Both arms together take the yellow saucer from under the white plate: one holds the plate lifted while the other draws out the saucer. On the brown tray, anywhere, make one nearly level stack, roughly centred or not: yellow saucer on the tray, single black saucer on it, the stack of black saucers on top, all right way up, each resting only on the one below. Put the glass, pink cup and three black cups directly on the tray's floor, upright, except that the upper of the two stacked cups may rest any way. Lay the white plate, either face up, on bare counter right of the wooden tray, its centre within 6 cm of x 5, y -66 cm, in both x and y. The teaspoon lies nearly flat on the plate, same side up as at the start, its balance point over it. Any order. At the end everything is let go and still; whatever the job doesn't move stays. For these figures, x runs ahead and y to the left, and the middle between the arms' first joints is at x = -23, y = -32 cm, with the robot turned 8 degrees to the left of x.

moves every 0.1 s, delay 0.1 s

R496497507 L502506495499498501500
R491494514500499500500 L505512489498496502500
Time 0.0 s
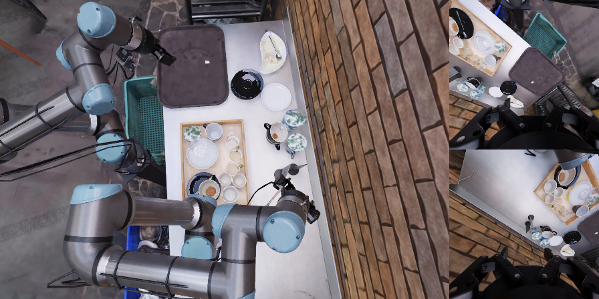C577 R560700267537587533431501573088 L453701386534588533432499574087

R481485531500497500487 L511528476495490505500
R471478547500496501487 L516541463493486507500
R460470565500494501475 L522557449490480509500
R452465578499493501475 L526569439488476510500
R446462587499492501472 L528577432486473510500
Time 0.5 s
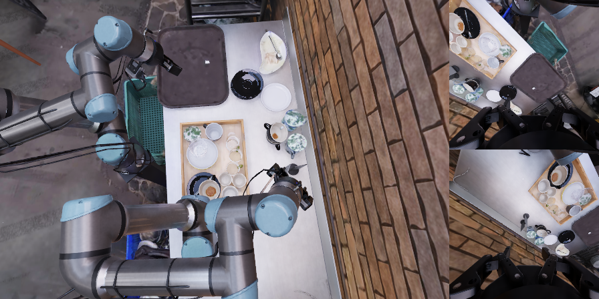C577 R553695277535587534429501570076 L456710377526592530424499566087

R442460592499492501476 L530583428485472510500
R440460596500491501472 L530586427484471510500
R439461598500491501475 L530587426483471509500
R441466594500492501474 L530589426482471508500
R444471590500492501478 L530589426482472507500
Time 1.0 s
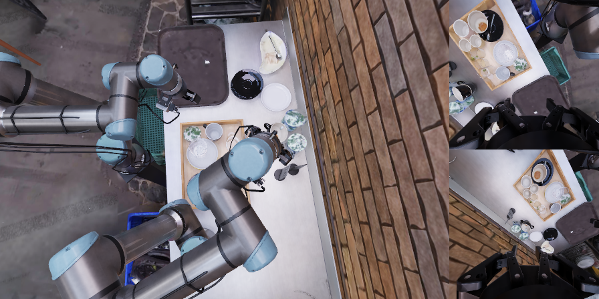C577 R536684304530588536423500564046 L466734356509598520409500541087

R454483572500494501483 L528586432483474505500
R464492557500495500487 L526582437484476504500
R476498537500497500494 L520568451488481503500
R486500522 L514555464491486502500
R493500512 L509537477494491501500
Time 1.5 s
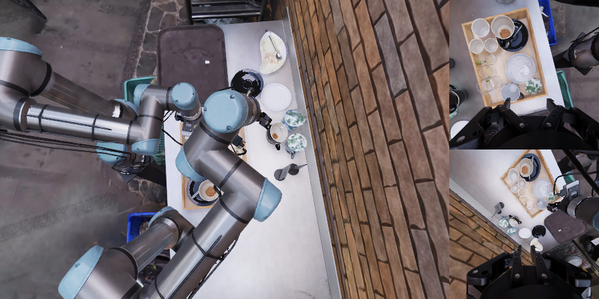C577 R523679325527588538419500559025 L474759337501600504401500516087

R497500506 L505523487497495501500
R499500503 L502512493498498501500
L501506496
L500503498
L500502499
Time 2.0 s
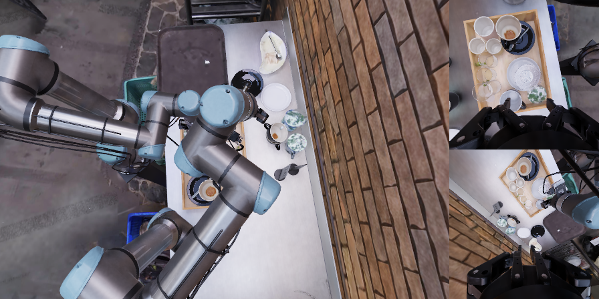C577 R522679327527588538419500558024 L476766333500600500401500510087

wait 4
L499507493
L498513487
L497522478
L496529472
L496528472
L497526474
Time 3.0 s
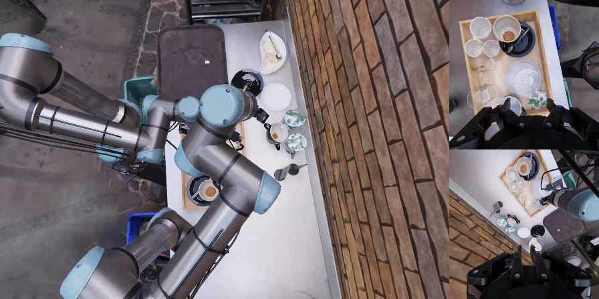C577 R522679327527588538419500559024 L475771328499600500401499511087

L497522477
L498520480
L498518481
L498517482
L499513487
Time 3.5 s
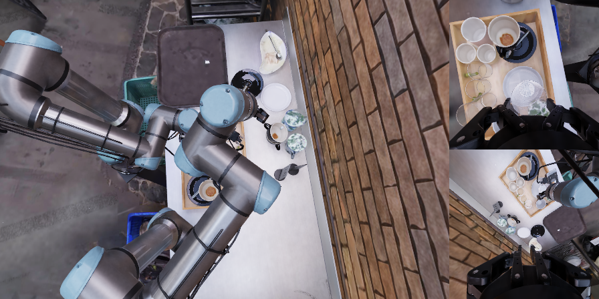C577 R522679327527588538419500559024 L475778322499600500401499511087

L499508491
L499505495500499499460
L500502497500499499460
L500501499500499499460
hold
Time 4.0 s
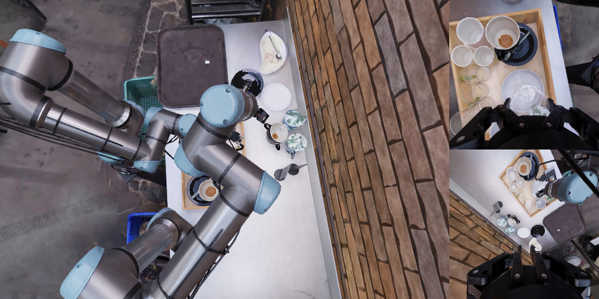C577 R522679327527588538419500559024 L474781319500600500401500510087

L500500500500500500460
L500499500500500500460
L500499500500500500460
L500491500
L500484500
L500464500
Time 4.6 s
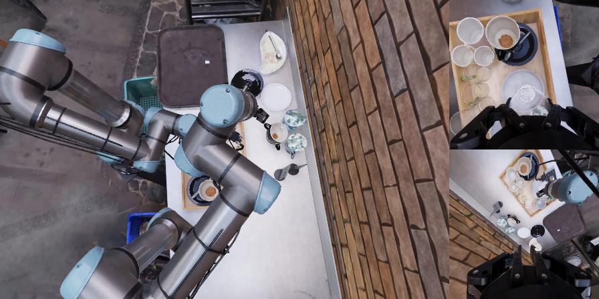C577 R522679327527588538419500559024 L474781319500600500400500510080

L501447499
L501440505
L501437510
L500444531
L500451551
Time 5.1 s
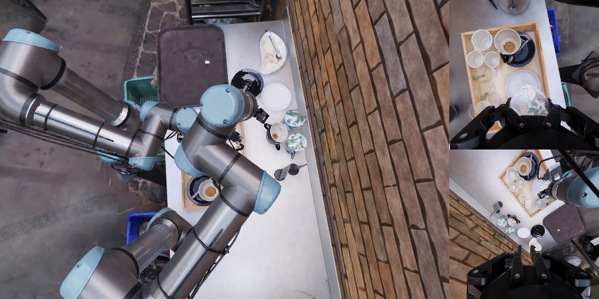C577 R522679327527588538419500559024 L474767320500600500401500510080

L500462575
L500471593
L500481605
L500489613
L499496616
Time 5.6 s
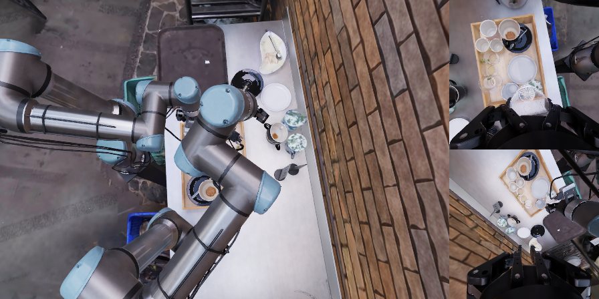C577 R522679327527588538419500559024 L475756342500600500401500510080

L500500618
L500505619
L500507620
L500511620
L499513620
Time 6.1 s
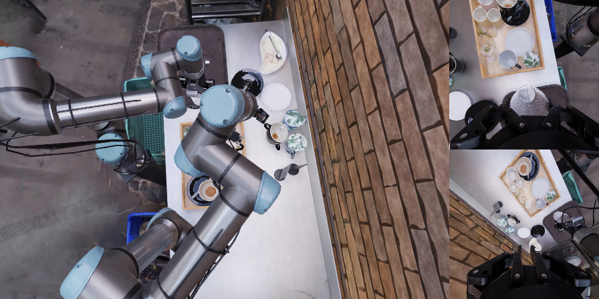C577 R522679327527588538419500559024 L475757377500600499401500510080

L499515619
L499517619
L499519619
L500521619
L500524618
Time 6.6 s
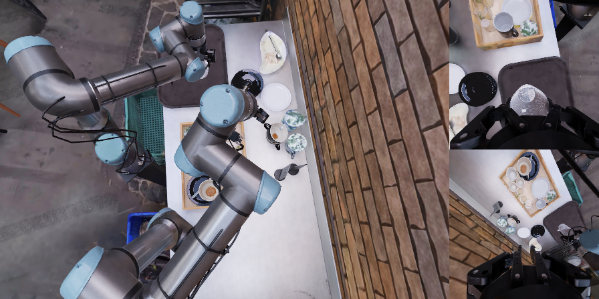C577 R522679327527588538419500559024 L475761412500600499401500510080

L500526617
L499530616
L499532615
L499536606
L499539597
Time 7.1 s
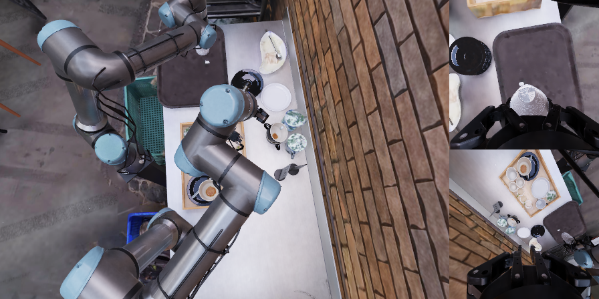C577 R522679327527588538419500559024 L475769447500600499401500510080

L499539574
L499537553
L499532532
L500527518
L500519510
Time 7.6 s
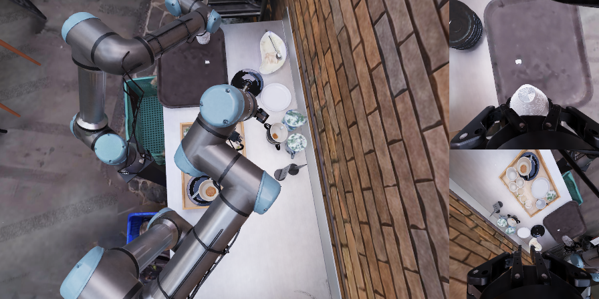C577 R522679327527588538419500559024 L474780468500600499401500510080

L500512505
L500506503501500500514
L500503502501500500508
L500501501500500500508
L500501501500500500508
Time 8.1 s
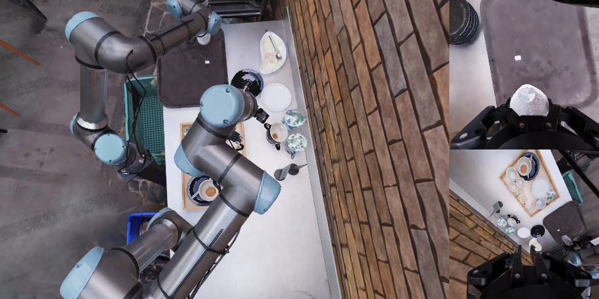C577 R522679327527588538419500559024 L475784470500600500401500510080

L500500500500500500508
hold
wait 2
L500491501
L500483501
L499473497
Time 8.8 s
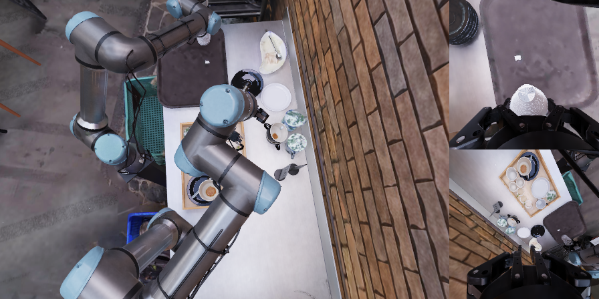C577 R522679327527588538419500559024 L474785470500600500401500510088

L498465495
L495466477
L491470460500500499500
L487476434500500498493
L484481414500500497493
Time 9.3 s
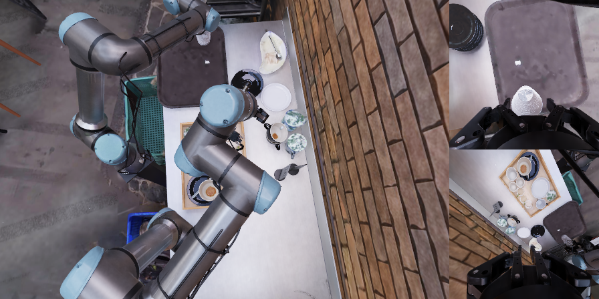C577 R522679327527588538419500559024 L473776465500600500401500510088

L483485400500500496489
L483487391500500496489
L484490386500500496489
L485491383500500496492
L487493382500500496490
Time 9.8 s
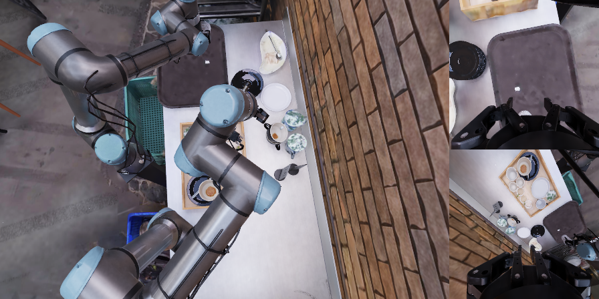C577 R522679327527588538419500559024 L469772436503600499401504510077

L488494382500500496492
L489495382500500496491
L491496382500500496492
L492496382500500496490
L494497381500500496492
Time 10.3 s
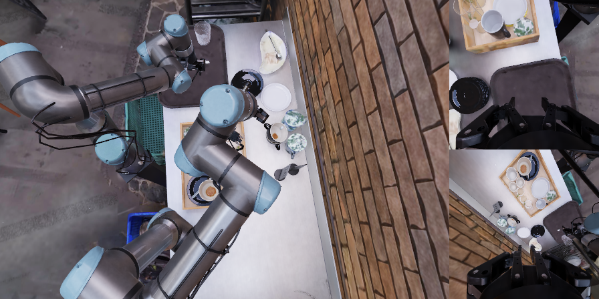C577 R522679327527588538419500559024 L466770404507600499401507510068

L495497381500500495490
L497498382500500495491
L498499382500500496491
L499499382499500496492
L501500382499500496490
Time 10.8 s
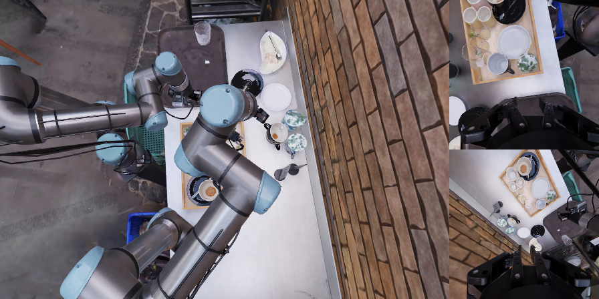C577 R522679327527588538419500559024 L465768364512599500401512510057

L502500383499500496492
L504501383500500496490
L505502383500500496492
L507502383500500496491
L509502382500500496492
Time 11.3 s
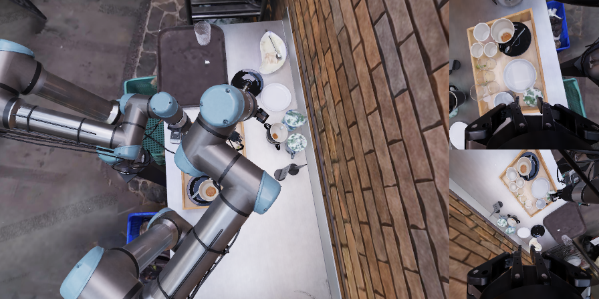C577 R522679327527588538419500559024 L467768332516599499402516510047

L511503382500500496490
L512504382499500496492
L514506389499500496491
L515507395499500496493
L513508415499500497495
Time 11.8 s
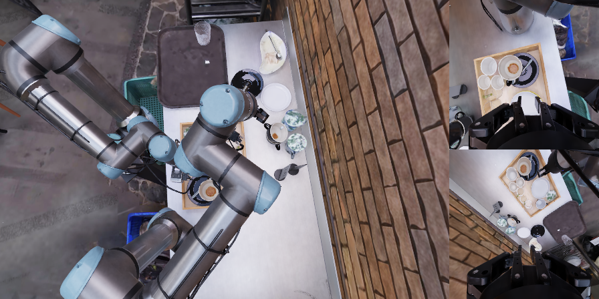C577 R522679327527588538419500559024 L471770294520598499403520510036

L511510434
L507508456
L505506474
L503503486
L502501493
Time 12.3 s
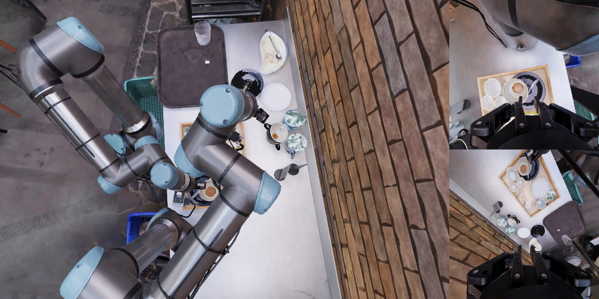C577 R522679327527588538419500559024 L474773275522598498403522510032

L501500496
L501499497
L500499498
hold
hold
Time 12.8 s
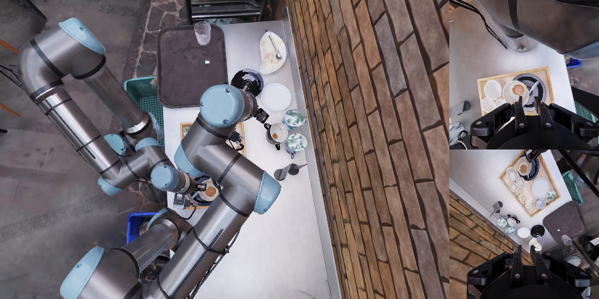C577 R522679327527588538419500559024 L475773274522598498403522510032

hold
L502507500
L503515500
L505528500
L506539501
L506539501
L505536501
L504531501
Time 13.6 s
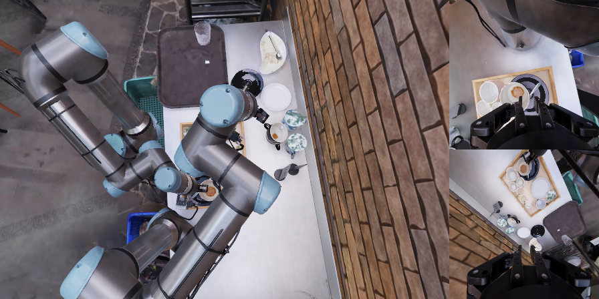C577 R522679327527588538419500559024 L476781274522597498403522510032

L504526501
L503519501
L502512502
L501507502501500500468
L500504502501500500468
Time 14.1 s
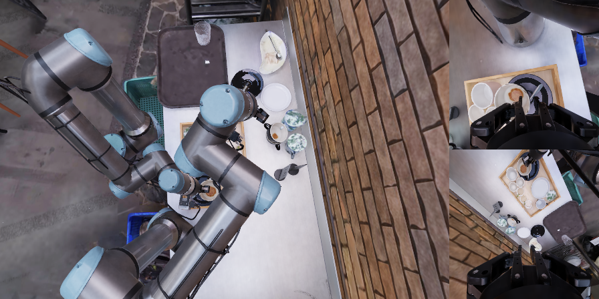C577 R522679327527588538419500559024 L477788273522597498403522510032

L500503501501500500468
L499502501
L499501501500500500480
L499501501500500500492
L499501501500500500492
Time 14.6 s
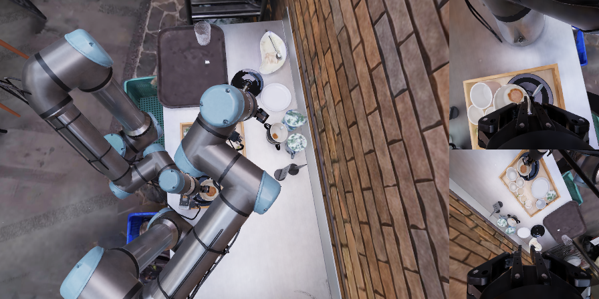C577 R522679327527588538419500559024 L477788274522597499403522510008

L500500501500500500492
L500500500
L500492500
L499484500
L499469502
L499458503
L494457517500498500492
L490459532
L482466557500495500492
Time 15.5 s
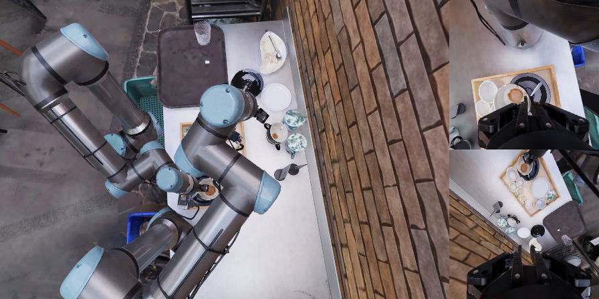C577 R522679327527588538419500559024 L477781274522597499403522510008

L476473578500493500492
L470480595500491501492
L466487606500490501492
L463492612500489501492
L462495614500489501492
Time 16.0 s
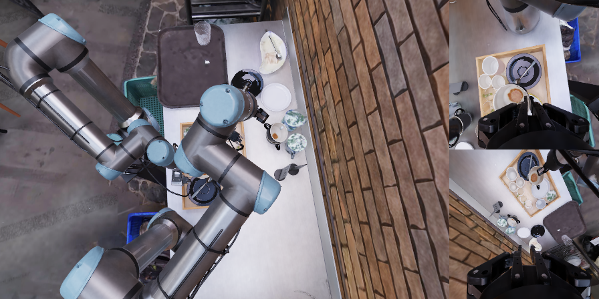C577 R522679327527588538419500559024 L470771298522598501402522503008

L461498615500489501492
L460500616500489501492
L460502616499489501492
L459503616499489501492
L460504615499489501492
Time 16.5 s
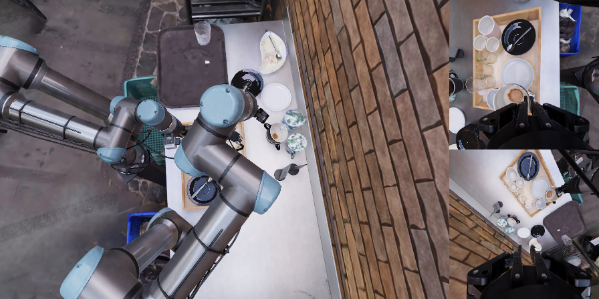C577 R522679327527588538419500559024 L459771333521598503403521491008

L460505616500489501492
L461506616500489501492
L461508616500489501492
L460510617500489501492
L460512617499489501492
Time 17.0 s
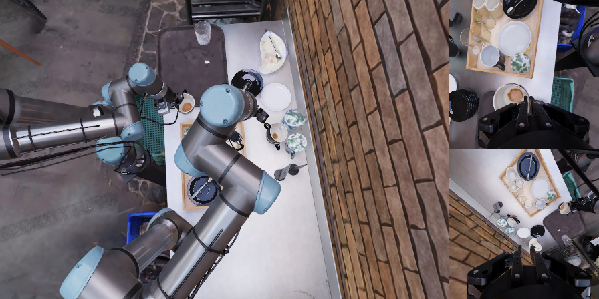C577 R522679327527588538419500559024 L448772367519598505404519480008

L460514617499489500492
L460515617499489500492
L460519617499489500492
L461521616500489501492
L463526608500490501492
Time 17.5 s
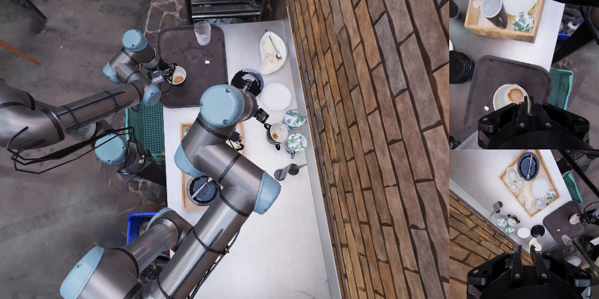C577 R522679327527588538419500559024 L438775399517598506406518470008

L466529600500491501492
L473531577500493500492
L480532556500495500492
L487530535500497500492
L492527520
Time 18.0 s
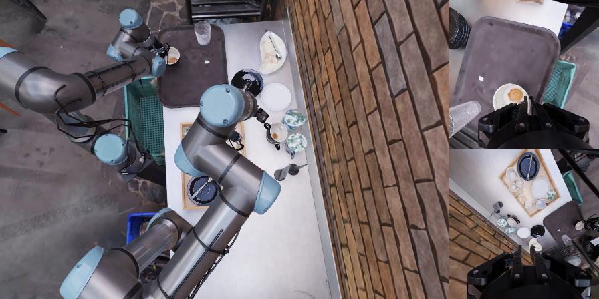C577 R522679327527588538419500559024 L428783428516598507410517461008

L496520510
L498513505
L499507502500500500523
L499504501500500500523
L498502500500500500523
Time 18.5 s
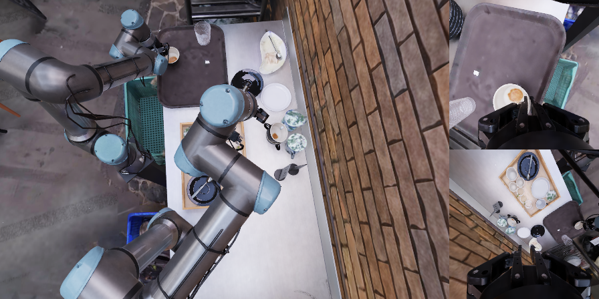C577 R522679327527588538419500559024 L426790433516598508410518460008

L498502500500500500523
L498501500500500500516
L498502500
L499501500
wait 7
L498492499
L498482498
L499473494
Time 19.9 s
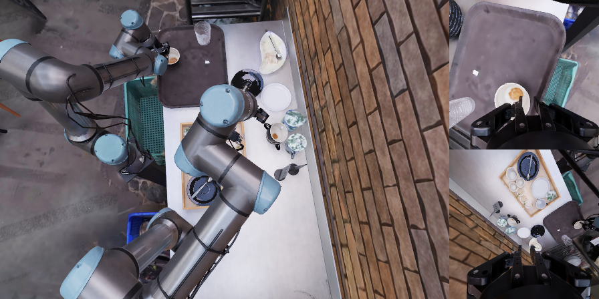C577 R522679327527588538419500559024 L426790433516598507410517460031

L501464490
L511466471500502500500
L520469453499503501500
L531474430499504502500
L539479412499505502500
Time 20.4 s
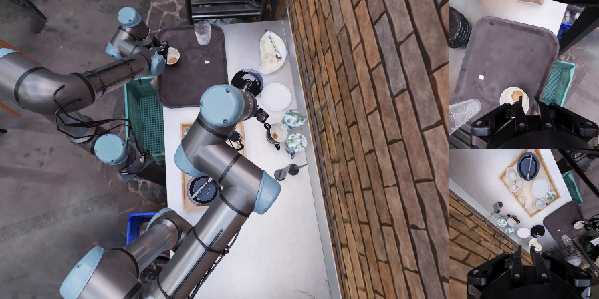C577 R522679327527588538419500559024 L427782429516599507410517460031

L545482399499506502500
L547485392499507502500
L549487388499507502500
L549488387499507502500
L549490386500507503500
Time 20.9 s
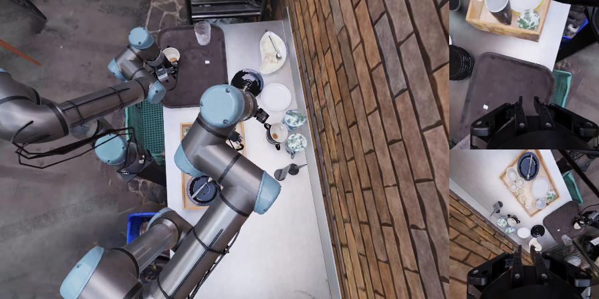C577 R522679327527588538419500559024 L442776397514599505407514466031

L549490386500507503500
L549491386500507503500
L549492386500507502500
L549493386499507502500
L549493385499507502500
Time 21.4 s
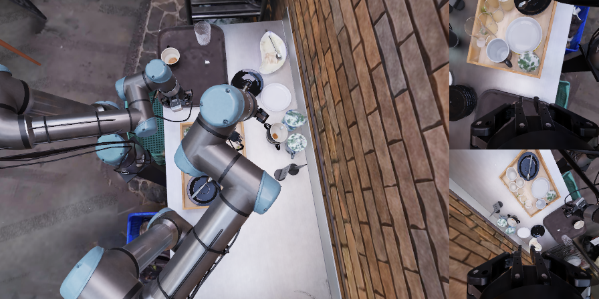C577 R522679327527588538419500559024 L458773363511599503404511473031

L549493385499507502500
L549494385500507503500
L550493384500507502500
L550494384500507503500
L550495384500507502500
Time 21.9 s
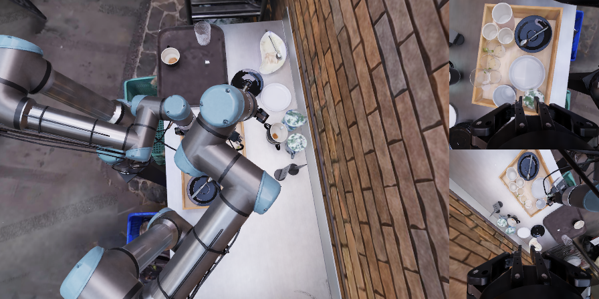C577 R522679327527588538419500559024 L473771329509600502402509480031

L550496383500507502500
L550498383500507502500
L551499383500507502500
L548501388499506502500
L546503394499506502500
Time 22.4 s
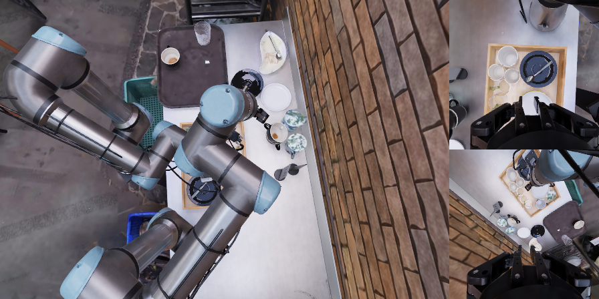C577 R522679327527588538419500559024 L489770295506600501401506488031

L537506413499505502500
L529509431500504502500
L519508455
L512505472
L506503485
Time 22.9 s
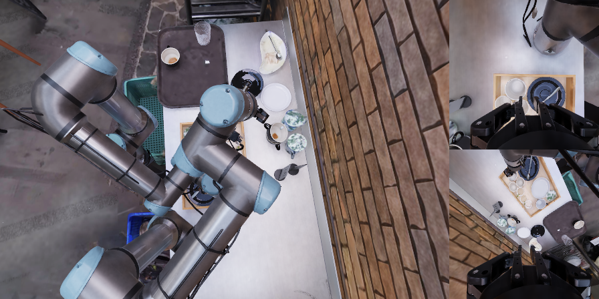C577 R522679327527588538419500559024 L499772272504600501400504492031

L503501492
L502500495
L501499497
L501499497
L501499497
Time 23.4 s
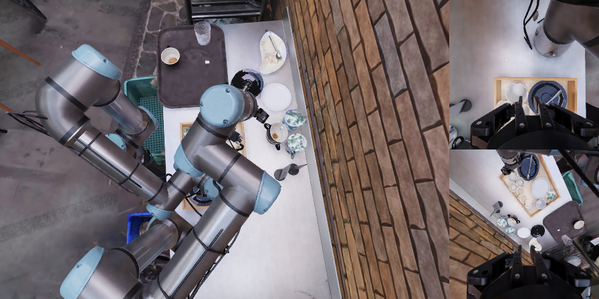C577 R522679327527588538419500559024 L501773269503600501400503493031

L500499498
L500499498
L500499498
L500499498
L500499498
L500499498
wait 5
L501507501
L501515501
L501529501
L501541502
L501542502
L500539502
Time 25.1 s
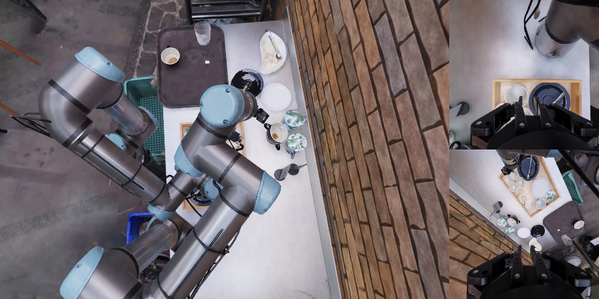C577 R522679327527588538419500559024 L501777268504600500400504493031

L500533502
L500529502
L500521502
L499514502
L499509502500500500469
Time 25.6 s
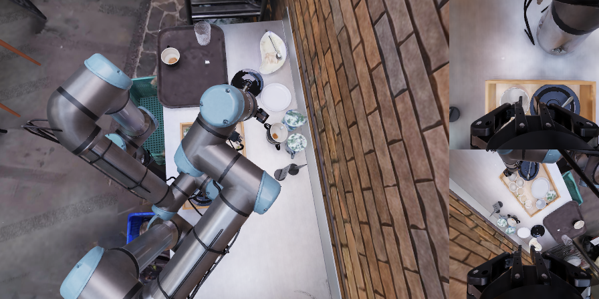C577 R522679327527588538419500559024 L502787268504600500400504493031

L499506502500500500469
L499504502500500500469
L499503502
L499503502500500500480
L499502502500500500493
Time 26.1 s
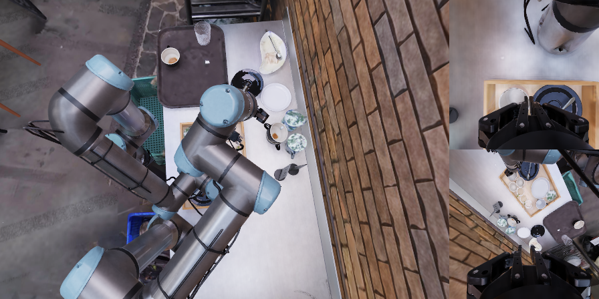C577 R522679327527588538419500559024 L502788268504600500400504493007

L499502502500500500493
L499502502501500501493
L498502502
L498502502
L498493502
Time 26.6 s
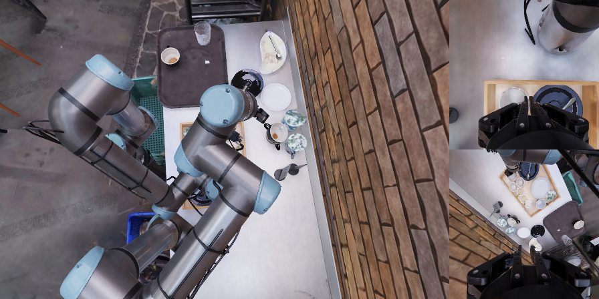C577 R522679327527588538419500559024 L502788268505600500400505493007

L499485502
L499465502
L500445500
L497437507
L494435513
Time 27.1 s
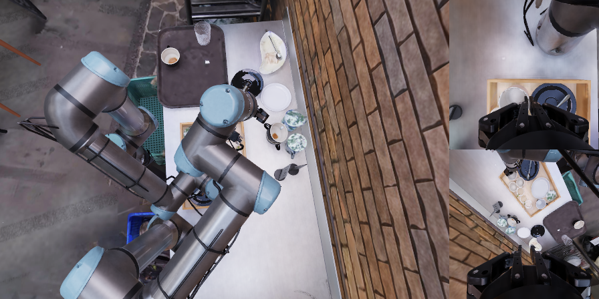C577 R522679327527588538419500559024 L501784268504600501400504493007

L482441535
L472448554
L461458575
L453468590
L447478600
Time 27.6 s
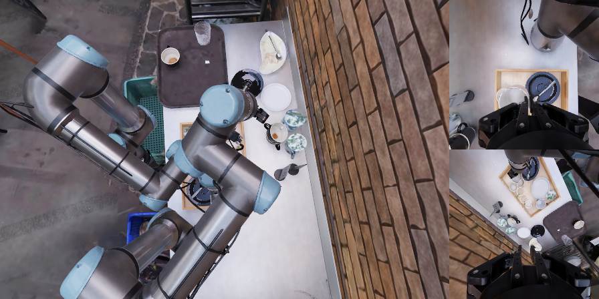C577 R522679327527588538419500559024 L497766277504600501400504493007

L444485605
L443492607
L442496608
L441500609
L441503609
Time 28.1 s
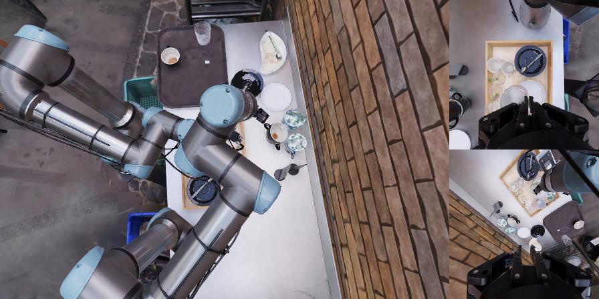C577 R522679327527588538419500559024 L481760308504600501400504493007

L441506608
L441508608
L440511608
L440513608
L441515607
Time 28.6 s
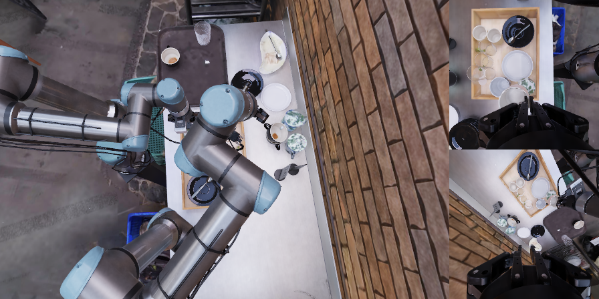C577 R522679327527588538419500559024 L462762344504600501400504493007

L441518607
L441522607
L441525607
L443529606
L444534604
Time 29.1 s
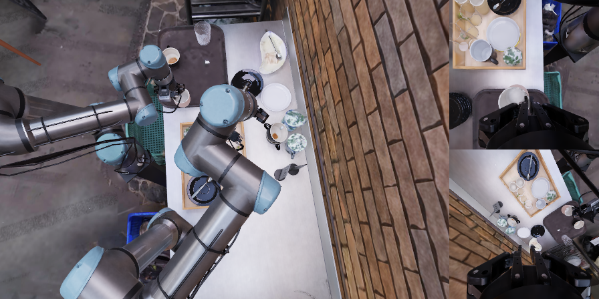C577 R522679327527588538419500559024 L446767373504600501400504493007

L450540592
L456545580
L468545556
L479544537
L488538521
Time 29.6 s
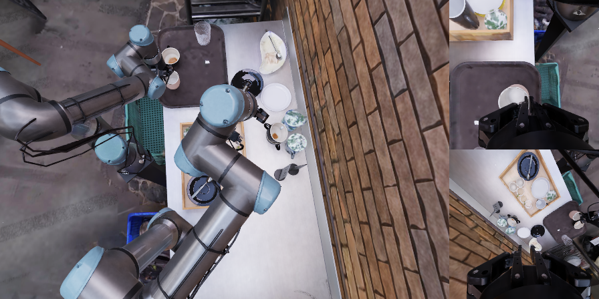C577 R522679327527588538419500559024 L431780402504600501400504493006

L494533510
L497523505
L498514502
L499508501499500500525
L499504500499500500525
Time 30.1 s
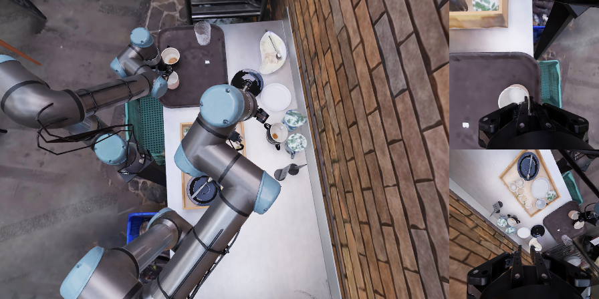C577 R522679327527588538419500559024 L429789406504600501400504493006

L500502500499500500525
L500501500500500500525
L500500500500500500516
hold
hold
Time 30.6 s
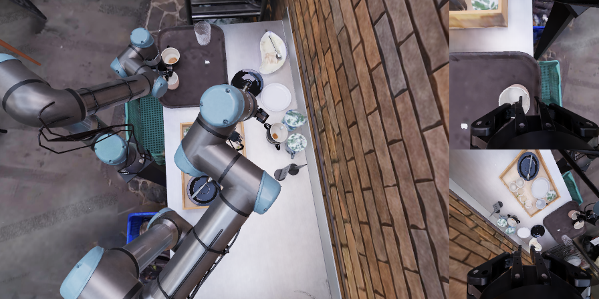C577 R522679327527588538419500559024 L429789406504600500400504493031

hold
R498508498499499501500 L499492500
R495516497498499502500 L499483500
R489537492496497505500 L500470498500501500500
R484554488495496507500 L501459496500503501500
R479575483493495510500 L506454479500514503500
R474591480491494512500 L511453463500525505500
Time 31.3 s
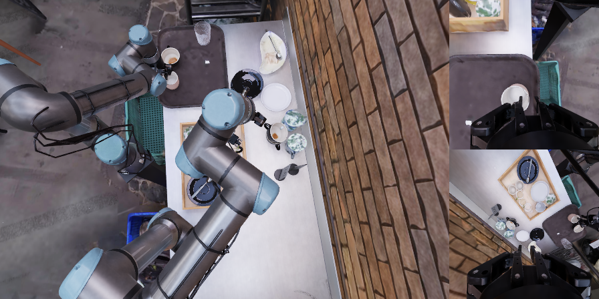C577 R520684326525590537418499557024 L428785406504600500400504493031

R471602477490493513500 L519456440502541508500
R470608476490493514500 L525460421503554510500
R469611475489492514500 L529466407505563512500
R468612475489492514500 L531471399506569513500
R468613475489492514500 L532477395509572512500
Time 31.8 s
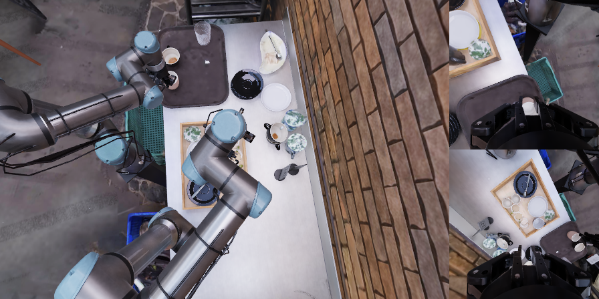C577 R512716319509596528415493551024 L435771387496600502407495536031

R468613475489492513500 L533481393510574511500
R469614475489493513500 L534485392512574509500
R469614475489493513500 L534487392513575508500
R472608477489494512500 L535491392515575505495
R474602478490494511500 L535493391515575503495
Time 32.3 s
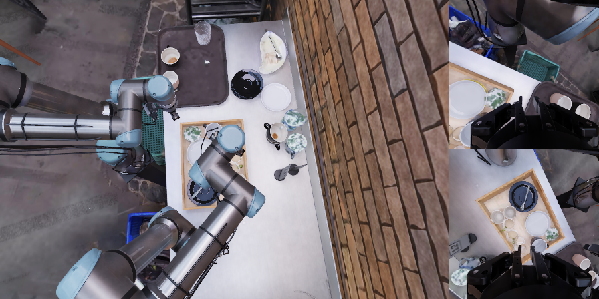C577 R503751312494598516412487546024 L446765355492598518459480589031

R480583483492495508500 L534498397515571500494
R484566487494496506500 L532501403514567499490
R489543492497497504500 L526506422511553498500
R493526495498499502500 L520510440508541498500
R496514497 L512509461505527498500
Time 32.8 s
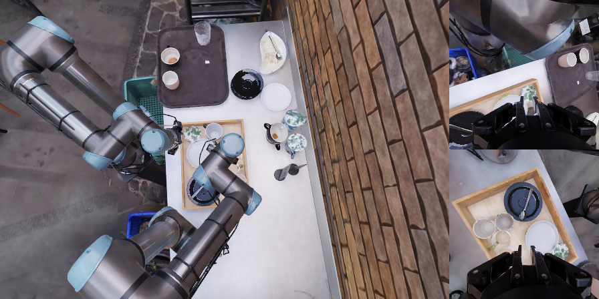C577 R497774307485599508411483543024 L457764325510594533526466590024

R498507499 L507507477503516499500
R499504499 L504504487501508499500
R499502499 L502502494501504499500
L501500497
hold
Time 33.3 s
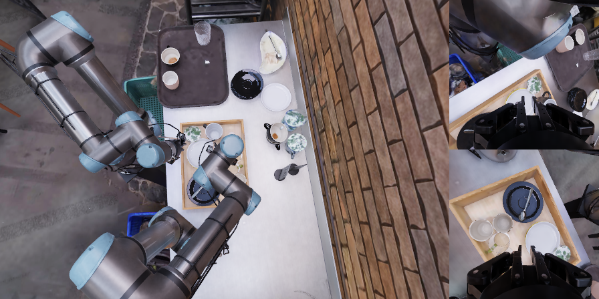C577 R497776307485599508411483543024 L459766318517593533541463583021

hold
hold
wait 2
R499507501
R498514501
R496526502
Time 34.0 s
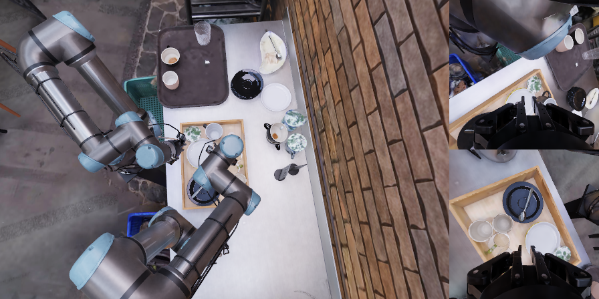C577 R496777306485599507411483543024 L459766317518593534542462583021

R494537503
R493542503
R492545504
R491538504
R491530504
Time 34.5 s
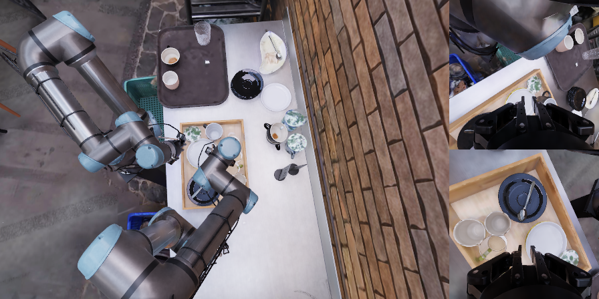C577 R495786307485599507411483543024 L459766317518592534542462583021

R491523503
R492517503
R494512503
R496507502
R498504501500499501476
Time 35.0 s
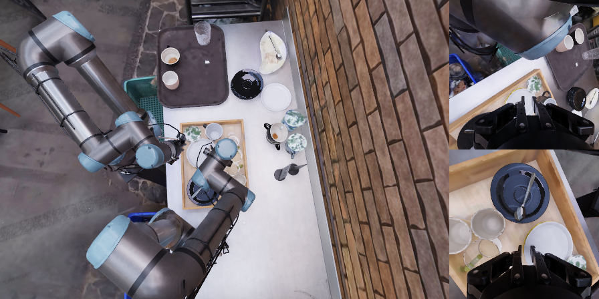C577 R492794308485599507411483543024 L459766317518593534542462583021

R499502501500499501476
R499501501500499501476
hold
R500501500500500500488
R500501500500500500488
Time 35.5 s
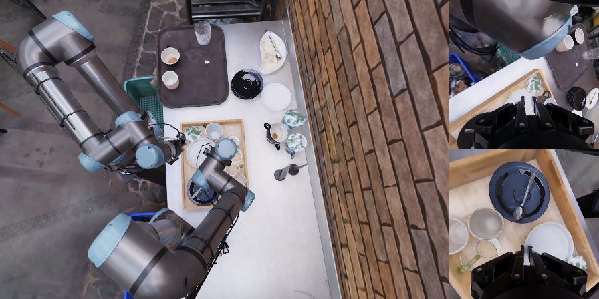C577 R492795309484598507411483542012 L459766317518593534542462583021

R500501500500500500489
R501500500501500503490
R501500499503500506490
R502498499504500509490
R502497498505500511490
R502495499505500512490
R502493499506500512490
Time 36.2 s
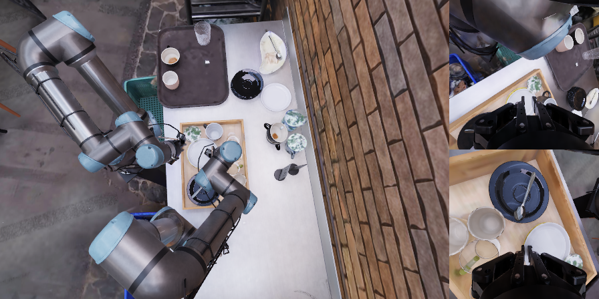C577 R492795308479597510412477541011 L459766317518593534542462583021

R501491500506500512490
R501490500506500512491
R501489500507500514492
R501487500507500515493
R500482499509500519493
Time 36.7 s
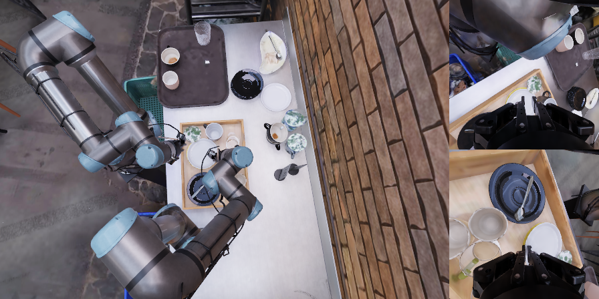C577 R492793308467593515416464540007 L459766317518593534542462583021

R500478499511500522494
R499469495511501522495
R500461492511501521495
R512461483508501515500
R524463474506501510500
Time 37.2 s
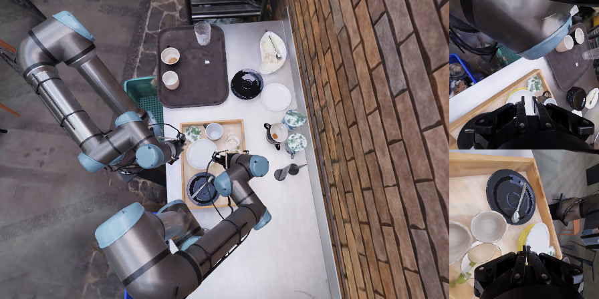C577 R492786307449583523425444535004 L459766317518593534542462583021

R539470466504500506500
R550475459502500503497
R557480455
R561484452
R563487451
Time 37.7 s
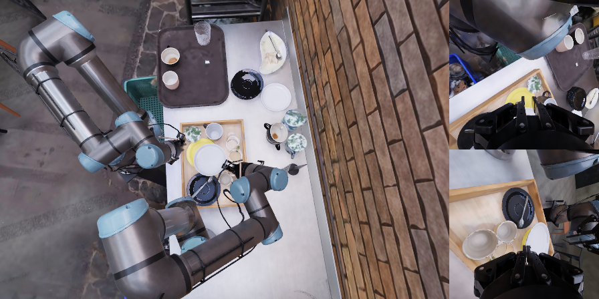C577 R503777296442577527431436533004 L459766317518593534542462583021

R565489450
R565490450
R566491450
R566492451
R566493451
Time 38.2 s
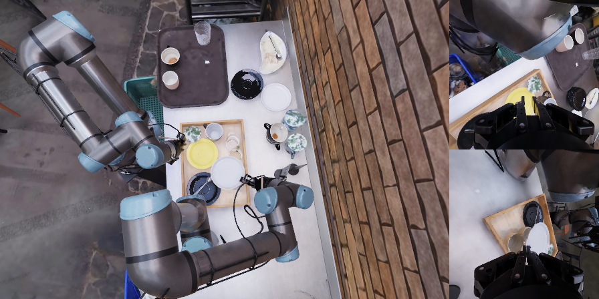C577 R521774283442577527431436533004 L459766317518593534542462583021

R557495458
R548496464
R533497475
R521498484
R512499491
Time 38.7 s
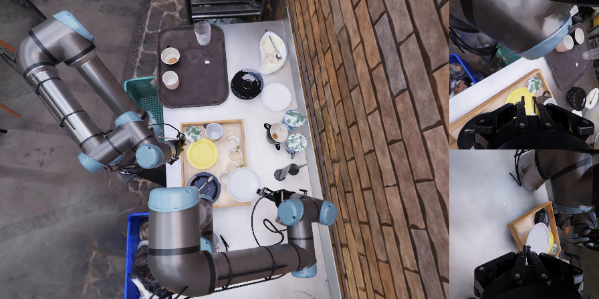C577 R538772271442577527431436533004 L459766317518593534542462583021

R506499496
R503499498
hold
hold
R498500502
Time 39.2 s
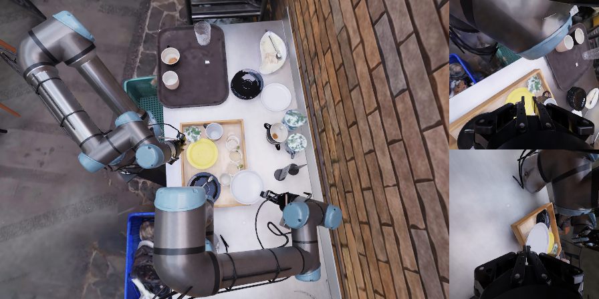C577 R542772268442576527431436533004 L459766317518593534542462583021

R498500502
R497500502
R498500502
R498500502
R498500502
R498500502
R498500502
R498500502
R498500502
R498500501
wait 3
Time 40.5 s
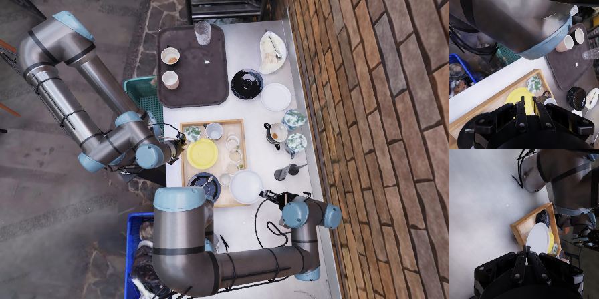C577 R541772269442576527431435533004 L459766317518593534542462583021

L502503493499500501500
L505505486
L511512468497500502500
L517519453496500502500
L520528442495500502500
L522536436495500503500
L518537447495500502500
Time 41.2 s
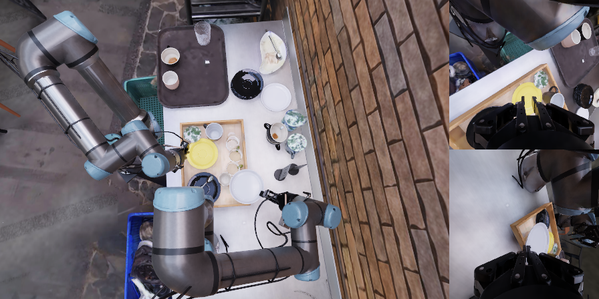C577 R541772269442576527431436533004 L463770308516594531542465584021

L513536460497500502500
L508527475
L504517486
L502510493
L501505496
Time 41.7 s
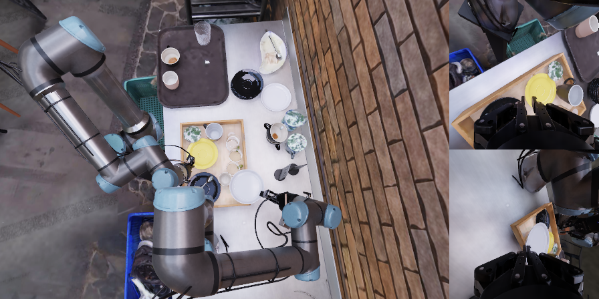C577 R541772268442576527431436533004 L467779296514595528543468585021

L500503498
hold
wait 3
L501507502
L502513504
L504525508
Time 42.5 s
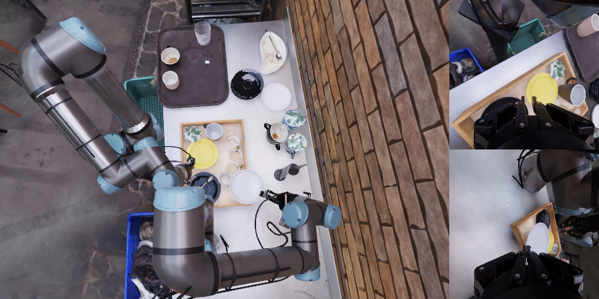C577 R541772268442576527431436533004 L467781296514595528543469585021

L505535512
L506540514
L507543515
L506536514
L506528513
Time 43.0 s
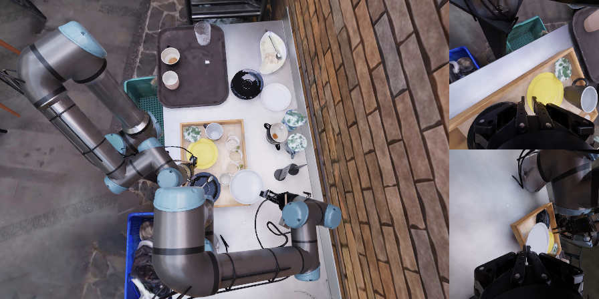C577 R541772268442576527431436533004 L469791298514595528543469585021

L505521512
L505515511
L504510508
L503506506
L502503504500500500479
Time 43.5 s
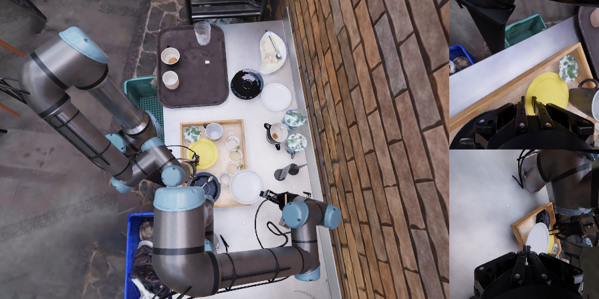C577 R541772268442576527431436533004 L470797302514595528543469585021

L501502502500500500479
L501501502500500500479
hold
L500500501500500500481
L500500501500500500481
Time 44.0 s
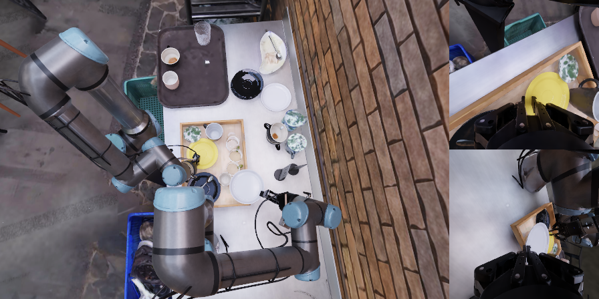C577 R541772268442576527431436533004 L471797302514595528543469585020

L499500501502500499481
L499499500505500497490
L498499500508500496490
L498498499510500495490
L498496499511500495490
L499495499510500495490
L499493499509500495483
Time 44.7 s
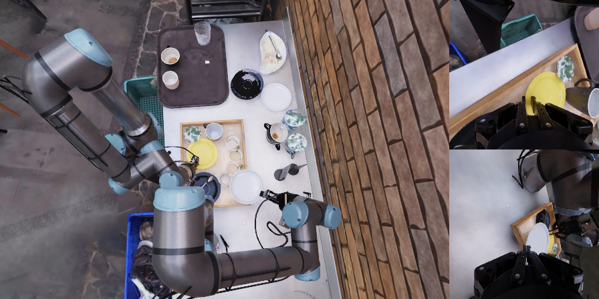C577 R541772268442576527431436533004 L470797302518592534542462582017

L500491498508500495484
L500490498507500496485
L500489498507500496486
L500482498507500496488
L500474497507500496489
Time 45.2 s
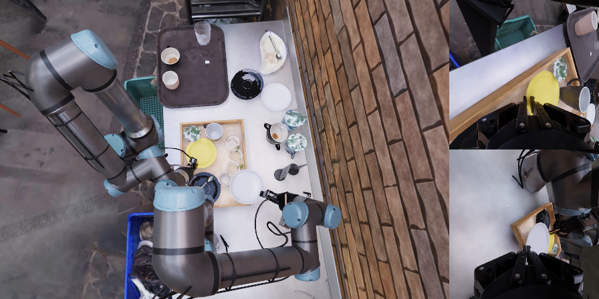C577 R541772268442576527431436533004 L470795302522588543540452578011

L499462497508500496490
L499452496508500496491
L499438495506500497493
L498427495504500497494
L497420497503499498500
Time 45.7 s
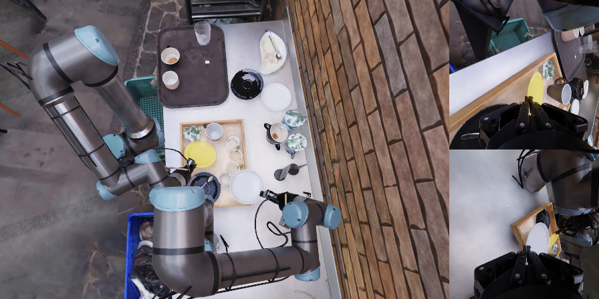C577 R541772268442576527431436533004 L470784301525583550538444574004

L496415500
L493423516502492499500
L490432532503487498500
L489449559505476498498
L488464582507468497498
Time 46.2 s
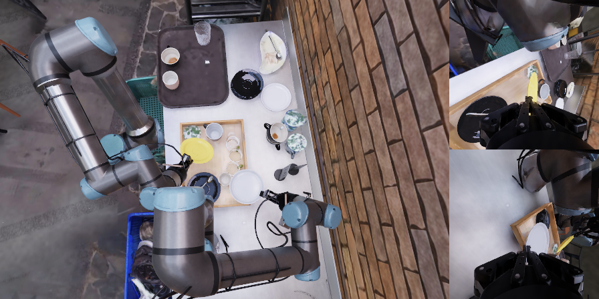C577 R541772268442576527431436533004 L468761303524581553533442574003

L492482600509460498498
L496496612510456498498
L502509617511454499498
L507519619512453500498
L513528618511453502498
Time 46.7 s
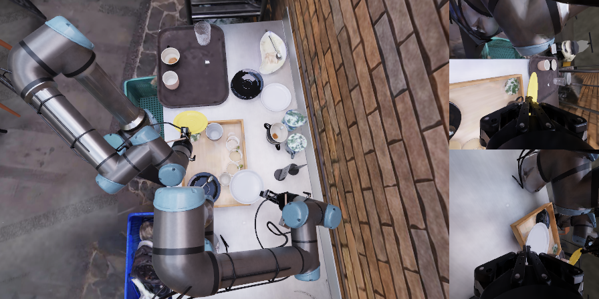C577 R541772268442576527431436533004 L466756332501575566501434575003

L518534616511453503498
L524540614510453504498
L529545612510454504498
L535551608509456505498
L539556605509457506498
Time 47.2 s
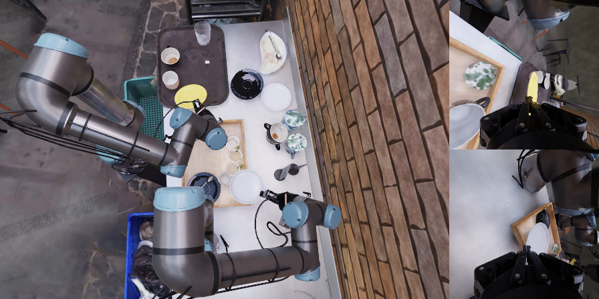C577 R541772268442576527431436533004 L472764362469568566472427562003

L540560593507462506498
L539562582506466505498
L529559560503475503498
L520554540501483501498
L511544523497490496498
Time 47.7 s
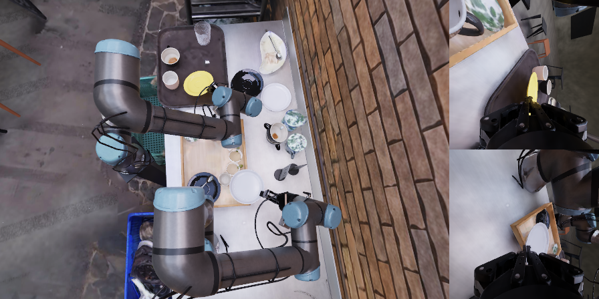C577 R541772268442576527431436533004 L484783391440560552454420540003

L507536512494495492498
L504528506491497488498
L503523502489499485498
L502519500488499485497
L502515500488500484496
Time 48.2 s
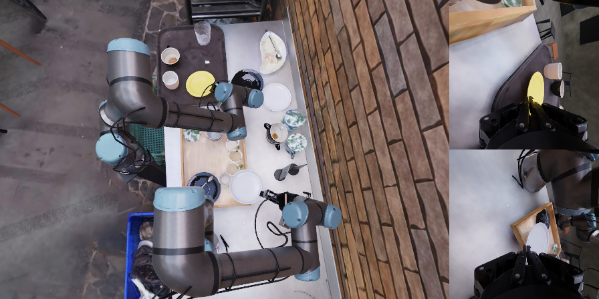C577 R541772268442576527431436533004 L486794395442568544445427541004

L502510500491500488496
L501506500494500492495
L499501501496500495520
L497498502498500497520
L497498502499500499520
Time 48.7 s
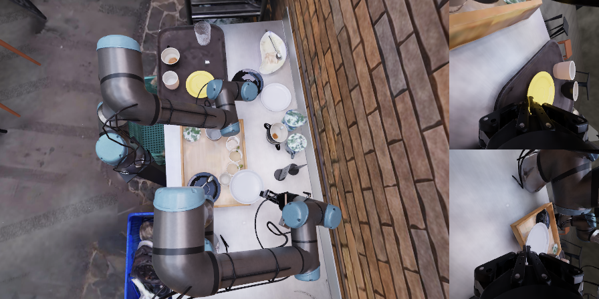C577 R541772268442576527431436533004 L487797395450578538438437547006

L497498502499500499520
L499498502500500500512
L499498502
L500498502
L500498502
L500498502
L500498501
L500498501
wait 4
R501497495500501500497 L503494499
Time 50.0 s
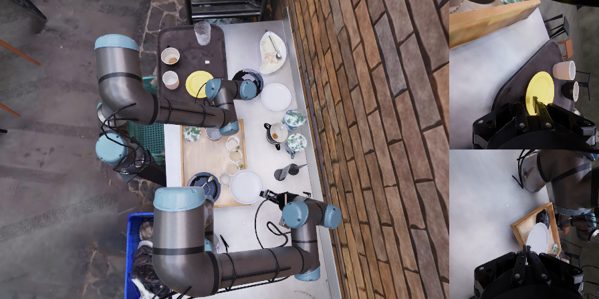C577 R541772268442576527431436533004 L486797396450579537437438548025

R502493489500502500497 L506489497
R507494471501506501497 L509480493
R511497453501510501497 L511472491500499499500
R515506432501514502497 L510465477499488498500
R517515416501517502497 L508460464499477498500
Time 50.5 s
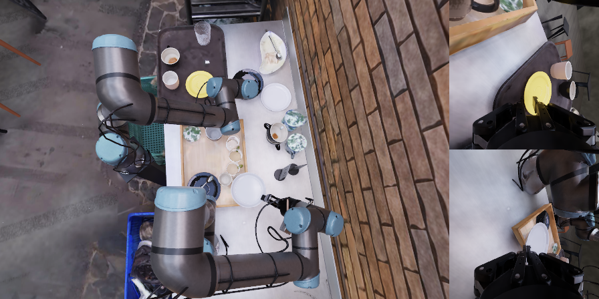C577 R543770263443576530433435535004 L488792395450579537437438547025

R519526407501519502497 L504457444498459496500
R520534402502520502497 L501455428498445495500
R519544405502519502497 L499456416498433494500
R518552409502518502497 L498457408499426494500
R513555428501514502497 L497459405500423494500
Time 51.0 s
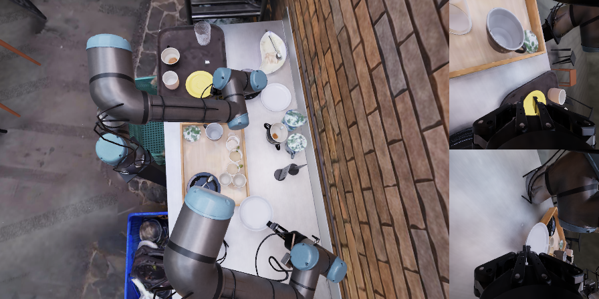C577 R549778236448574542442433547004 L489780378444582512420443516025

R509555446501511501497 L498461404500421494500
R505549466498507499497 L498464404501420494500
R503542480496504497497 L497468405502420495500
R502532488493502494497 L498474411503424496500
R502523493491501492497 L498479416503429496500
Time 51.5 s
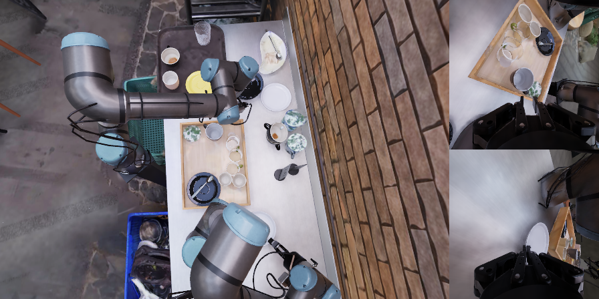C577 R552792221453574547447433552004 L488770352456586474426449456025

R502515495493501493497 L498489432502443498500
R501508497495500495497 L498498447502456498500
R500503499497500497521 L498502465501472499500
R498500501498500498521 L499503479500483500500
R498499501499500499521 L499503488500491500500
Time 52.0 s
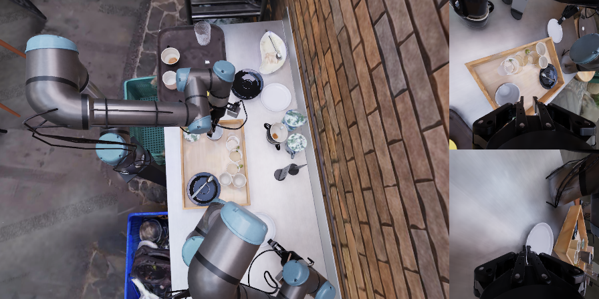C577 R553798219458580543444440557004 L488765331483588456467453418025

R498499501499500499521 L500502494500496500500
R499500501500500500511 L500502496
L500501498
L500501498
hold
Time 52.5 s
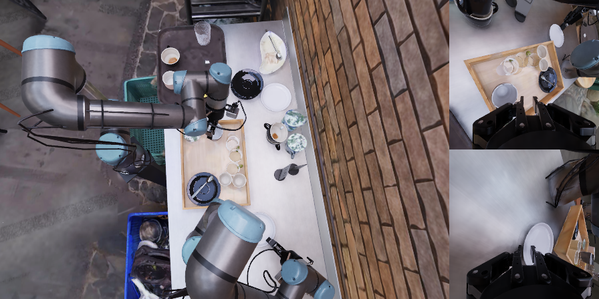C577 R552797219459581542443441557025 L488766329486588456472453416025

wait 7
R502494497
R504489494
R506480492
R508473491
R502471501498500498500
R496470512497500497500
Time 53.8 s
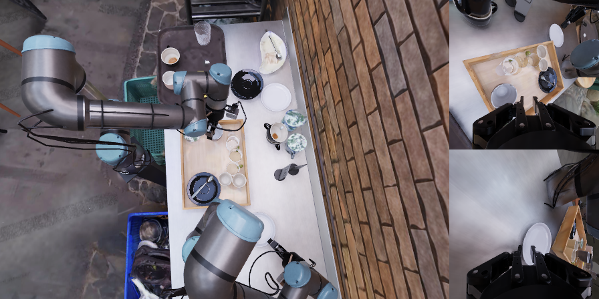C577 R553795218458580542444440557025 L488766328486588456472453416025

R482472533494500494500
R469473552491499491500
R453476568489499489500
R442478577487499487500
R432481580486499486500
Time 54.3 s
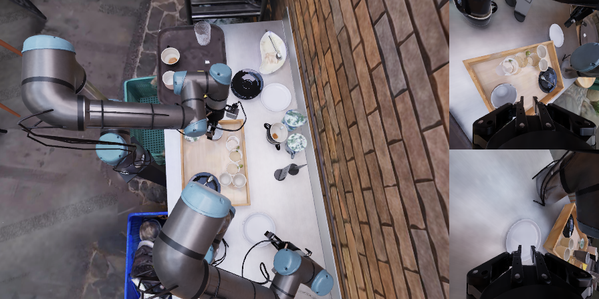C577 R548785229464586536440449561025 L488766328485588456472453416025

R425483581486500486500
R418486578486500485500
R413487575486500485500
R408489569486499485500
R405491565486499485500
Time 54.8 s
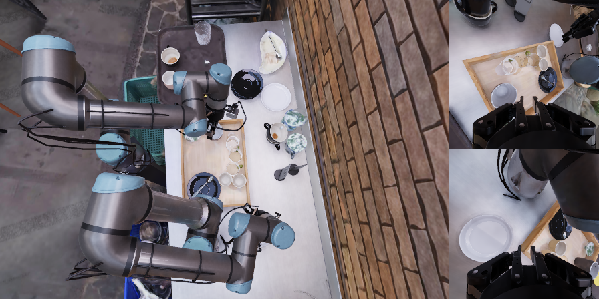C577 R525779253477595522433468567025 L488766328485588456472453416025

R402493558486499485500
R401494552486499485500
R405497544487500486500
R408500537489500487500
R425505527491500489500
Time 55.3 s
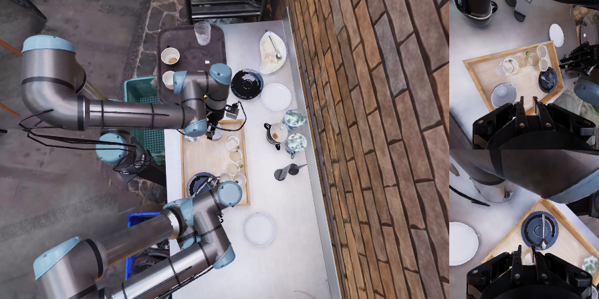C577 R496777271491599507429489570025 L488766328485588456472453416025

R441508519494500492500
R462507512496500494500
R477506507498500497500
R488503504
R495502502
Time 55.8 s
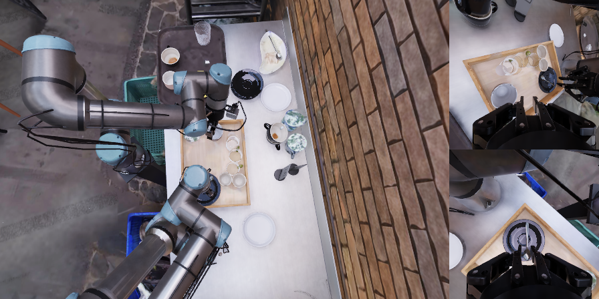C577 R480779276499600500429499570025 L488766328485588456472453416025

R498501501
hold
hold
hold
R500508500500499499500
R500517500500498499500
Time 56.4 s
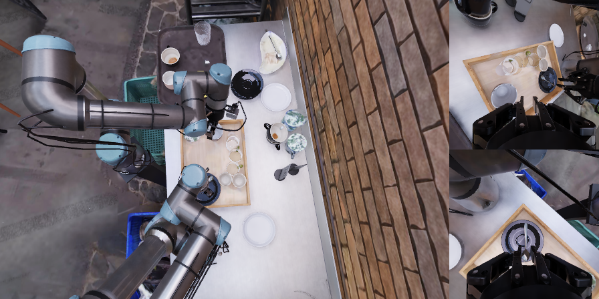C577 R479779277499600500429500570025 L488766328485588456472453416025

R499531500500496499500
R498543500500495500500
R497543500500495500500
R497541499500496500500
R498534499
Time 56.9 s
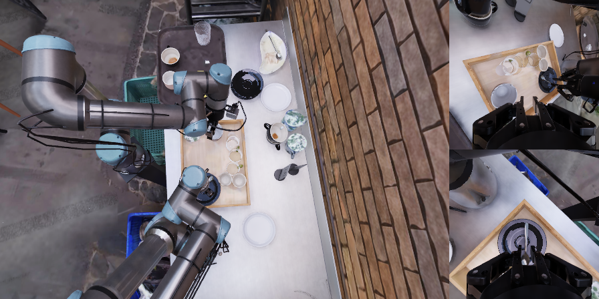C577 R479787277500600500426500568025 L488766328485588456472453416025

R498529499
R499520499
R499513499
R500507499500500500475
R500504499500500500475
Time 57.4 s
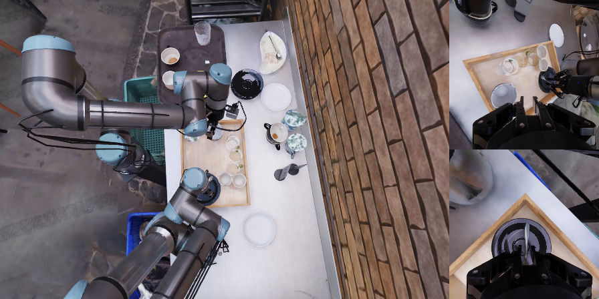C577 R478795277500600500425500566025 L488766328485588456472453416025

R500502499500500500475
hold
R500501500500500500488
R500501500500500500493
R500501500500500500493
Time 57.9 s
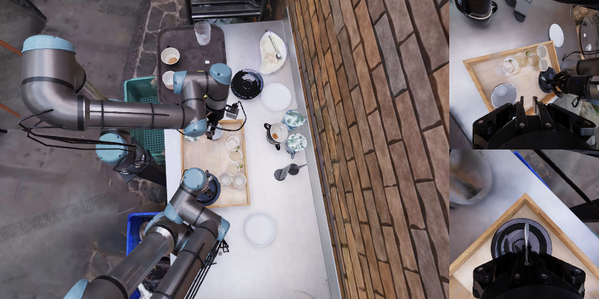C577 R478796277500600500425500566008 L488766328485588456472453416025

R500493499500500500493
R499485499
R500470498
R501456499
R512453491
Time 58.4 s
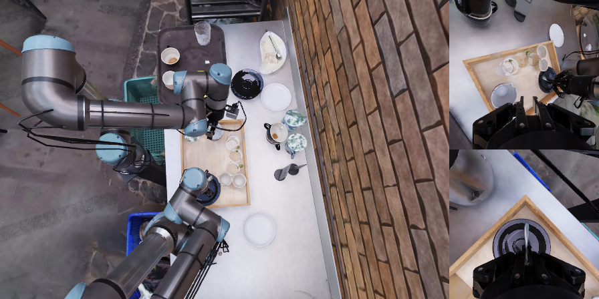C577 R478793277500600500425500566008 L488766328485588456472453416025

R522454484
R542461468
R559469456
R574479445
R583487438
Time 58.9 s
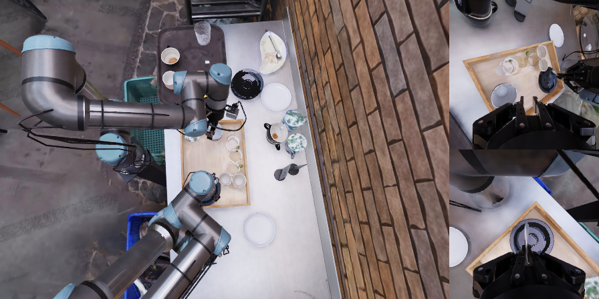C577 R487781271500600500425500566008 L488766328485588456472453416025

R587496433
R589503431
R589511429
R590516429
R587524431
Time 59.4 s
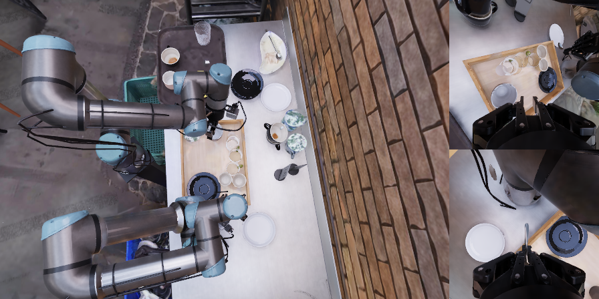C577 R514779252500600500425500566008 L488766328485588456472453416025

R584531434
R568537445
R554541457
R535538471
R520534483
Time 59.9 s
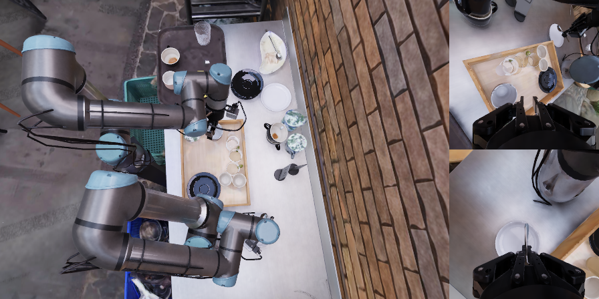C577 R537787235500600500425500566008 L488766328485588456472453416025

R510529491
R504526496
R502519498
R500512499
R500507500500500500515
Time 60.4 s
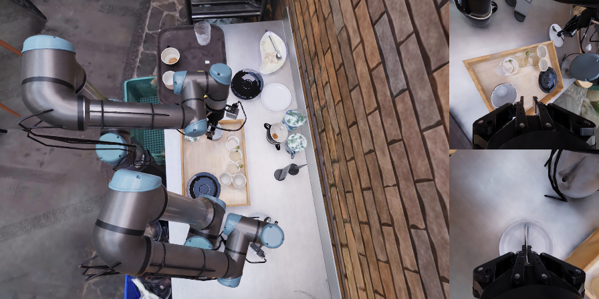C577 R542796231500600500425500566008 L488766328485588456472453416025

R500504500500500500515
R500502500500500500515
R499501500500500500515
R499501500500500500508
hold
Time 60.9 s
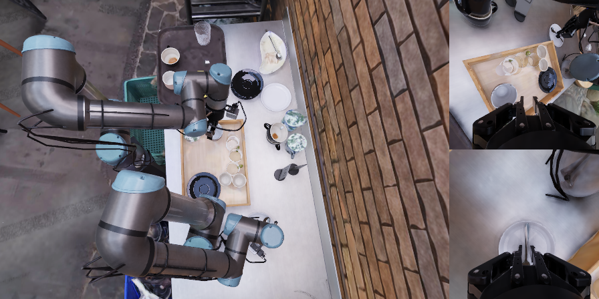C577 R542798231500600500425500566022 L488766328485588456472453416025

hold
R499492500 L500503492
R499484500 L500505483
R500469501500499500506 L500513461
R501455502500499500506 L500520441
R503446505500497500521 L500529427
R504441507500496500521 L499536419
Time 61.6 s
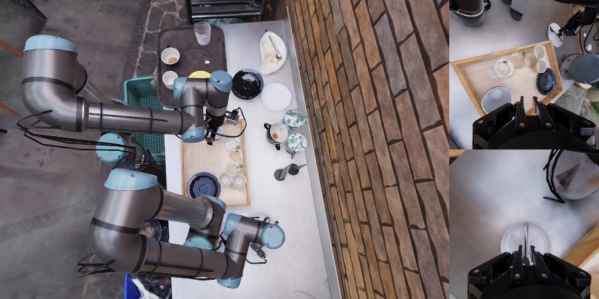C577 R542792231500600500425500566025 L488769320486588456472453416025

R505441509500496500531 L499537432
R506443510500495500530 L498537447
R506447511500495500534 L498528466
R507451511500495500530 L498519481
R506459511500495500531 L499511490
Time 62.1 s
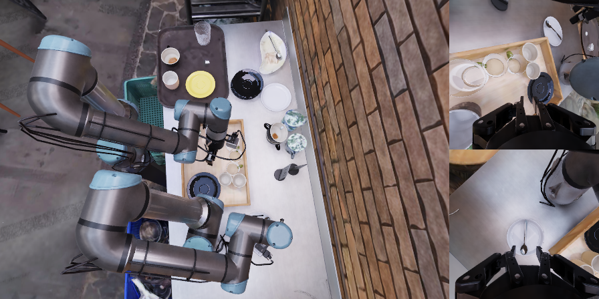C577 R543776233500600500422500563054 L489778303486589456472453416025

R506467510500495500526 L499506495
R505480508500496500519 L499503498
R504491507500497500515 L499502499
R503497504500498500507
R502500503
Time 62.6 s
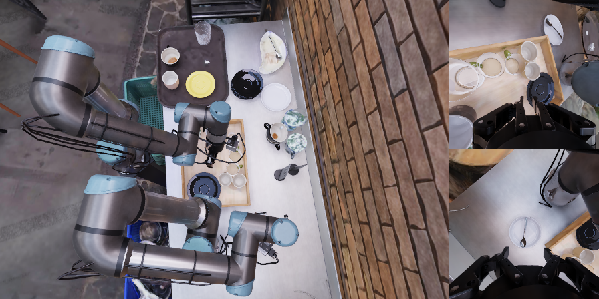C577 R545766237500600500419500559085 L488780300486588456472453416025

hold
hold
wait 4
L500506496
L499512493
L497523487
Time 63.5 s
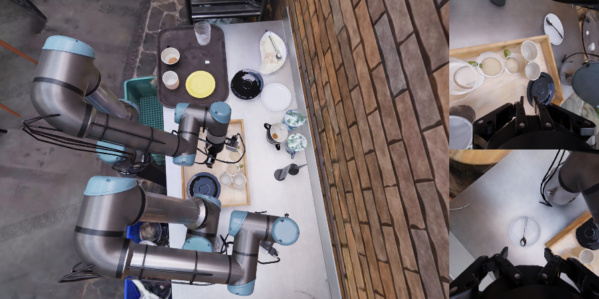C577 R546766237500600500419500558088 L488781300485588456472453416025

L495532483
L494537480
L493539479
L493532481
L494525483
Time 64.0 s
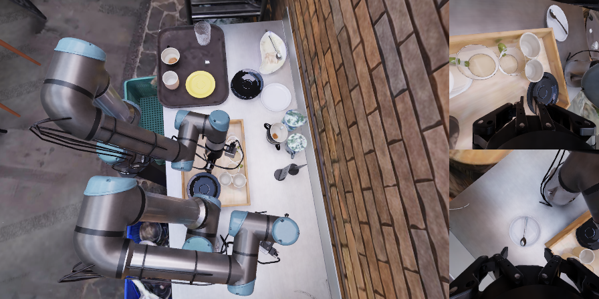C577 R546766237501600500419500558088 L487790295485588456472453416025

L495518486
L496514487
L497509491
L498506494
L499503497499500500475
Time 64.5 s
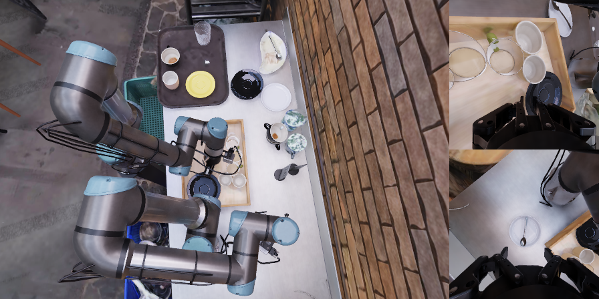C577 R546766237501600500419500558088 L485796291485588456472453416025

L499501498499500500475
L500500499499500500475
hold
L500500500500500500486
L500500501500500500490
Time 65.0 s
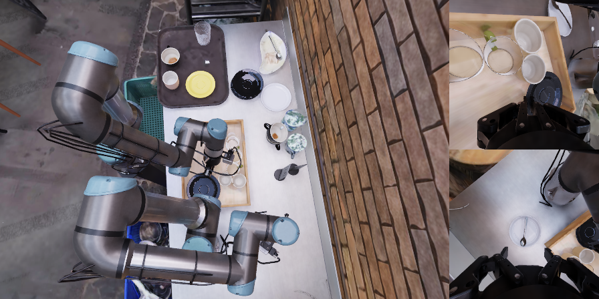C577 R546766237500600500419500558088 L485796290485588455472453416011

L500500501500500500490
L500500501497500501490
L500500502494500502490
L501500502491500503490
L502499502489500504490
L502497502489500504490
L502495502490500503490
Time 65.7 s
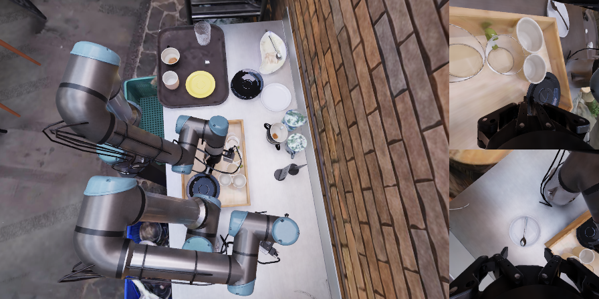C577 R546766237500600500419500558088 L485797290483585449473447420010

L501493502491500503491
L501492502491500503492
L501491502492500502492
L501490502492500502493
L501483502492500502493
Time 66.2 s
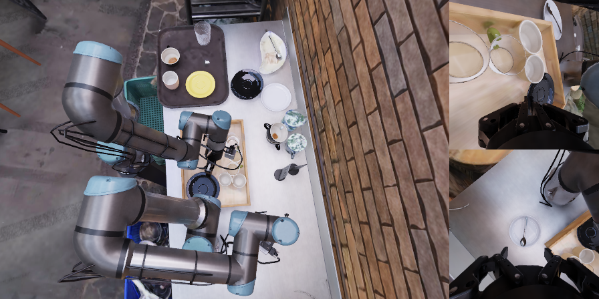C577 R546766237500600500419500558088 L485795291480579441475438425007

L501475503492500502493
L502463503492500503494
L502452504492500503495
L502444509493500502496
L502440514495500501500
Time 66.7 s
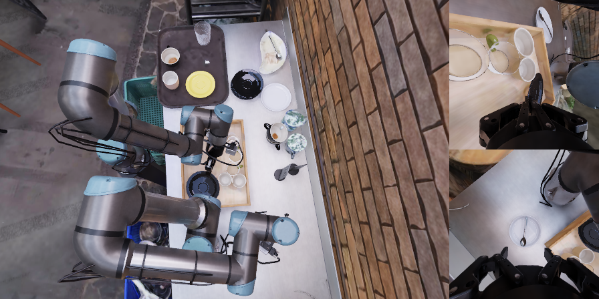C577 R546766237500600500419500558088 L485787291478573435477432431003

L501442535496501501500
L500444555496502501500
L499452579496503501498
L498458597495504501498
L496467610495504501498
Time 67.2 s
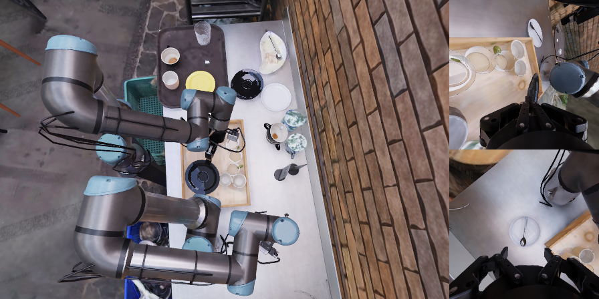C577 R546766237500600500419500558088 L486771303476569432477428434003

L495474617494504502498
L494481621494504502498
L493486623494505502498
L493491624494505502498
L493495625494505502498
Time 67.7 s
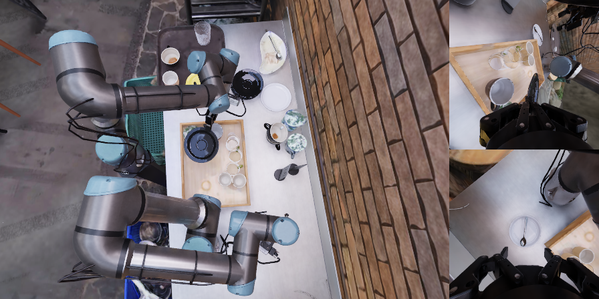C577 R546766237500600500419500558088 L485763338471565430476424439003

L493500625494505502498
L493503625494505502498
L493508624494505502498
L493512624495505502498
L492520622495505502498
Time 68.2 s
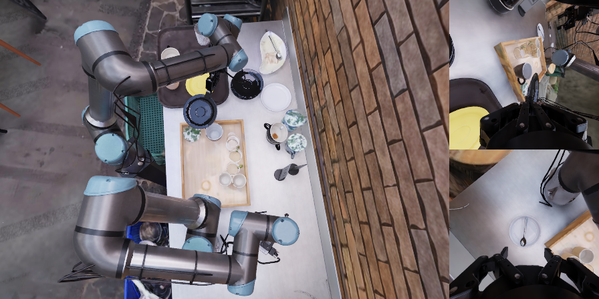C577 R546766237500600500419500558088 L483763375466560428474420445003

L492526621495505503498
L493536610495504502498
L493544599495504502498
L494552573497503502498
L495559550498502501498
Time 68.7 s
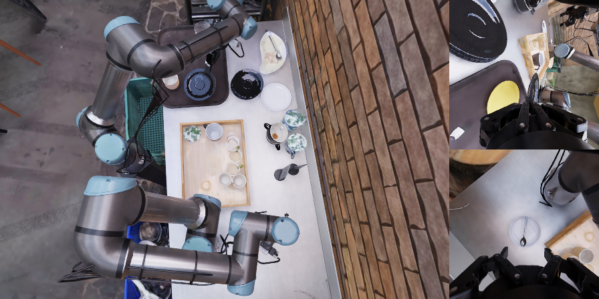C577 R546766237500600500419500558088 L482771407462556427474417450003

L496556530501501500498
L497551516503500498498
L499540509508500495498
L499531505511500494498
L499523504515500492498
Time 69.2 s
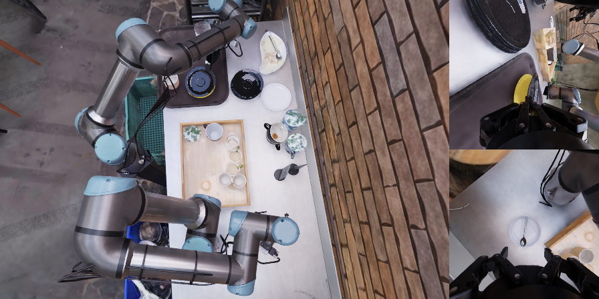C577 R546766237500600500419500558088 L481788419461557428473418450003

L500515504517500490498
L501512503518500490497
L501510503518500490497
L501507503513500493496
L501504502509500495496
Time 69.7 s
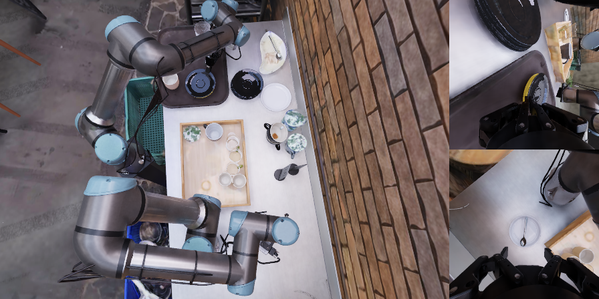C577 R546766237500600500419500558088 L481794419467572438466430437005

L500500500505500497520
L499497499503500498520
L498497499502500499520
L498497499501500500520
L499497499501500500512
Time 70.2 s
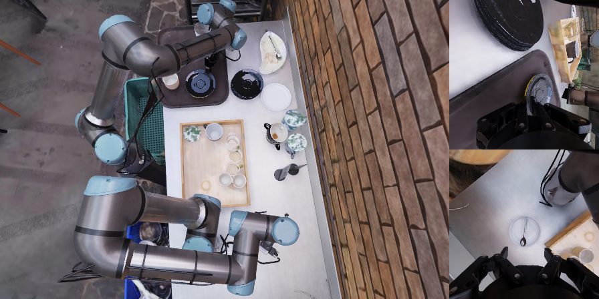C577 R546766237500600500419500558088 L481795419469576443464435433019

L500497500
L500497500
L500497501
L500497501
L500497501
L500498501
L500498501
L500498501
L500498501
L500498501
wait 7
L502495503
L503491506
L506482509
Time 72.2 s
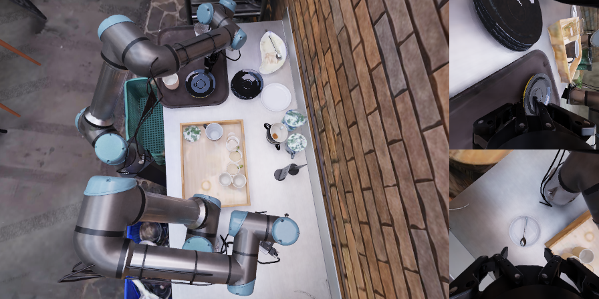C577 R546766237500600500419500558088 L481793420469577443464436433025

L507475511
L514472501501503500500
L520471490503505500500
L533470469506510499500
L546468450510513498500
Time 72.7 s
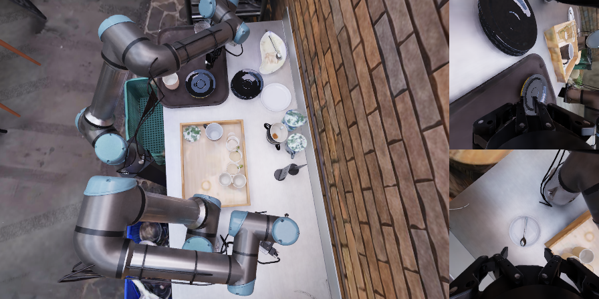C577 R546766237500600500419500558088 L483787421469577444463436433025

L556468434512517498500
L563469423514519497500
L567470416515520497500
L569471412515521496500
L569473409515521495500
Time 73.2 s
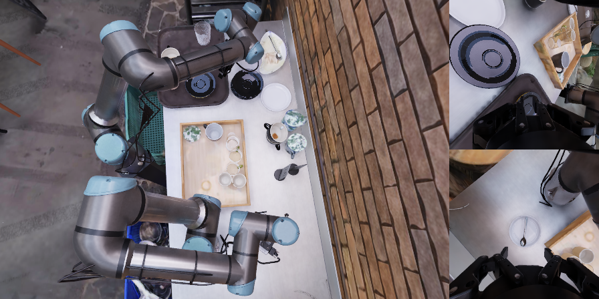C577 R546766237500600500419500558088 L499777405463583459451445433025

L570474408515521495500
L570475407515521494500
L570476407515521494500
L570478406515522493505
L571479406515522492505
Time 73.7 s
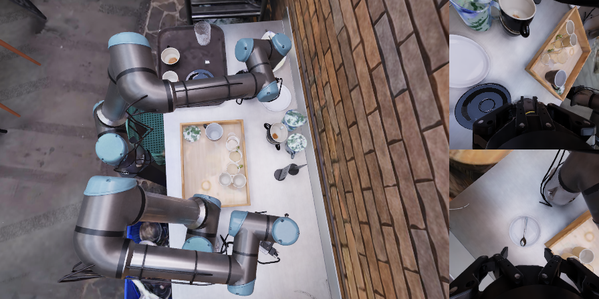C577 R546766237500600500419500558088 L522769375460590483433459438025

L572480406514522491506
L572481406514522491506
L568485410513520491500
L564489415512519491500
L552498431510515493500
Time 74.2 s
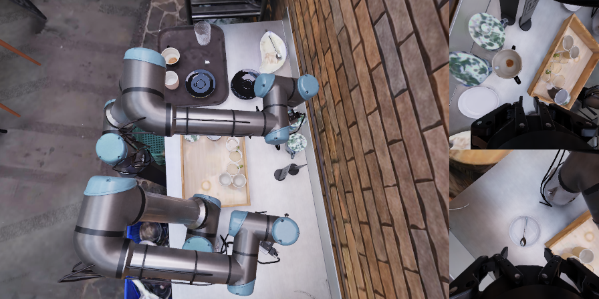C577 R546766237500600500419500558088 L542762351467594504418473449030

L541503445507512495500
L527505464505508497500
L516506478503505498500
L509505488501503499500
L504504493
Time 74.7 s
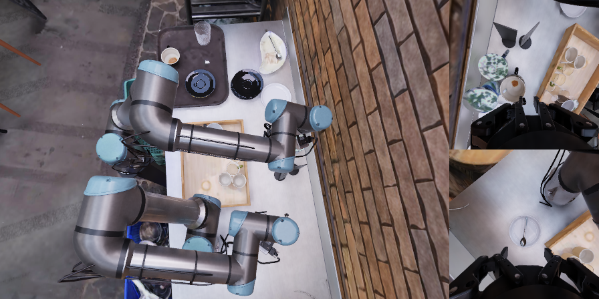C577 R546766237500600500419500558088 L555762333474595516411482459031

L502503496
L501503497
L501503498
L501503498
L501503498
L501503499
L500503499
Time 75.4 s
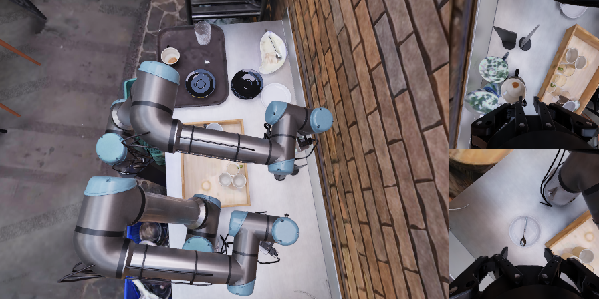C577 R546766237500600500419500558088 L556762332474595516410483460031

L500502499
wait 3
L498509501
L497517502
L495530504
L494539506
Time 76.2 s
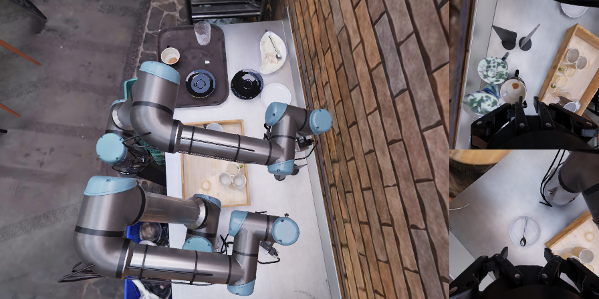C577 R546766237500600500419500558088 L556763332474595516410483460031

L493539506
L494536507
L494531506
L495526505
L496518504
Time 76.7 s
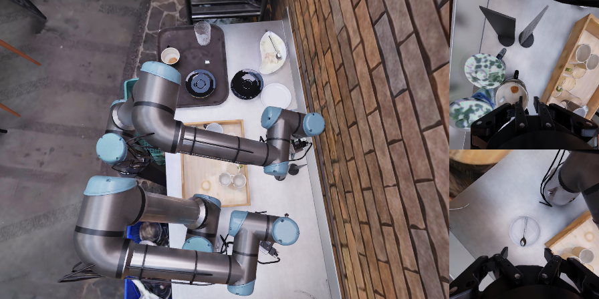C577 R546766237500600500419500558088 L554775333474595516410482460031

L498512503
L499507503501499500470
L499503503501499500470
L499502502501499500470
L500501502
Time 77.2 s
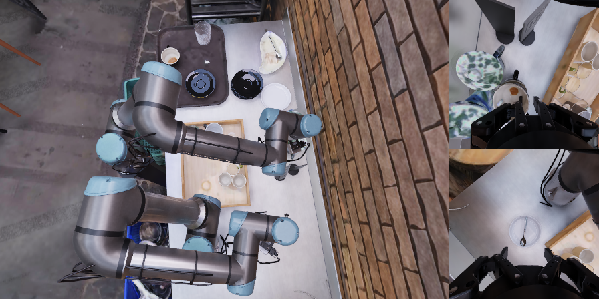C577 R546766237500600500419500558088 L553778334474595517410483460025

L500500502500500500481
L500500501500500500493
L500500501500500500493
L500500501500500500493
L501492501
L502484501
L501472502
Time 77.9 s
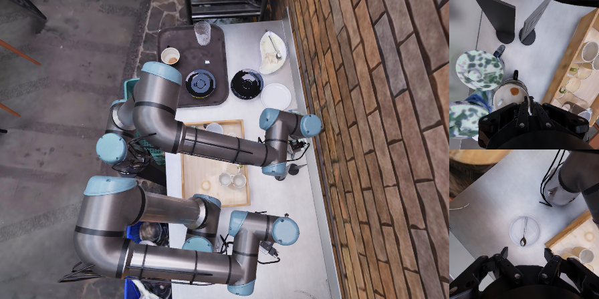C577 R546766237500600500419500558088 L553778334474595517410483460007

L500460502
L490460513500500498493
L480463523499500497493
L463470542499500495493
L448477558499500494493
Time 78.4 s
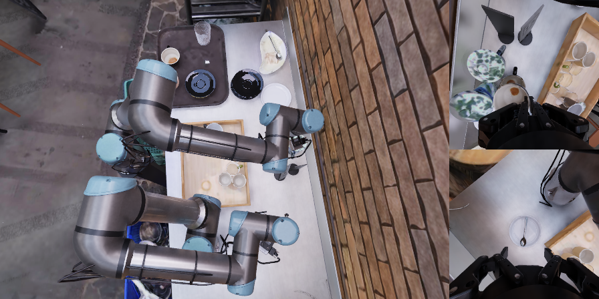C577 R546766237500600500419500558088 L552769336475595516410483460007

L436482571499500493493
L428485579498500492493
L423488583498500492493
L420490586498499492493
L419492587498499492493
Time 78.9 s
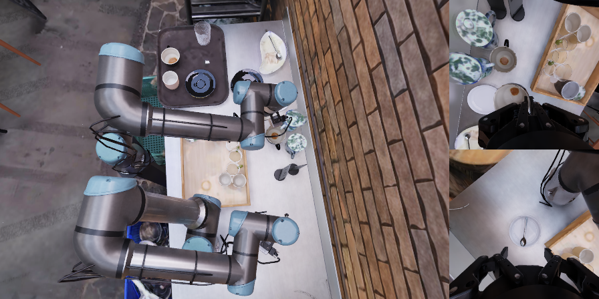C577 R546766237500600500419500558088 L533764356481597515409488460007

L418494587498499491493
L418495587499500491493
L418496587499500491493
L418497587499500491493
L418498587499500492493
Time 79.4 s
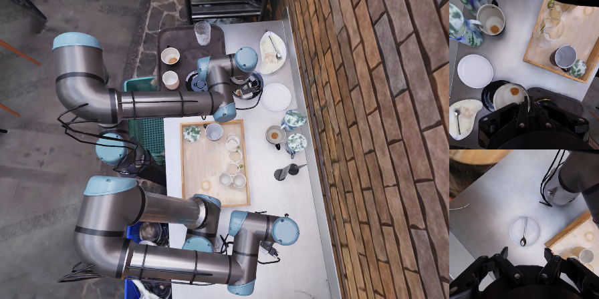C577 R546766237500600500419500558088 L509763383490599513408495460007

L418500587498500492493
L418501587498500492493
L418502587498500492493
L417503587499500491493
L417505586499500491493
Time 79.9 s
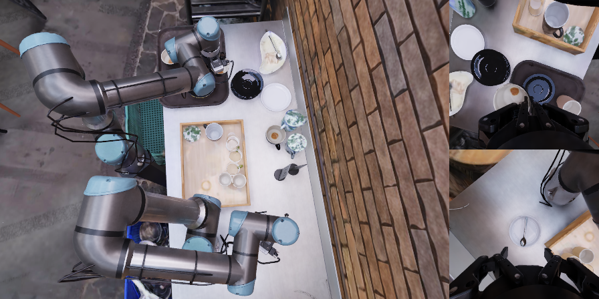C577 R546766237500600500419500558088 L487764406497599511408501460007

L417506586499500491493
L418509586499500492493
L418512586498500492493
L419515587499500492493
L419519587499500492493
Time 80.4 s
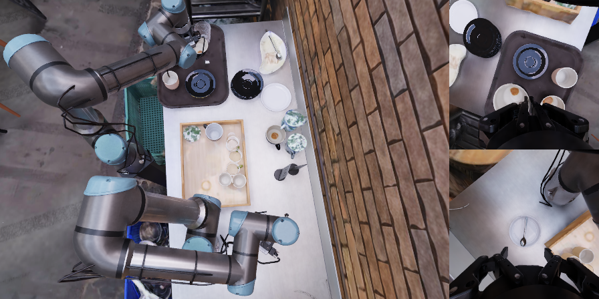C577 R546766237500600500419500558088 L460767434506599509409509460007

L424526582499499492493
L428532577499499493493
L443540560499499494493
L457546545499500496493
L473546529
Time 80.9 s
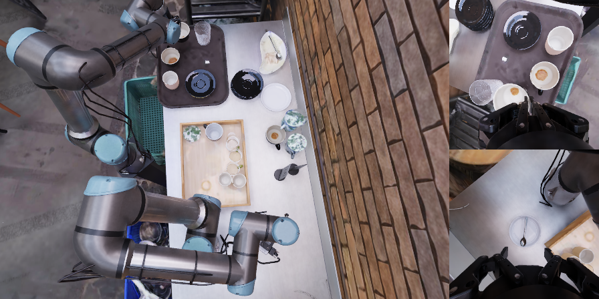C577 R546766237500600500419500558088 L439774456513599507410515460007

L484543517
L492536509
L496531505
L497521502
L498513501
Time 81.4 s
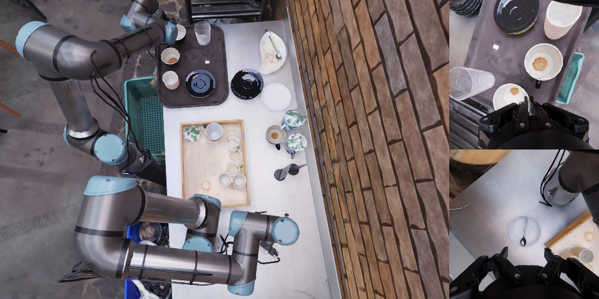C577 R546766237500600500419500558088 L433787463515599507410517460007

L498507501501500499524
L499503500501500499524
L499501500500500500524
L499500500500499500524
L499500500500499500516
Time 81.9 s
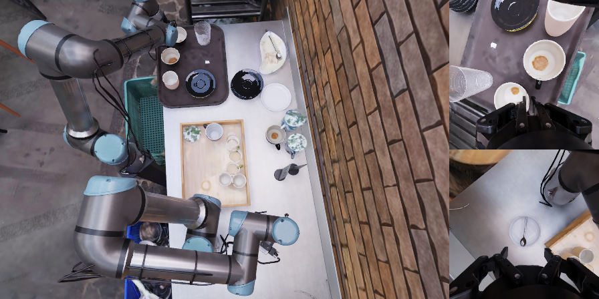C577 R546766237500600500419500558088 L433790463516598507410517460023

hold
hold
hold
L498490500
L498481500
L498466498
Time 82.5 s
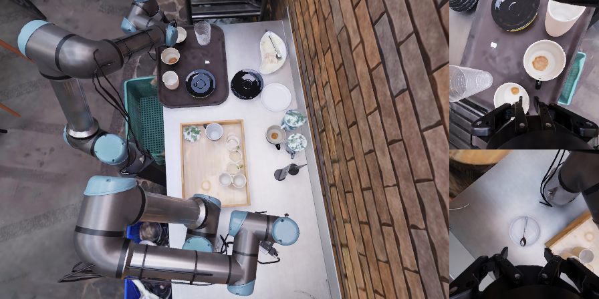C577 R546766237500600500419500558088 L433790463516599507410517459031

L498453498
L509449485
L520450473
L540456453
L555462435
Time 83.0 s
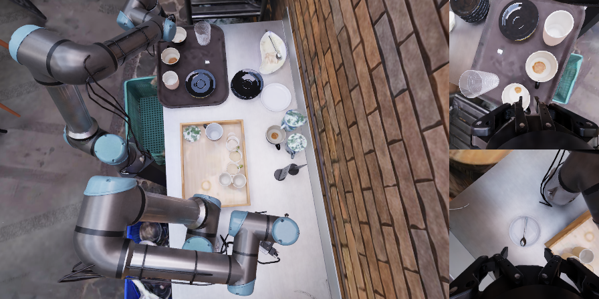C577 R546766237500600500419500558088 L434778460516598507410517459031

L568470422
L575476414
L579482410
L581487407
L583490407
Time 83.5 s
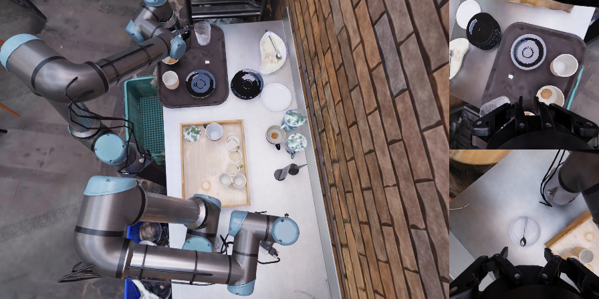C577 R546766237500600500419500558088 L452770440516599507410517459031

L584492406
L584495406
L584496406
L584498406
L584499406
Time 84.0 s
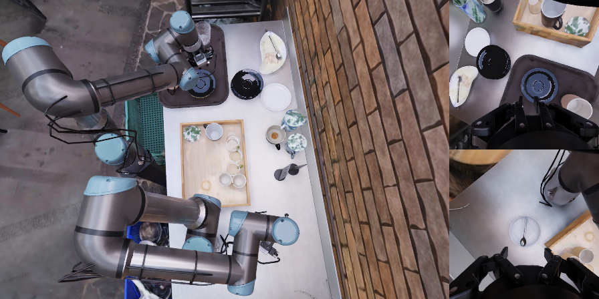C577 R546766237500600500419500558088 L480768410515599507410517459031

L584500406
L584501406
L584503406
L585504406
L586506406
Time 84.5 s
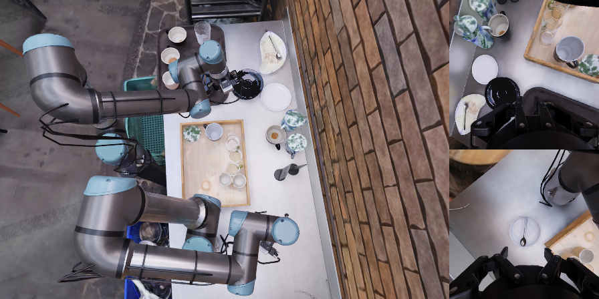C577 R546766237500600500419500558088 L506768382516599507410517459031

L586507406
L586509406
L585510406
L581512410
L577514415
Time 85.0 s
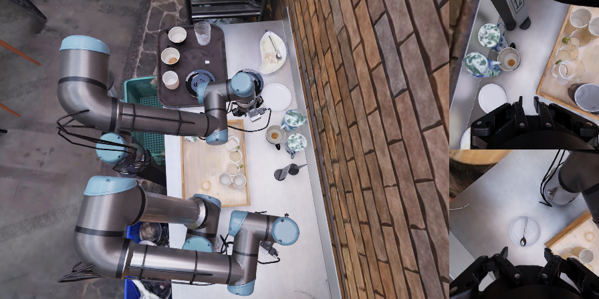C577 R546766237500600500419500558088 L532771355516598507410517459031

L562515431
L548516446
L531512464
L518508478
L510504488
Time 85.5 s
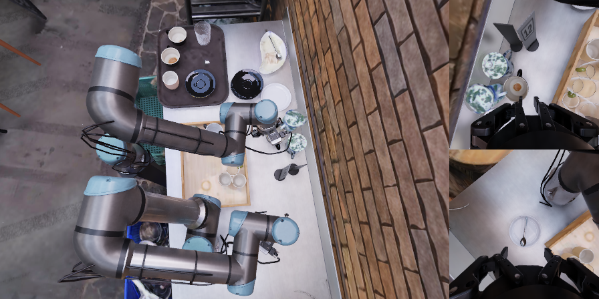C577 R546766237500600500419500558088 L550775336516599507410517459031

L506502494
L503501497
L502500499
hold
hold
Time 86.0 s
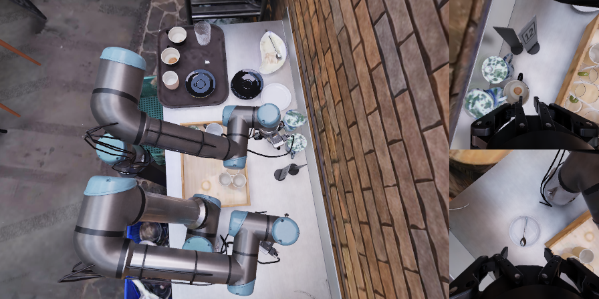C577 R546766237500600500419500558088 L551776334516598507410517459031

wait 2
L501507499
L501516500
L502529500
L501540501
L501540501
L501537501
L501532501
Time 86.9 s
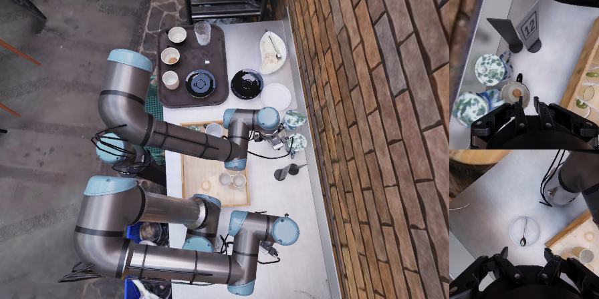C577 R546766237500600500419500558088 L552783333516598507410518459031

L501527502
L500519502
L500513502
L499508502500501500469
L499505501500501500469
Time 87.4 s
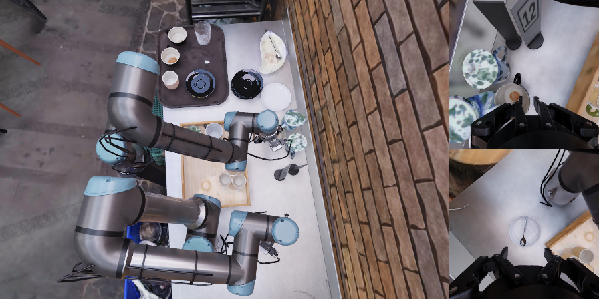C577 R546766237500600500419500558088 L553791334516598507410518459031

L499503501500501500469
L499502501
L498502501500500500480
L498501501500500501492
L498501501500499501492
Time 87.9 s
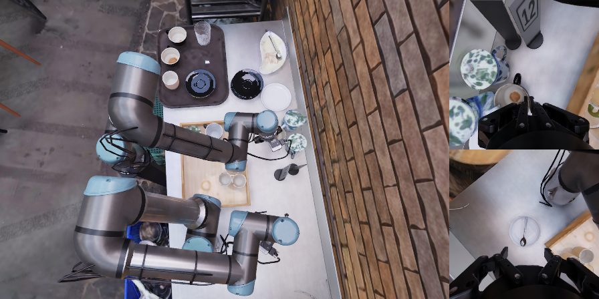C577 R546766237500600500419500558088 L553792334516598507410518460008

L498501501500499501492
L498501501
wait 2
L494497497
L489494494
L485481491
L483468489
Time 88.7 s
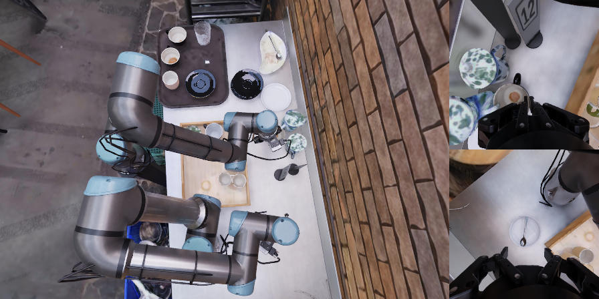C577 R546766237500600500419500558088 L553792334516598507410517460008

L482459495
L480455501500499500492
L469458520500496500492
L458463537500494500492
L445470557500491499492
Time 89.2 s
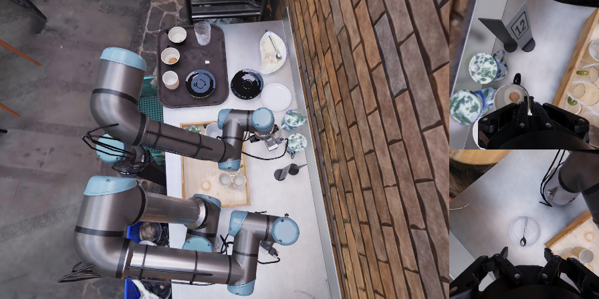C577 R546766237500600500419500558088 L547782332515599507410517460008

L435476571500489499492
L429482579500488499492
L425486584500488500492
L423490587500488500492
L423493588500487500492
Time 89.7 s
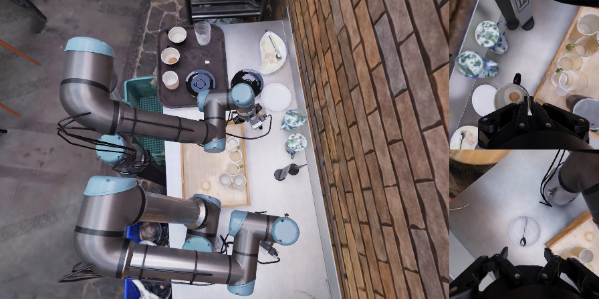C577 R546766237500600500419500558088 L527774354515598509415517450008

L422496589500487500492
L423498589500487499492
L423501589500487499492
L423502590500487499492
L423504590500487500492
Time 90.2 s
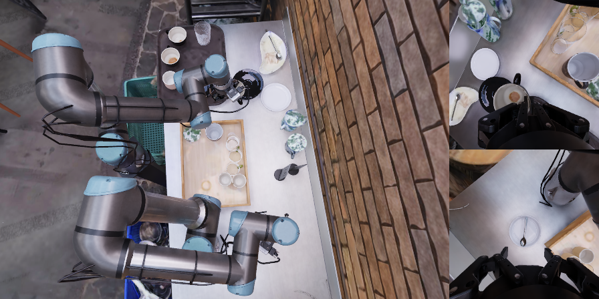C577 R546766237500600500419500558088 L504774381513599511423517439008

L423506590500487500492
L423508590500487500492
L423511589500487500492
L423515589500487500492
L425517589500487500492
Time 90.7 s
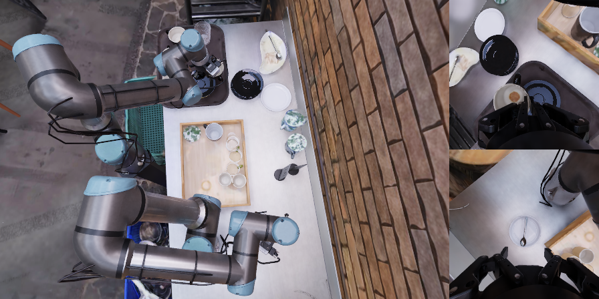C577 R546766237500600500419500558088 L481776408512599512432517429008

L431522582500488500492
L437526575500489499492
L452528557500492499492
L466529540500494499492
L479527525500497500492
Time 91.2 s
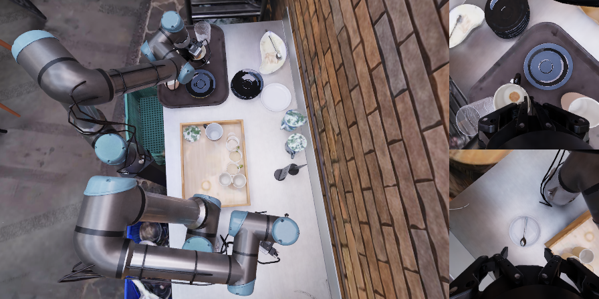C577 R546766237500600500419500558088 L462782430510599514440517422008

L489525514
L495518507
L498511503
L498507501500499500523
L499503500500499500523
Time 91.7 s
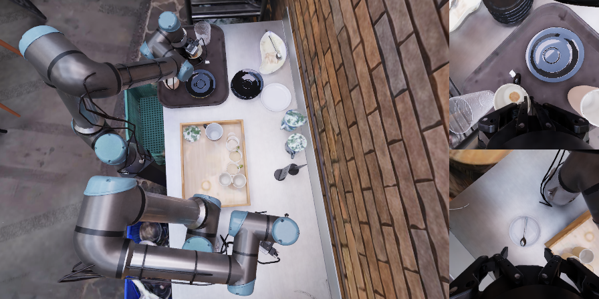C577 R546766237500600500419500558088 L457790436510599514442517421008

L499501500500499500523
L499500500500499500523
L499500500500500500516
hold
hold
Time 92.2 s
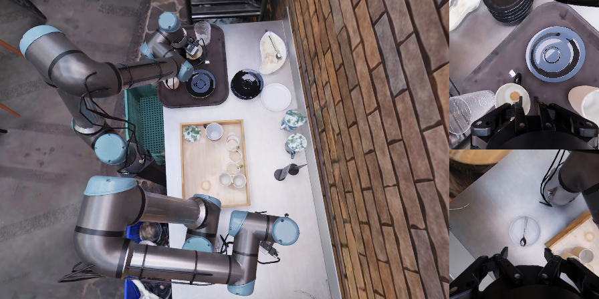C577 R546766237500600500419500558088 L457790436510599514442517420031

hold
L499492499
L499484499
L500471496499501500500
L502459494499503501500
L515457484494514505500
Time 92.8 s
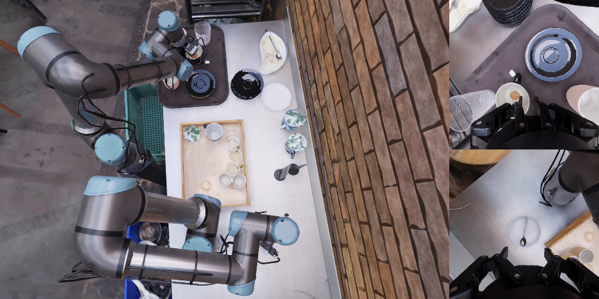C577 R546766237500600500419500558088 L457788436510599513442517421031

L528458475490525509500
L547464462486540516500
L561470452483552522500
L571477445484560528505
L576484442485565532505
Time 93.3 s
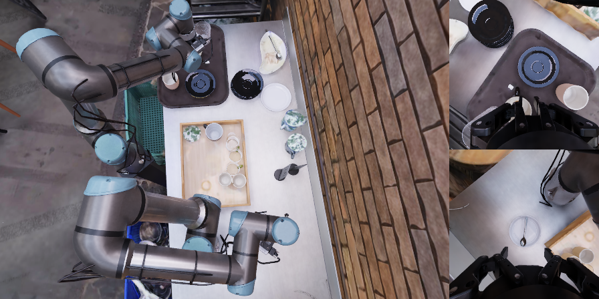C577 R546766237500600500419500558088 L467777428500600501420501441031

L578489441490567536507
L580492441494569537507
L581495441500569538505
L583497442505570538500
L584499443511570537505
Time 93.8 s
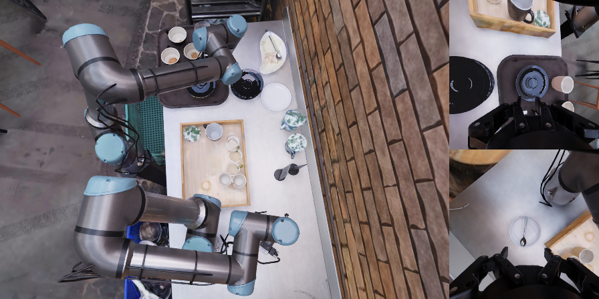C577 R546766237500600500419500558088 L488774412467595501405467499038

L585501443516570536500
L587503443522570532505
L589505443526570529500
L585508446528566524500
L580511448529562519500
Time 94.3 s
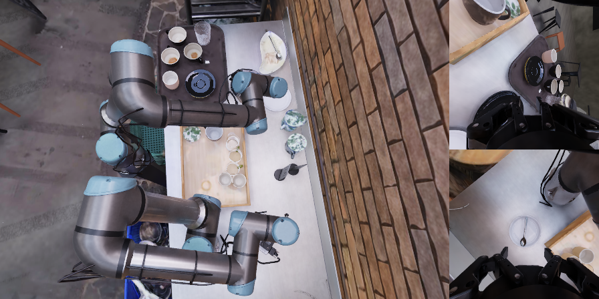C577 R546766237500600500419500558088 L515775395453572552450430552043

L565513458524550513500
L551515466519538509500
L533512477513525505500
L520508486508515503500
L510504492504508501500
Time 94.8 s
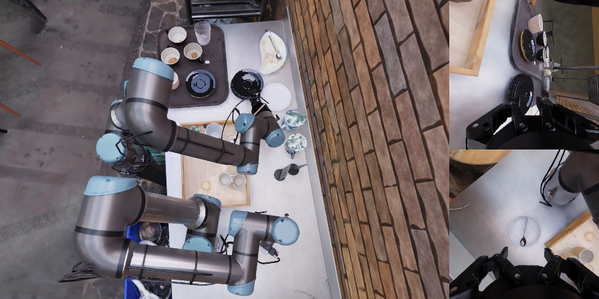C577 R546766237500600500419500558088 L534779383478551583487414549044

L505502496502504501500
L503501497
L502500498
hold
hold
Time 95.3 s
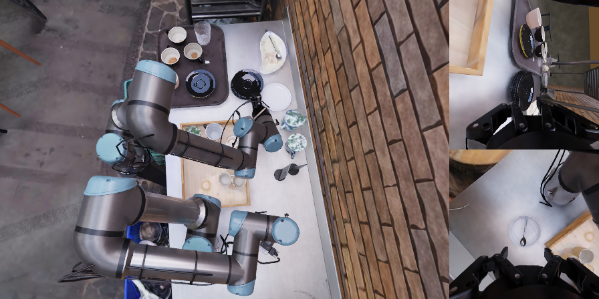C577 R546766237500600500419500558088 L535779382482549585490413548044

hold
L500507501
L500515503
L499527506
L497537509
L496538511
L496535512
L496529513
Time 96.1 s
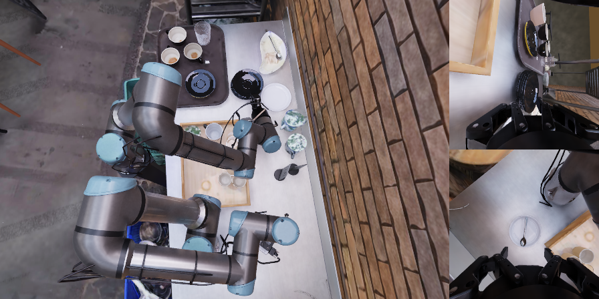C577 R546766237500600500419500558088 L536787383482548586491413548044

L496524514
L496517515
L495511517
L495507517
L495504518
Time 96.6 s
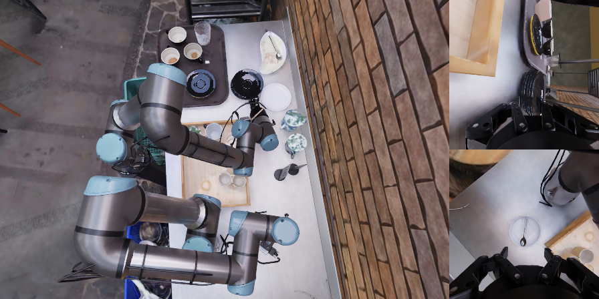C577 R546766237500600500419500558088 L535794387482548586491413548044

L496502514
L497501510
L498501506500499499460
L498501504500499499460
L499501502500499499460
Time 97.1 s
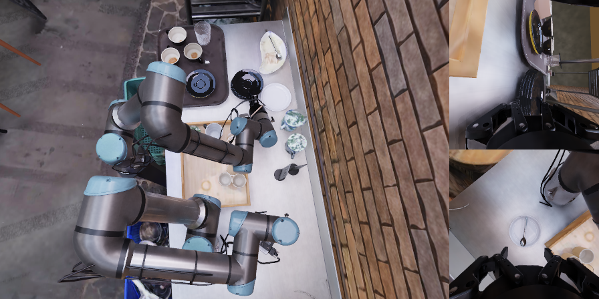C577 R546766237500600500419500558088 L534794391482548586491413548044

L499501501
L499500501500500500466
L499500500500500500466
L499500500500500500466
hold
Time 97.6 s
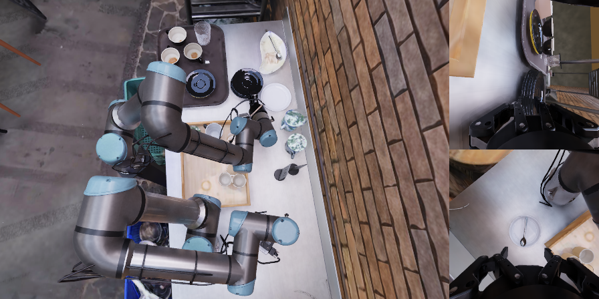C577 R546766237500600500419500558088 L534794391482548586490413547034

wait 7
L500495500502500500490
L500490500503500501490
L501483500506500501490
L502477499508500501490
L503469499509501501490
L502464498509501501490
L492460498507503501490
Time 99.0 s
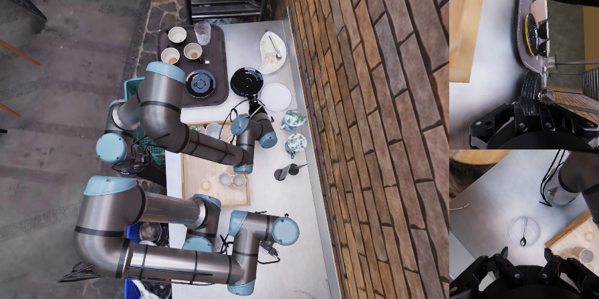C577 R546766237500600500419500558088 L533790391481543588491410543034

L483458498505504500490
L465460499503507500490
L449463500502509500490
L436469501501511500490
L427475502501513500490
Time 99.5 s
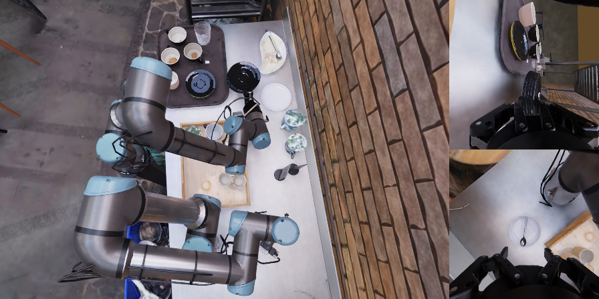C577 R546766237500600500419500558088 L525779391485539591494408539034

L421481502501513500490
L418486502501514499490
L416492503502514499490
L416497503502514499490
L416504503502514500490
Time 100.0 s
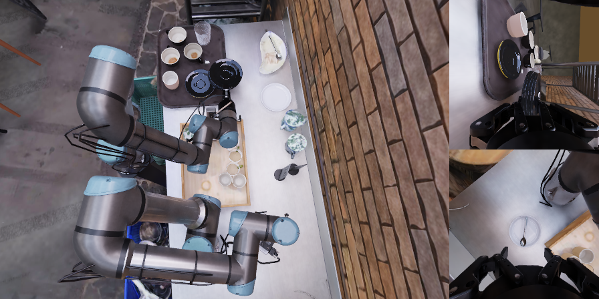C577 R546766237500600500419500558088 L501774391497539592499408539034

L417509503502514500490
L426516503501513500490
L436522503501511500490
L453525502500508499490
L468527502500506499490
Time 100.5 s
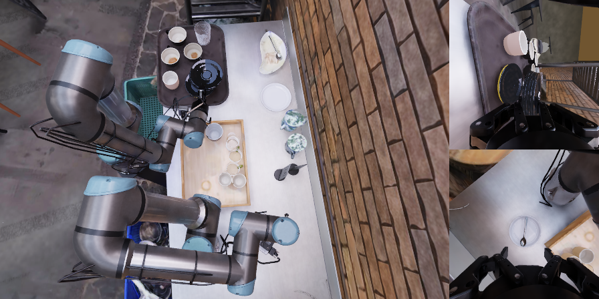C577 R546766237500600500419500558088 L477778391509538592504408538034

L482525501499504500490
L491523501497502500490
L496518500495501501490
L499514500494501501490
L499510500492501501490
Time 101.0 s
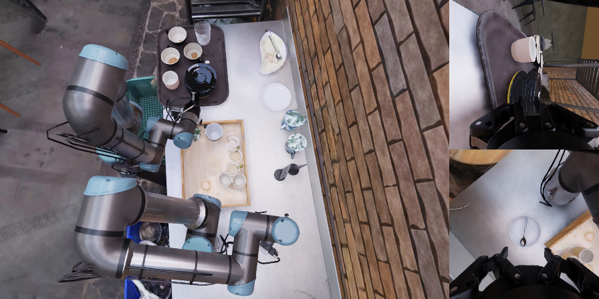C577 R546766237500600500419500558088 L471785392513540591505408539034

L500508500492501501490
L500506499491500502490
L501505499491500502490
L502502499493500501490
L502501499495500500490
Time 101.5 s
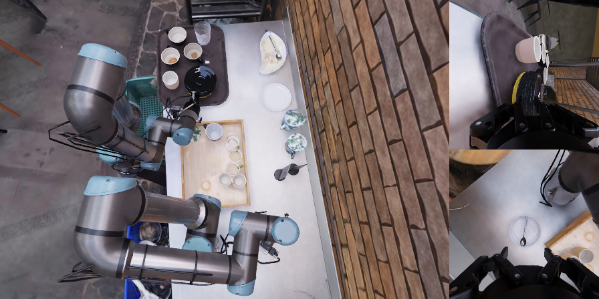C577 R546766237500600500419500558088 L471788391512548587507412548034

L501501500497500500514
L501501500499500500510
L501501500499500500510
L501500500500500500510
L501500500500500500509
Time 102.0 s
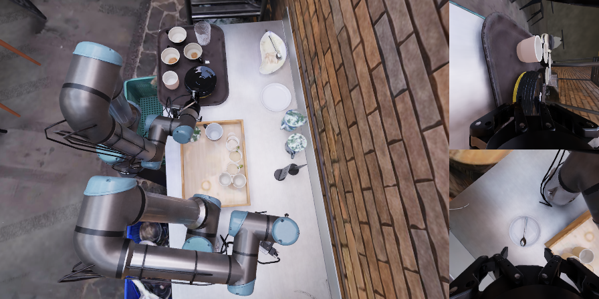C577 R546766237500600500419500558088 L471788391512551585507414551034

hold
hold
hold
L500497497
L500495494
L499493490
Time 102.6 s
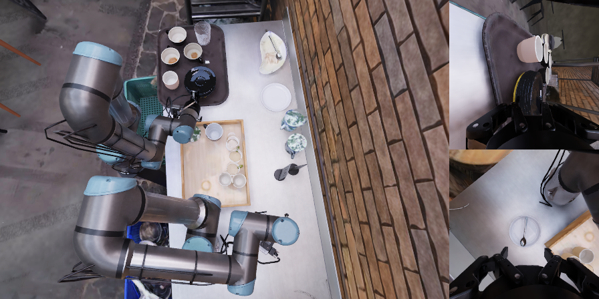C577 R546766237500600500419500558088 L471789391512552585507414551044

L499491487
L498489485
L497487484
L497478482500501500508
L497469480500500500508
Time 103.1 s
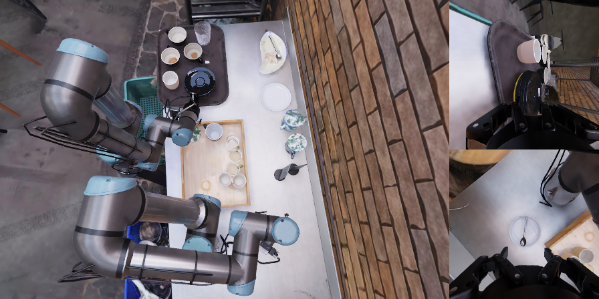C577 R546766237500600500419500558088 L471786388512551585507414551044

L497458478500500500524
L496449477500500500524
L496445478500500500533
L496443479500500500531
L496451483500500500526
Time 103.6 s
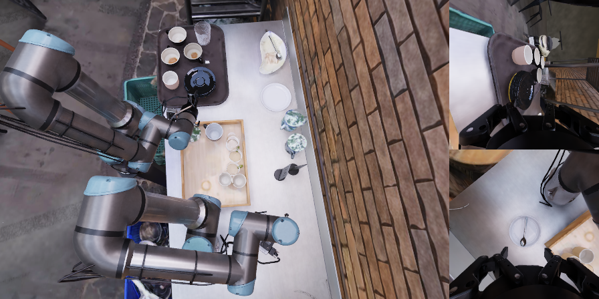C577 R546766237500600500419500558088 L470773381512551585507414551065

L496459486500500500520
L497472490500500500511
L498483494500500500506
L499491496
L500496498
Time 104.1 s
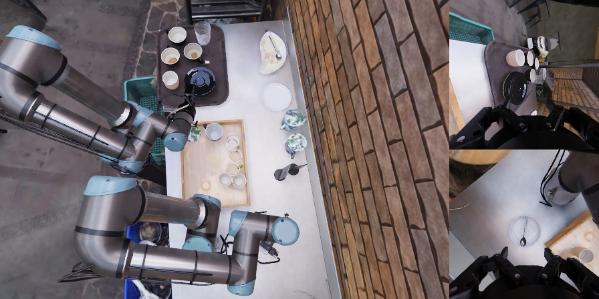C577 R546766237500600500419500558088 L469762377512551585507414551088

L500498499
hold
hold
hold
hold
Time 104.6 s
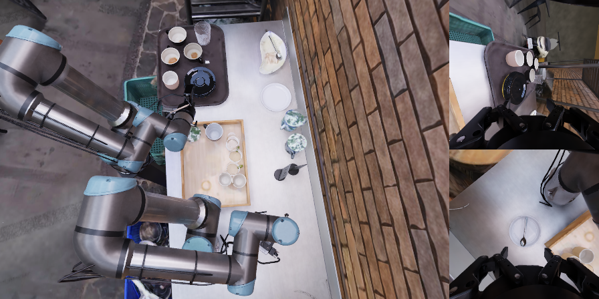C577 R546766237500600500419500558088 L469761377512551585507414550088

hold
hold
hold
hold
hold
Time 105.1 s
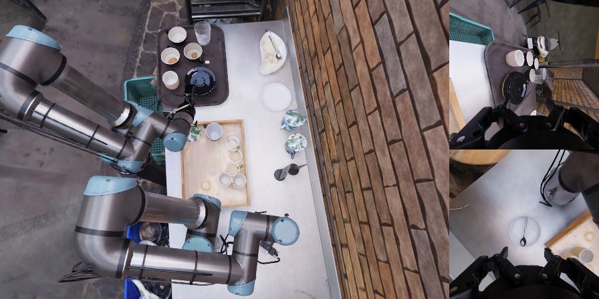C577 R546766237500600500419500558088 L469761377512551585507414551088

hold
hold
hold
hold
hold
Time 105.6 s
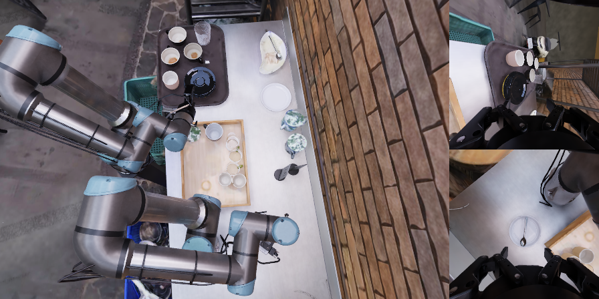C577 R546766237500600500419500558088 L469761377512551585507414551088

done
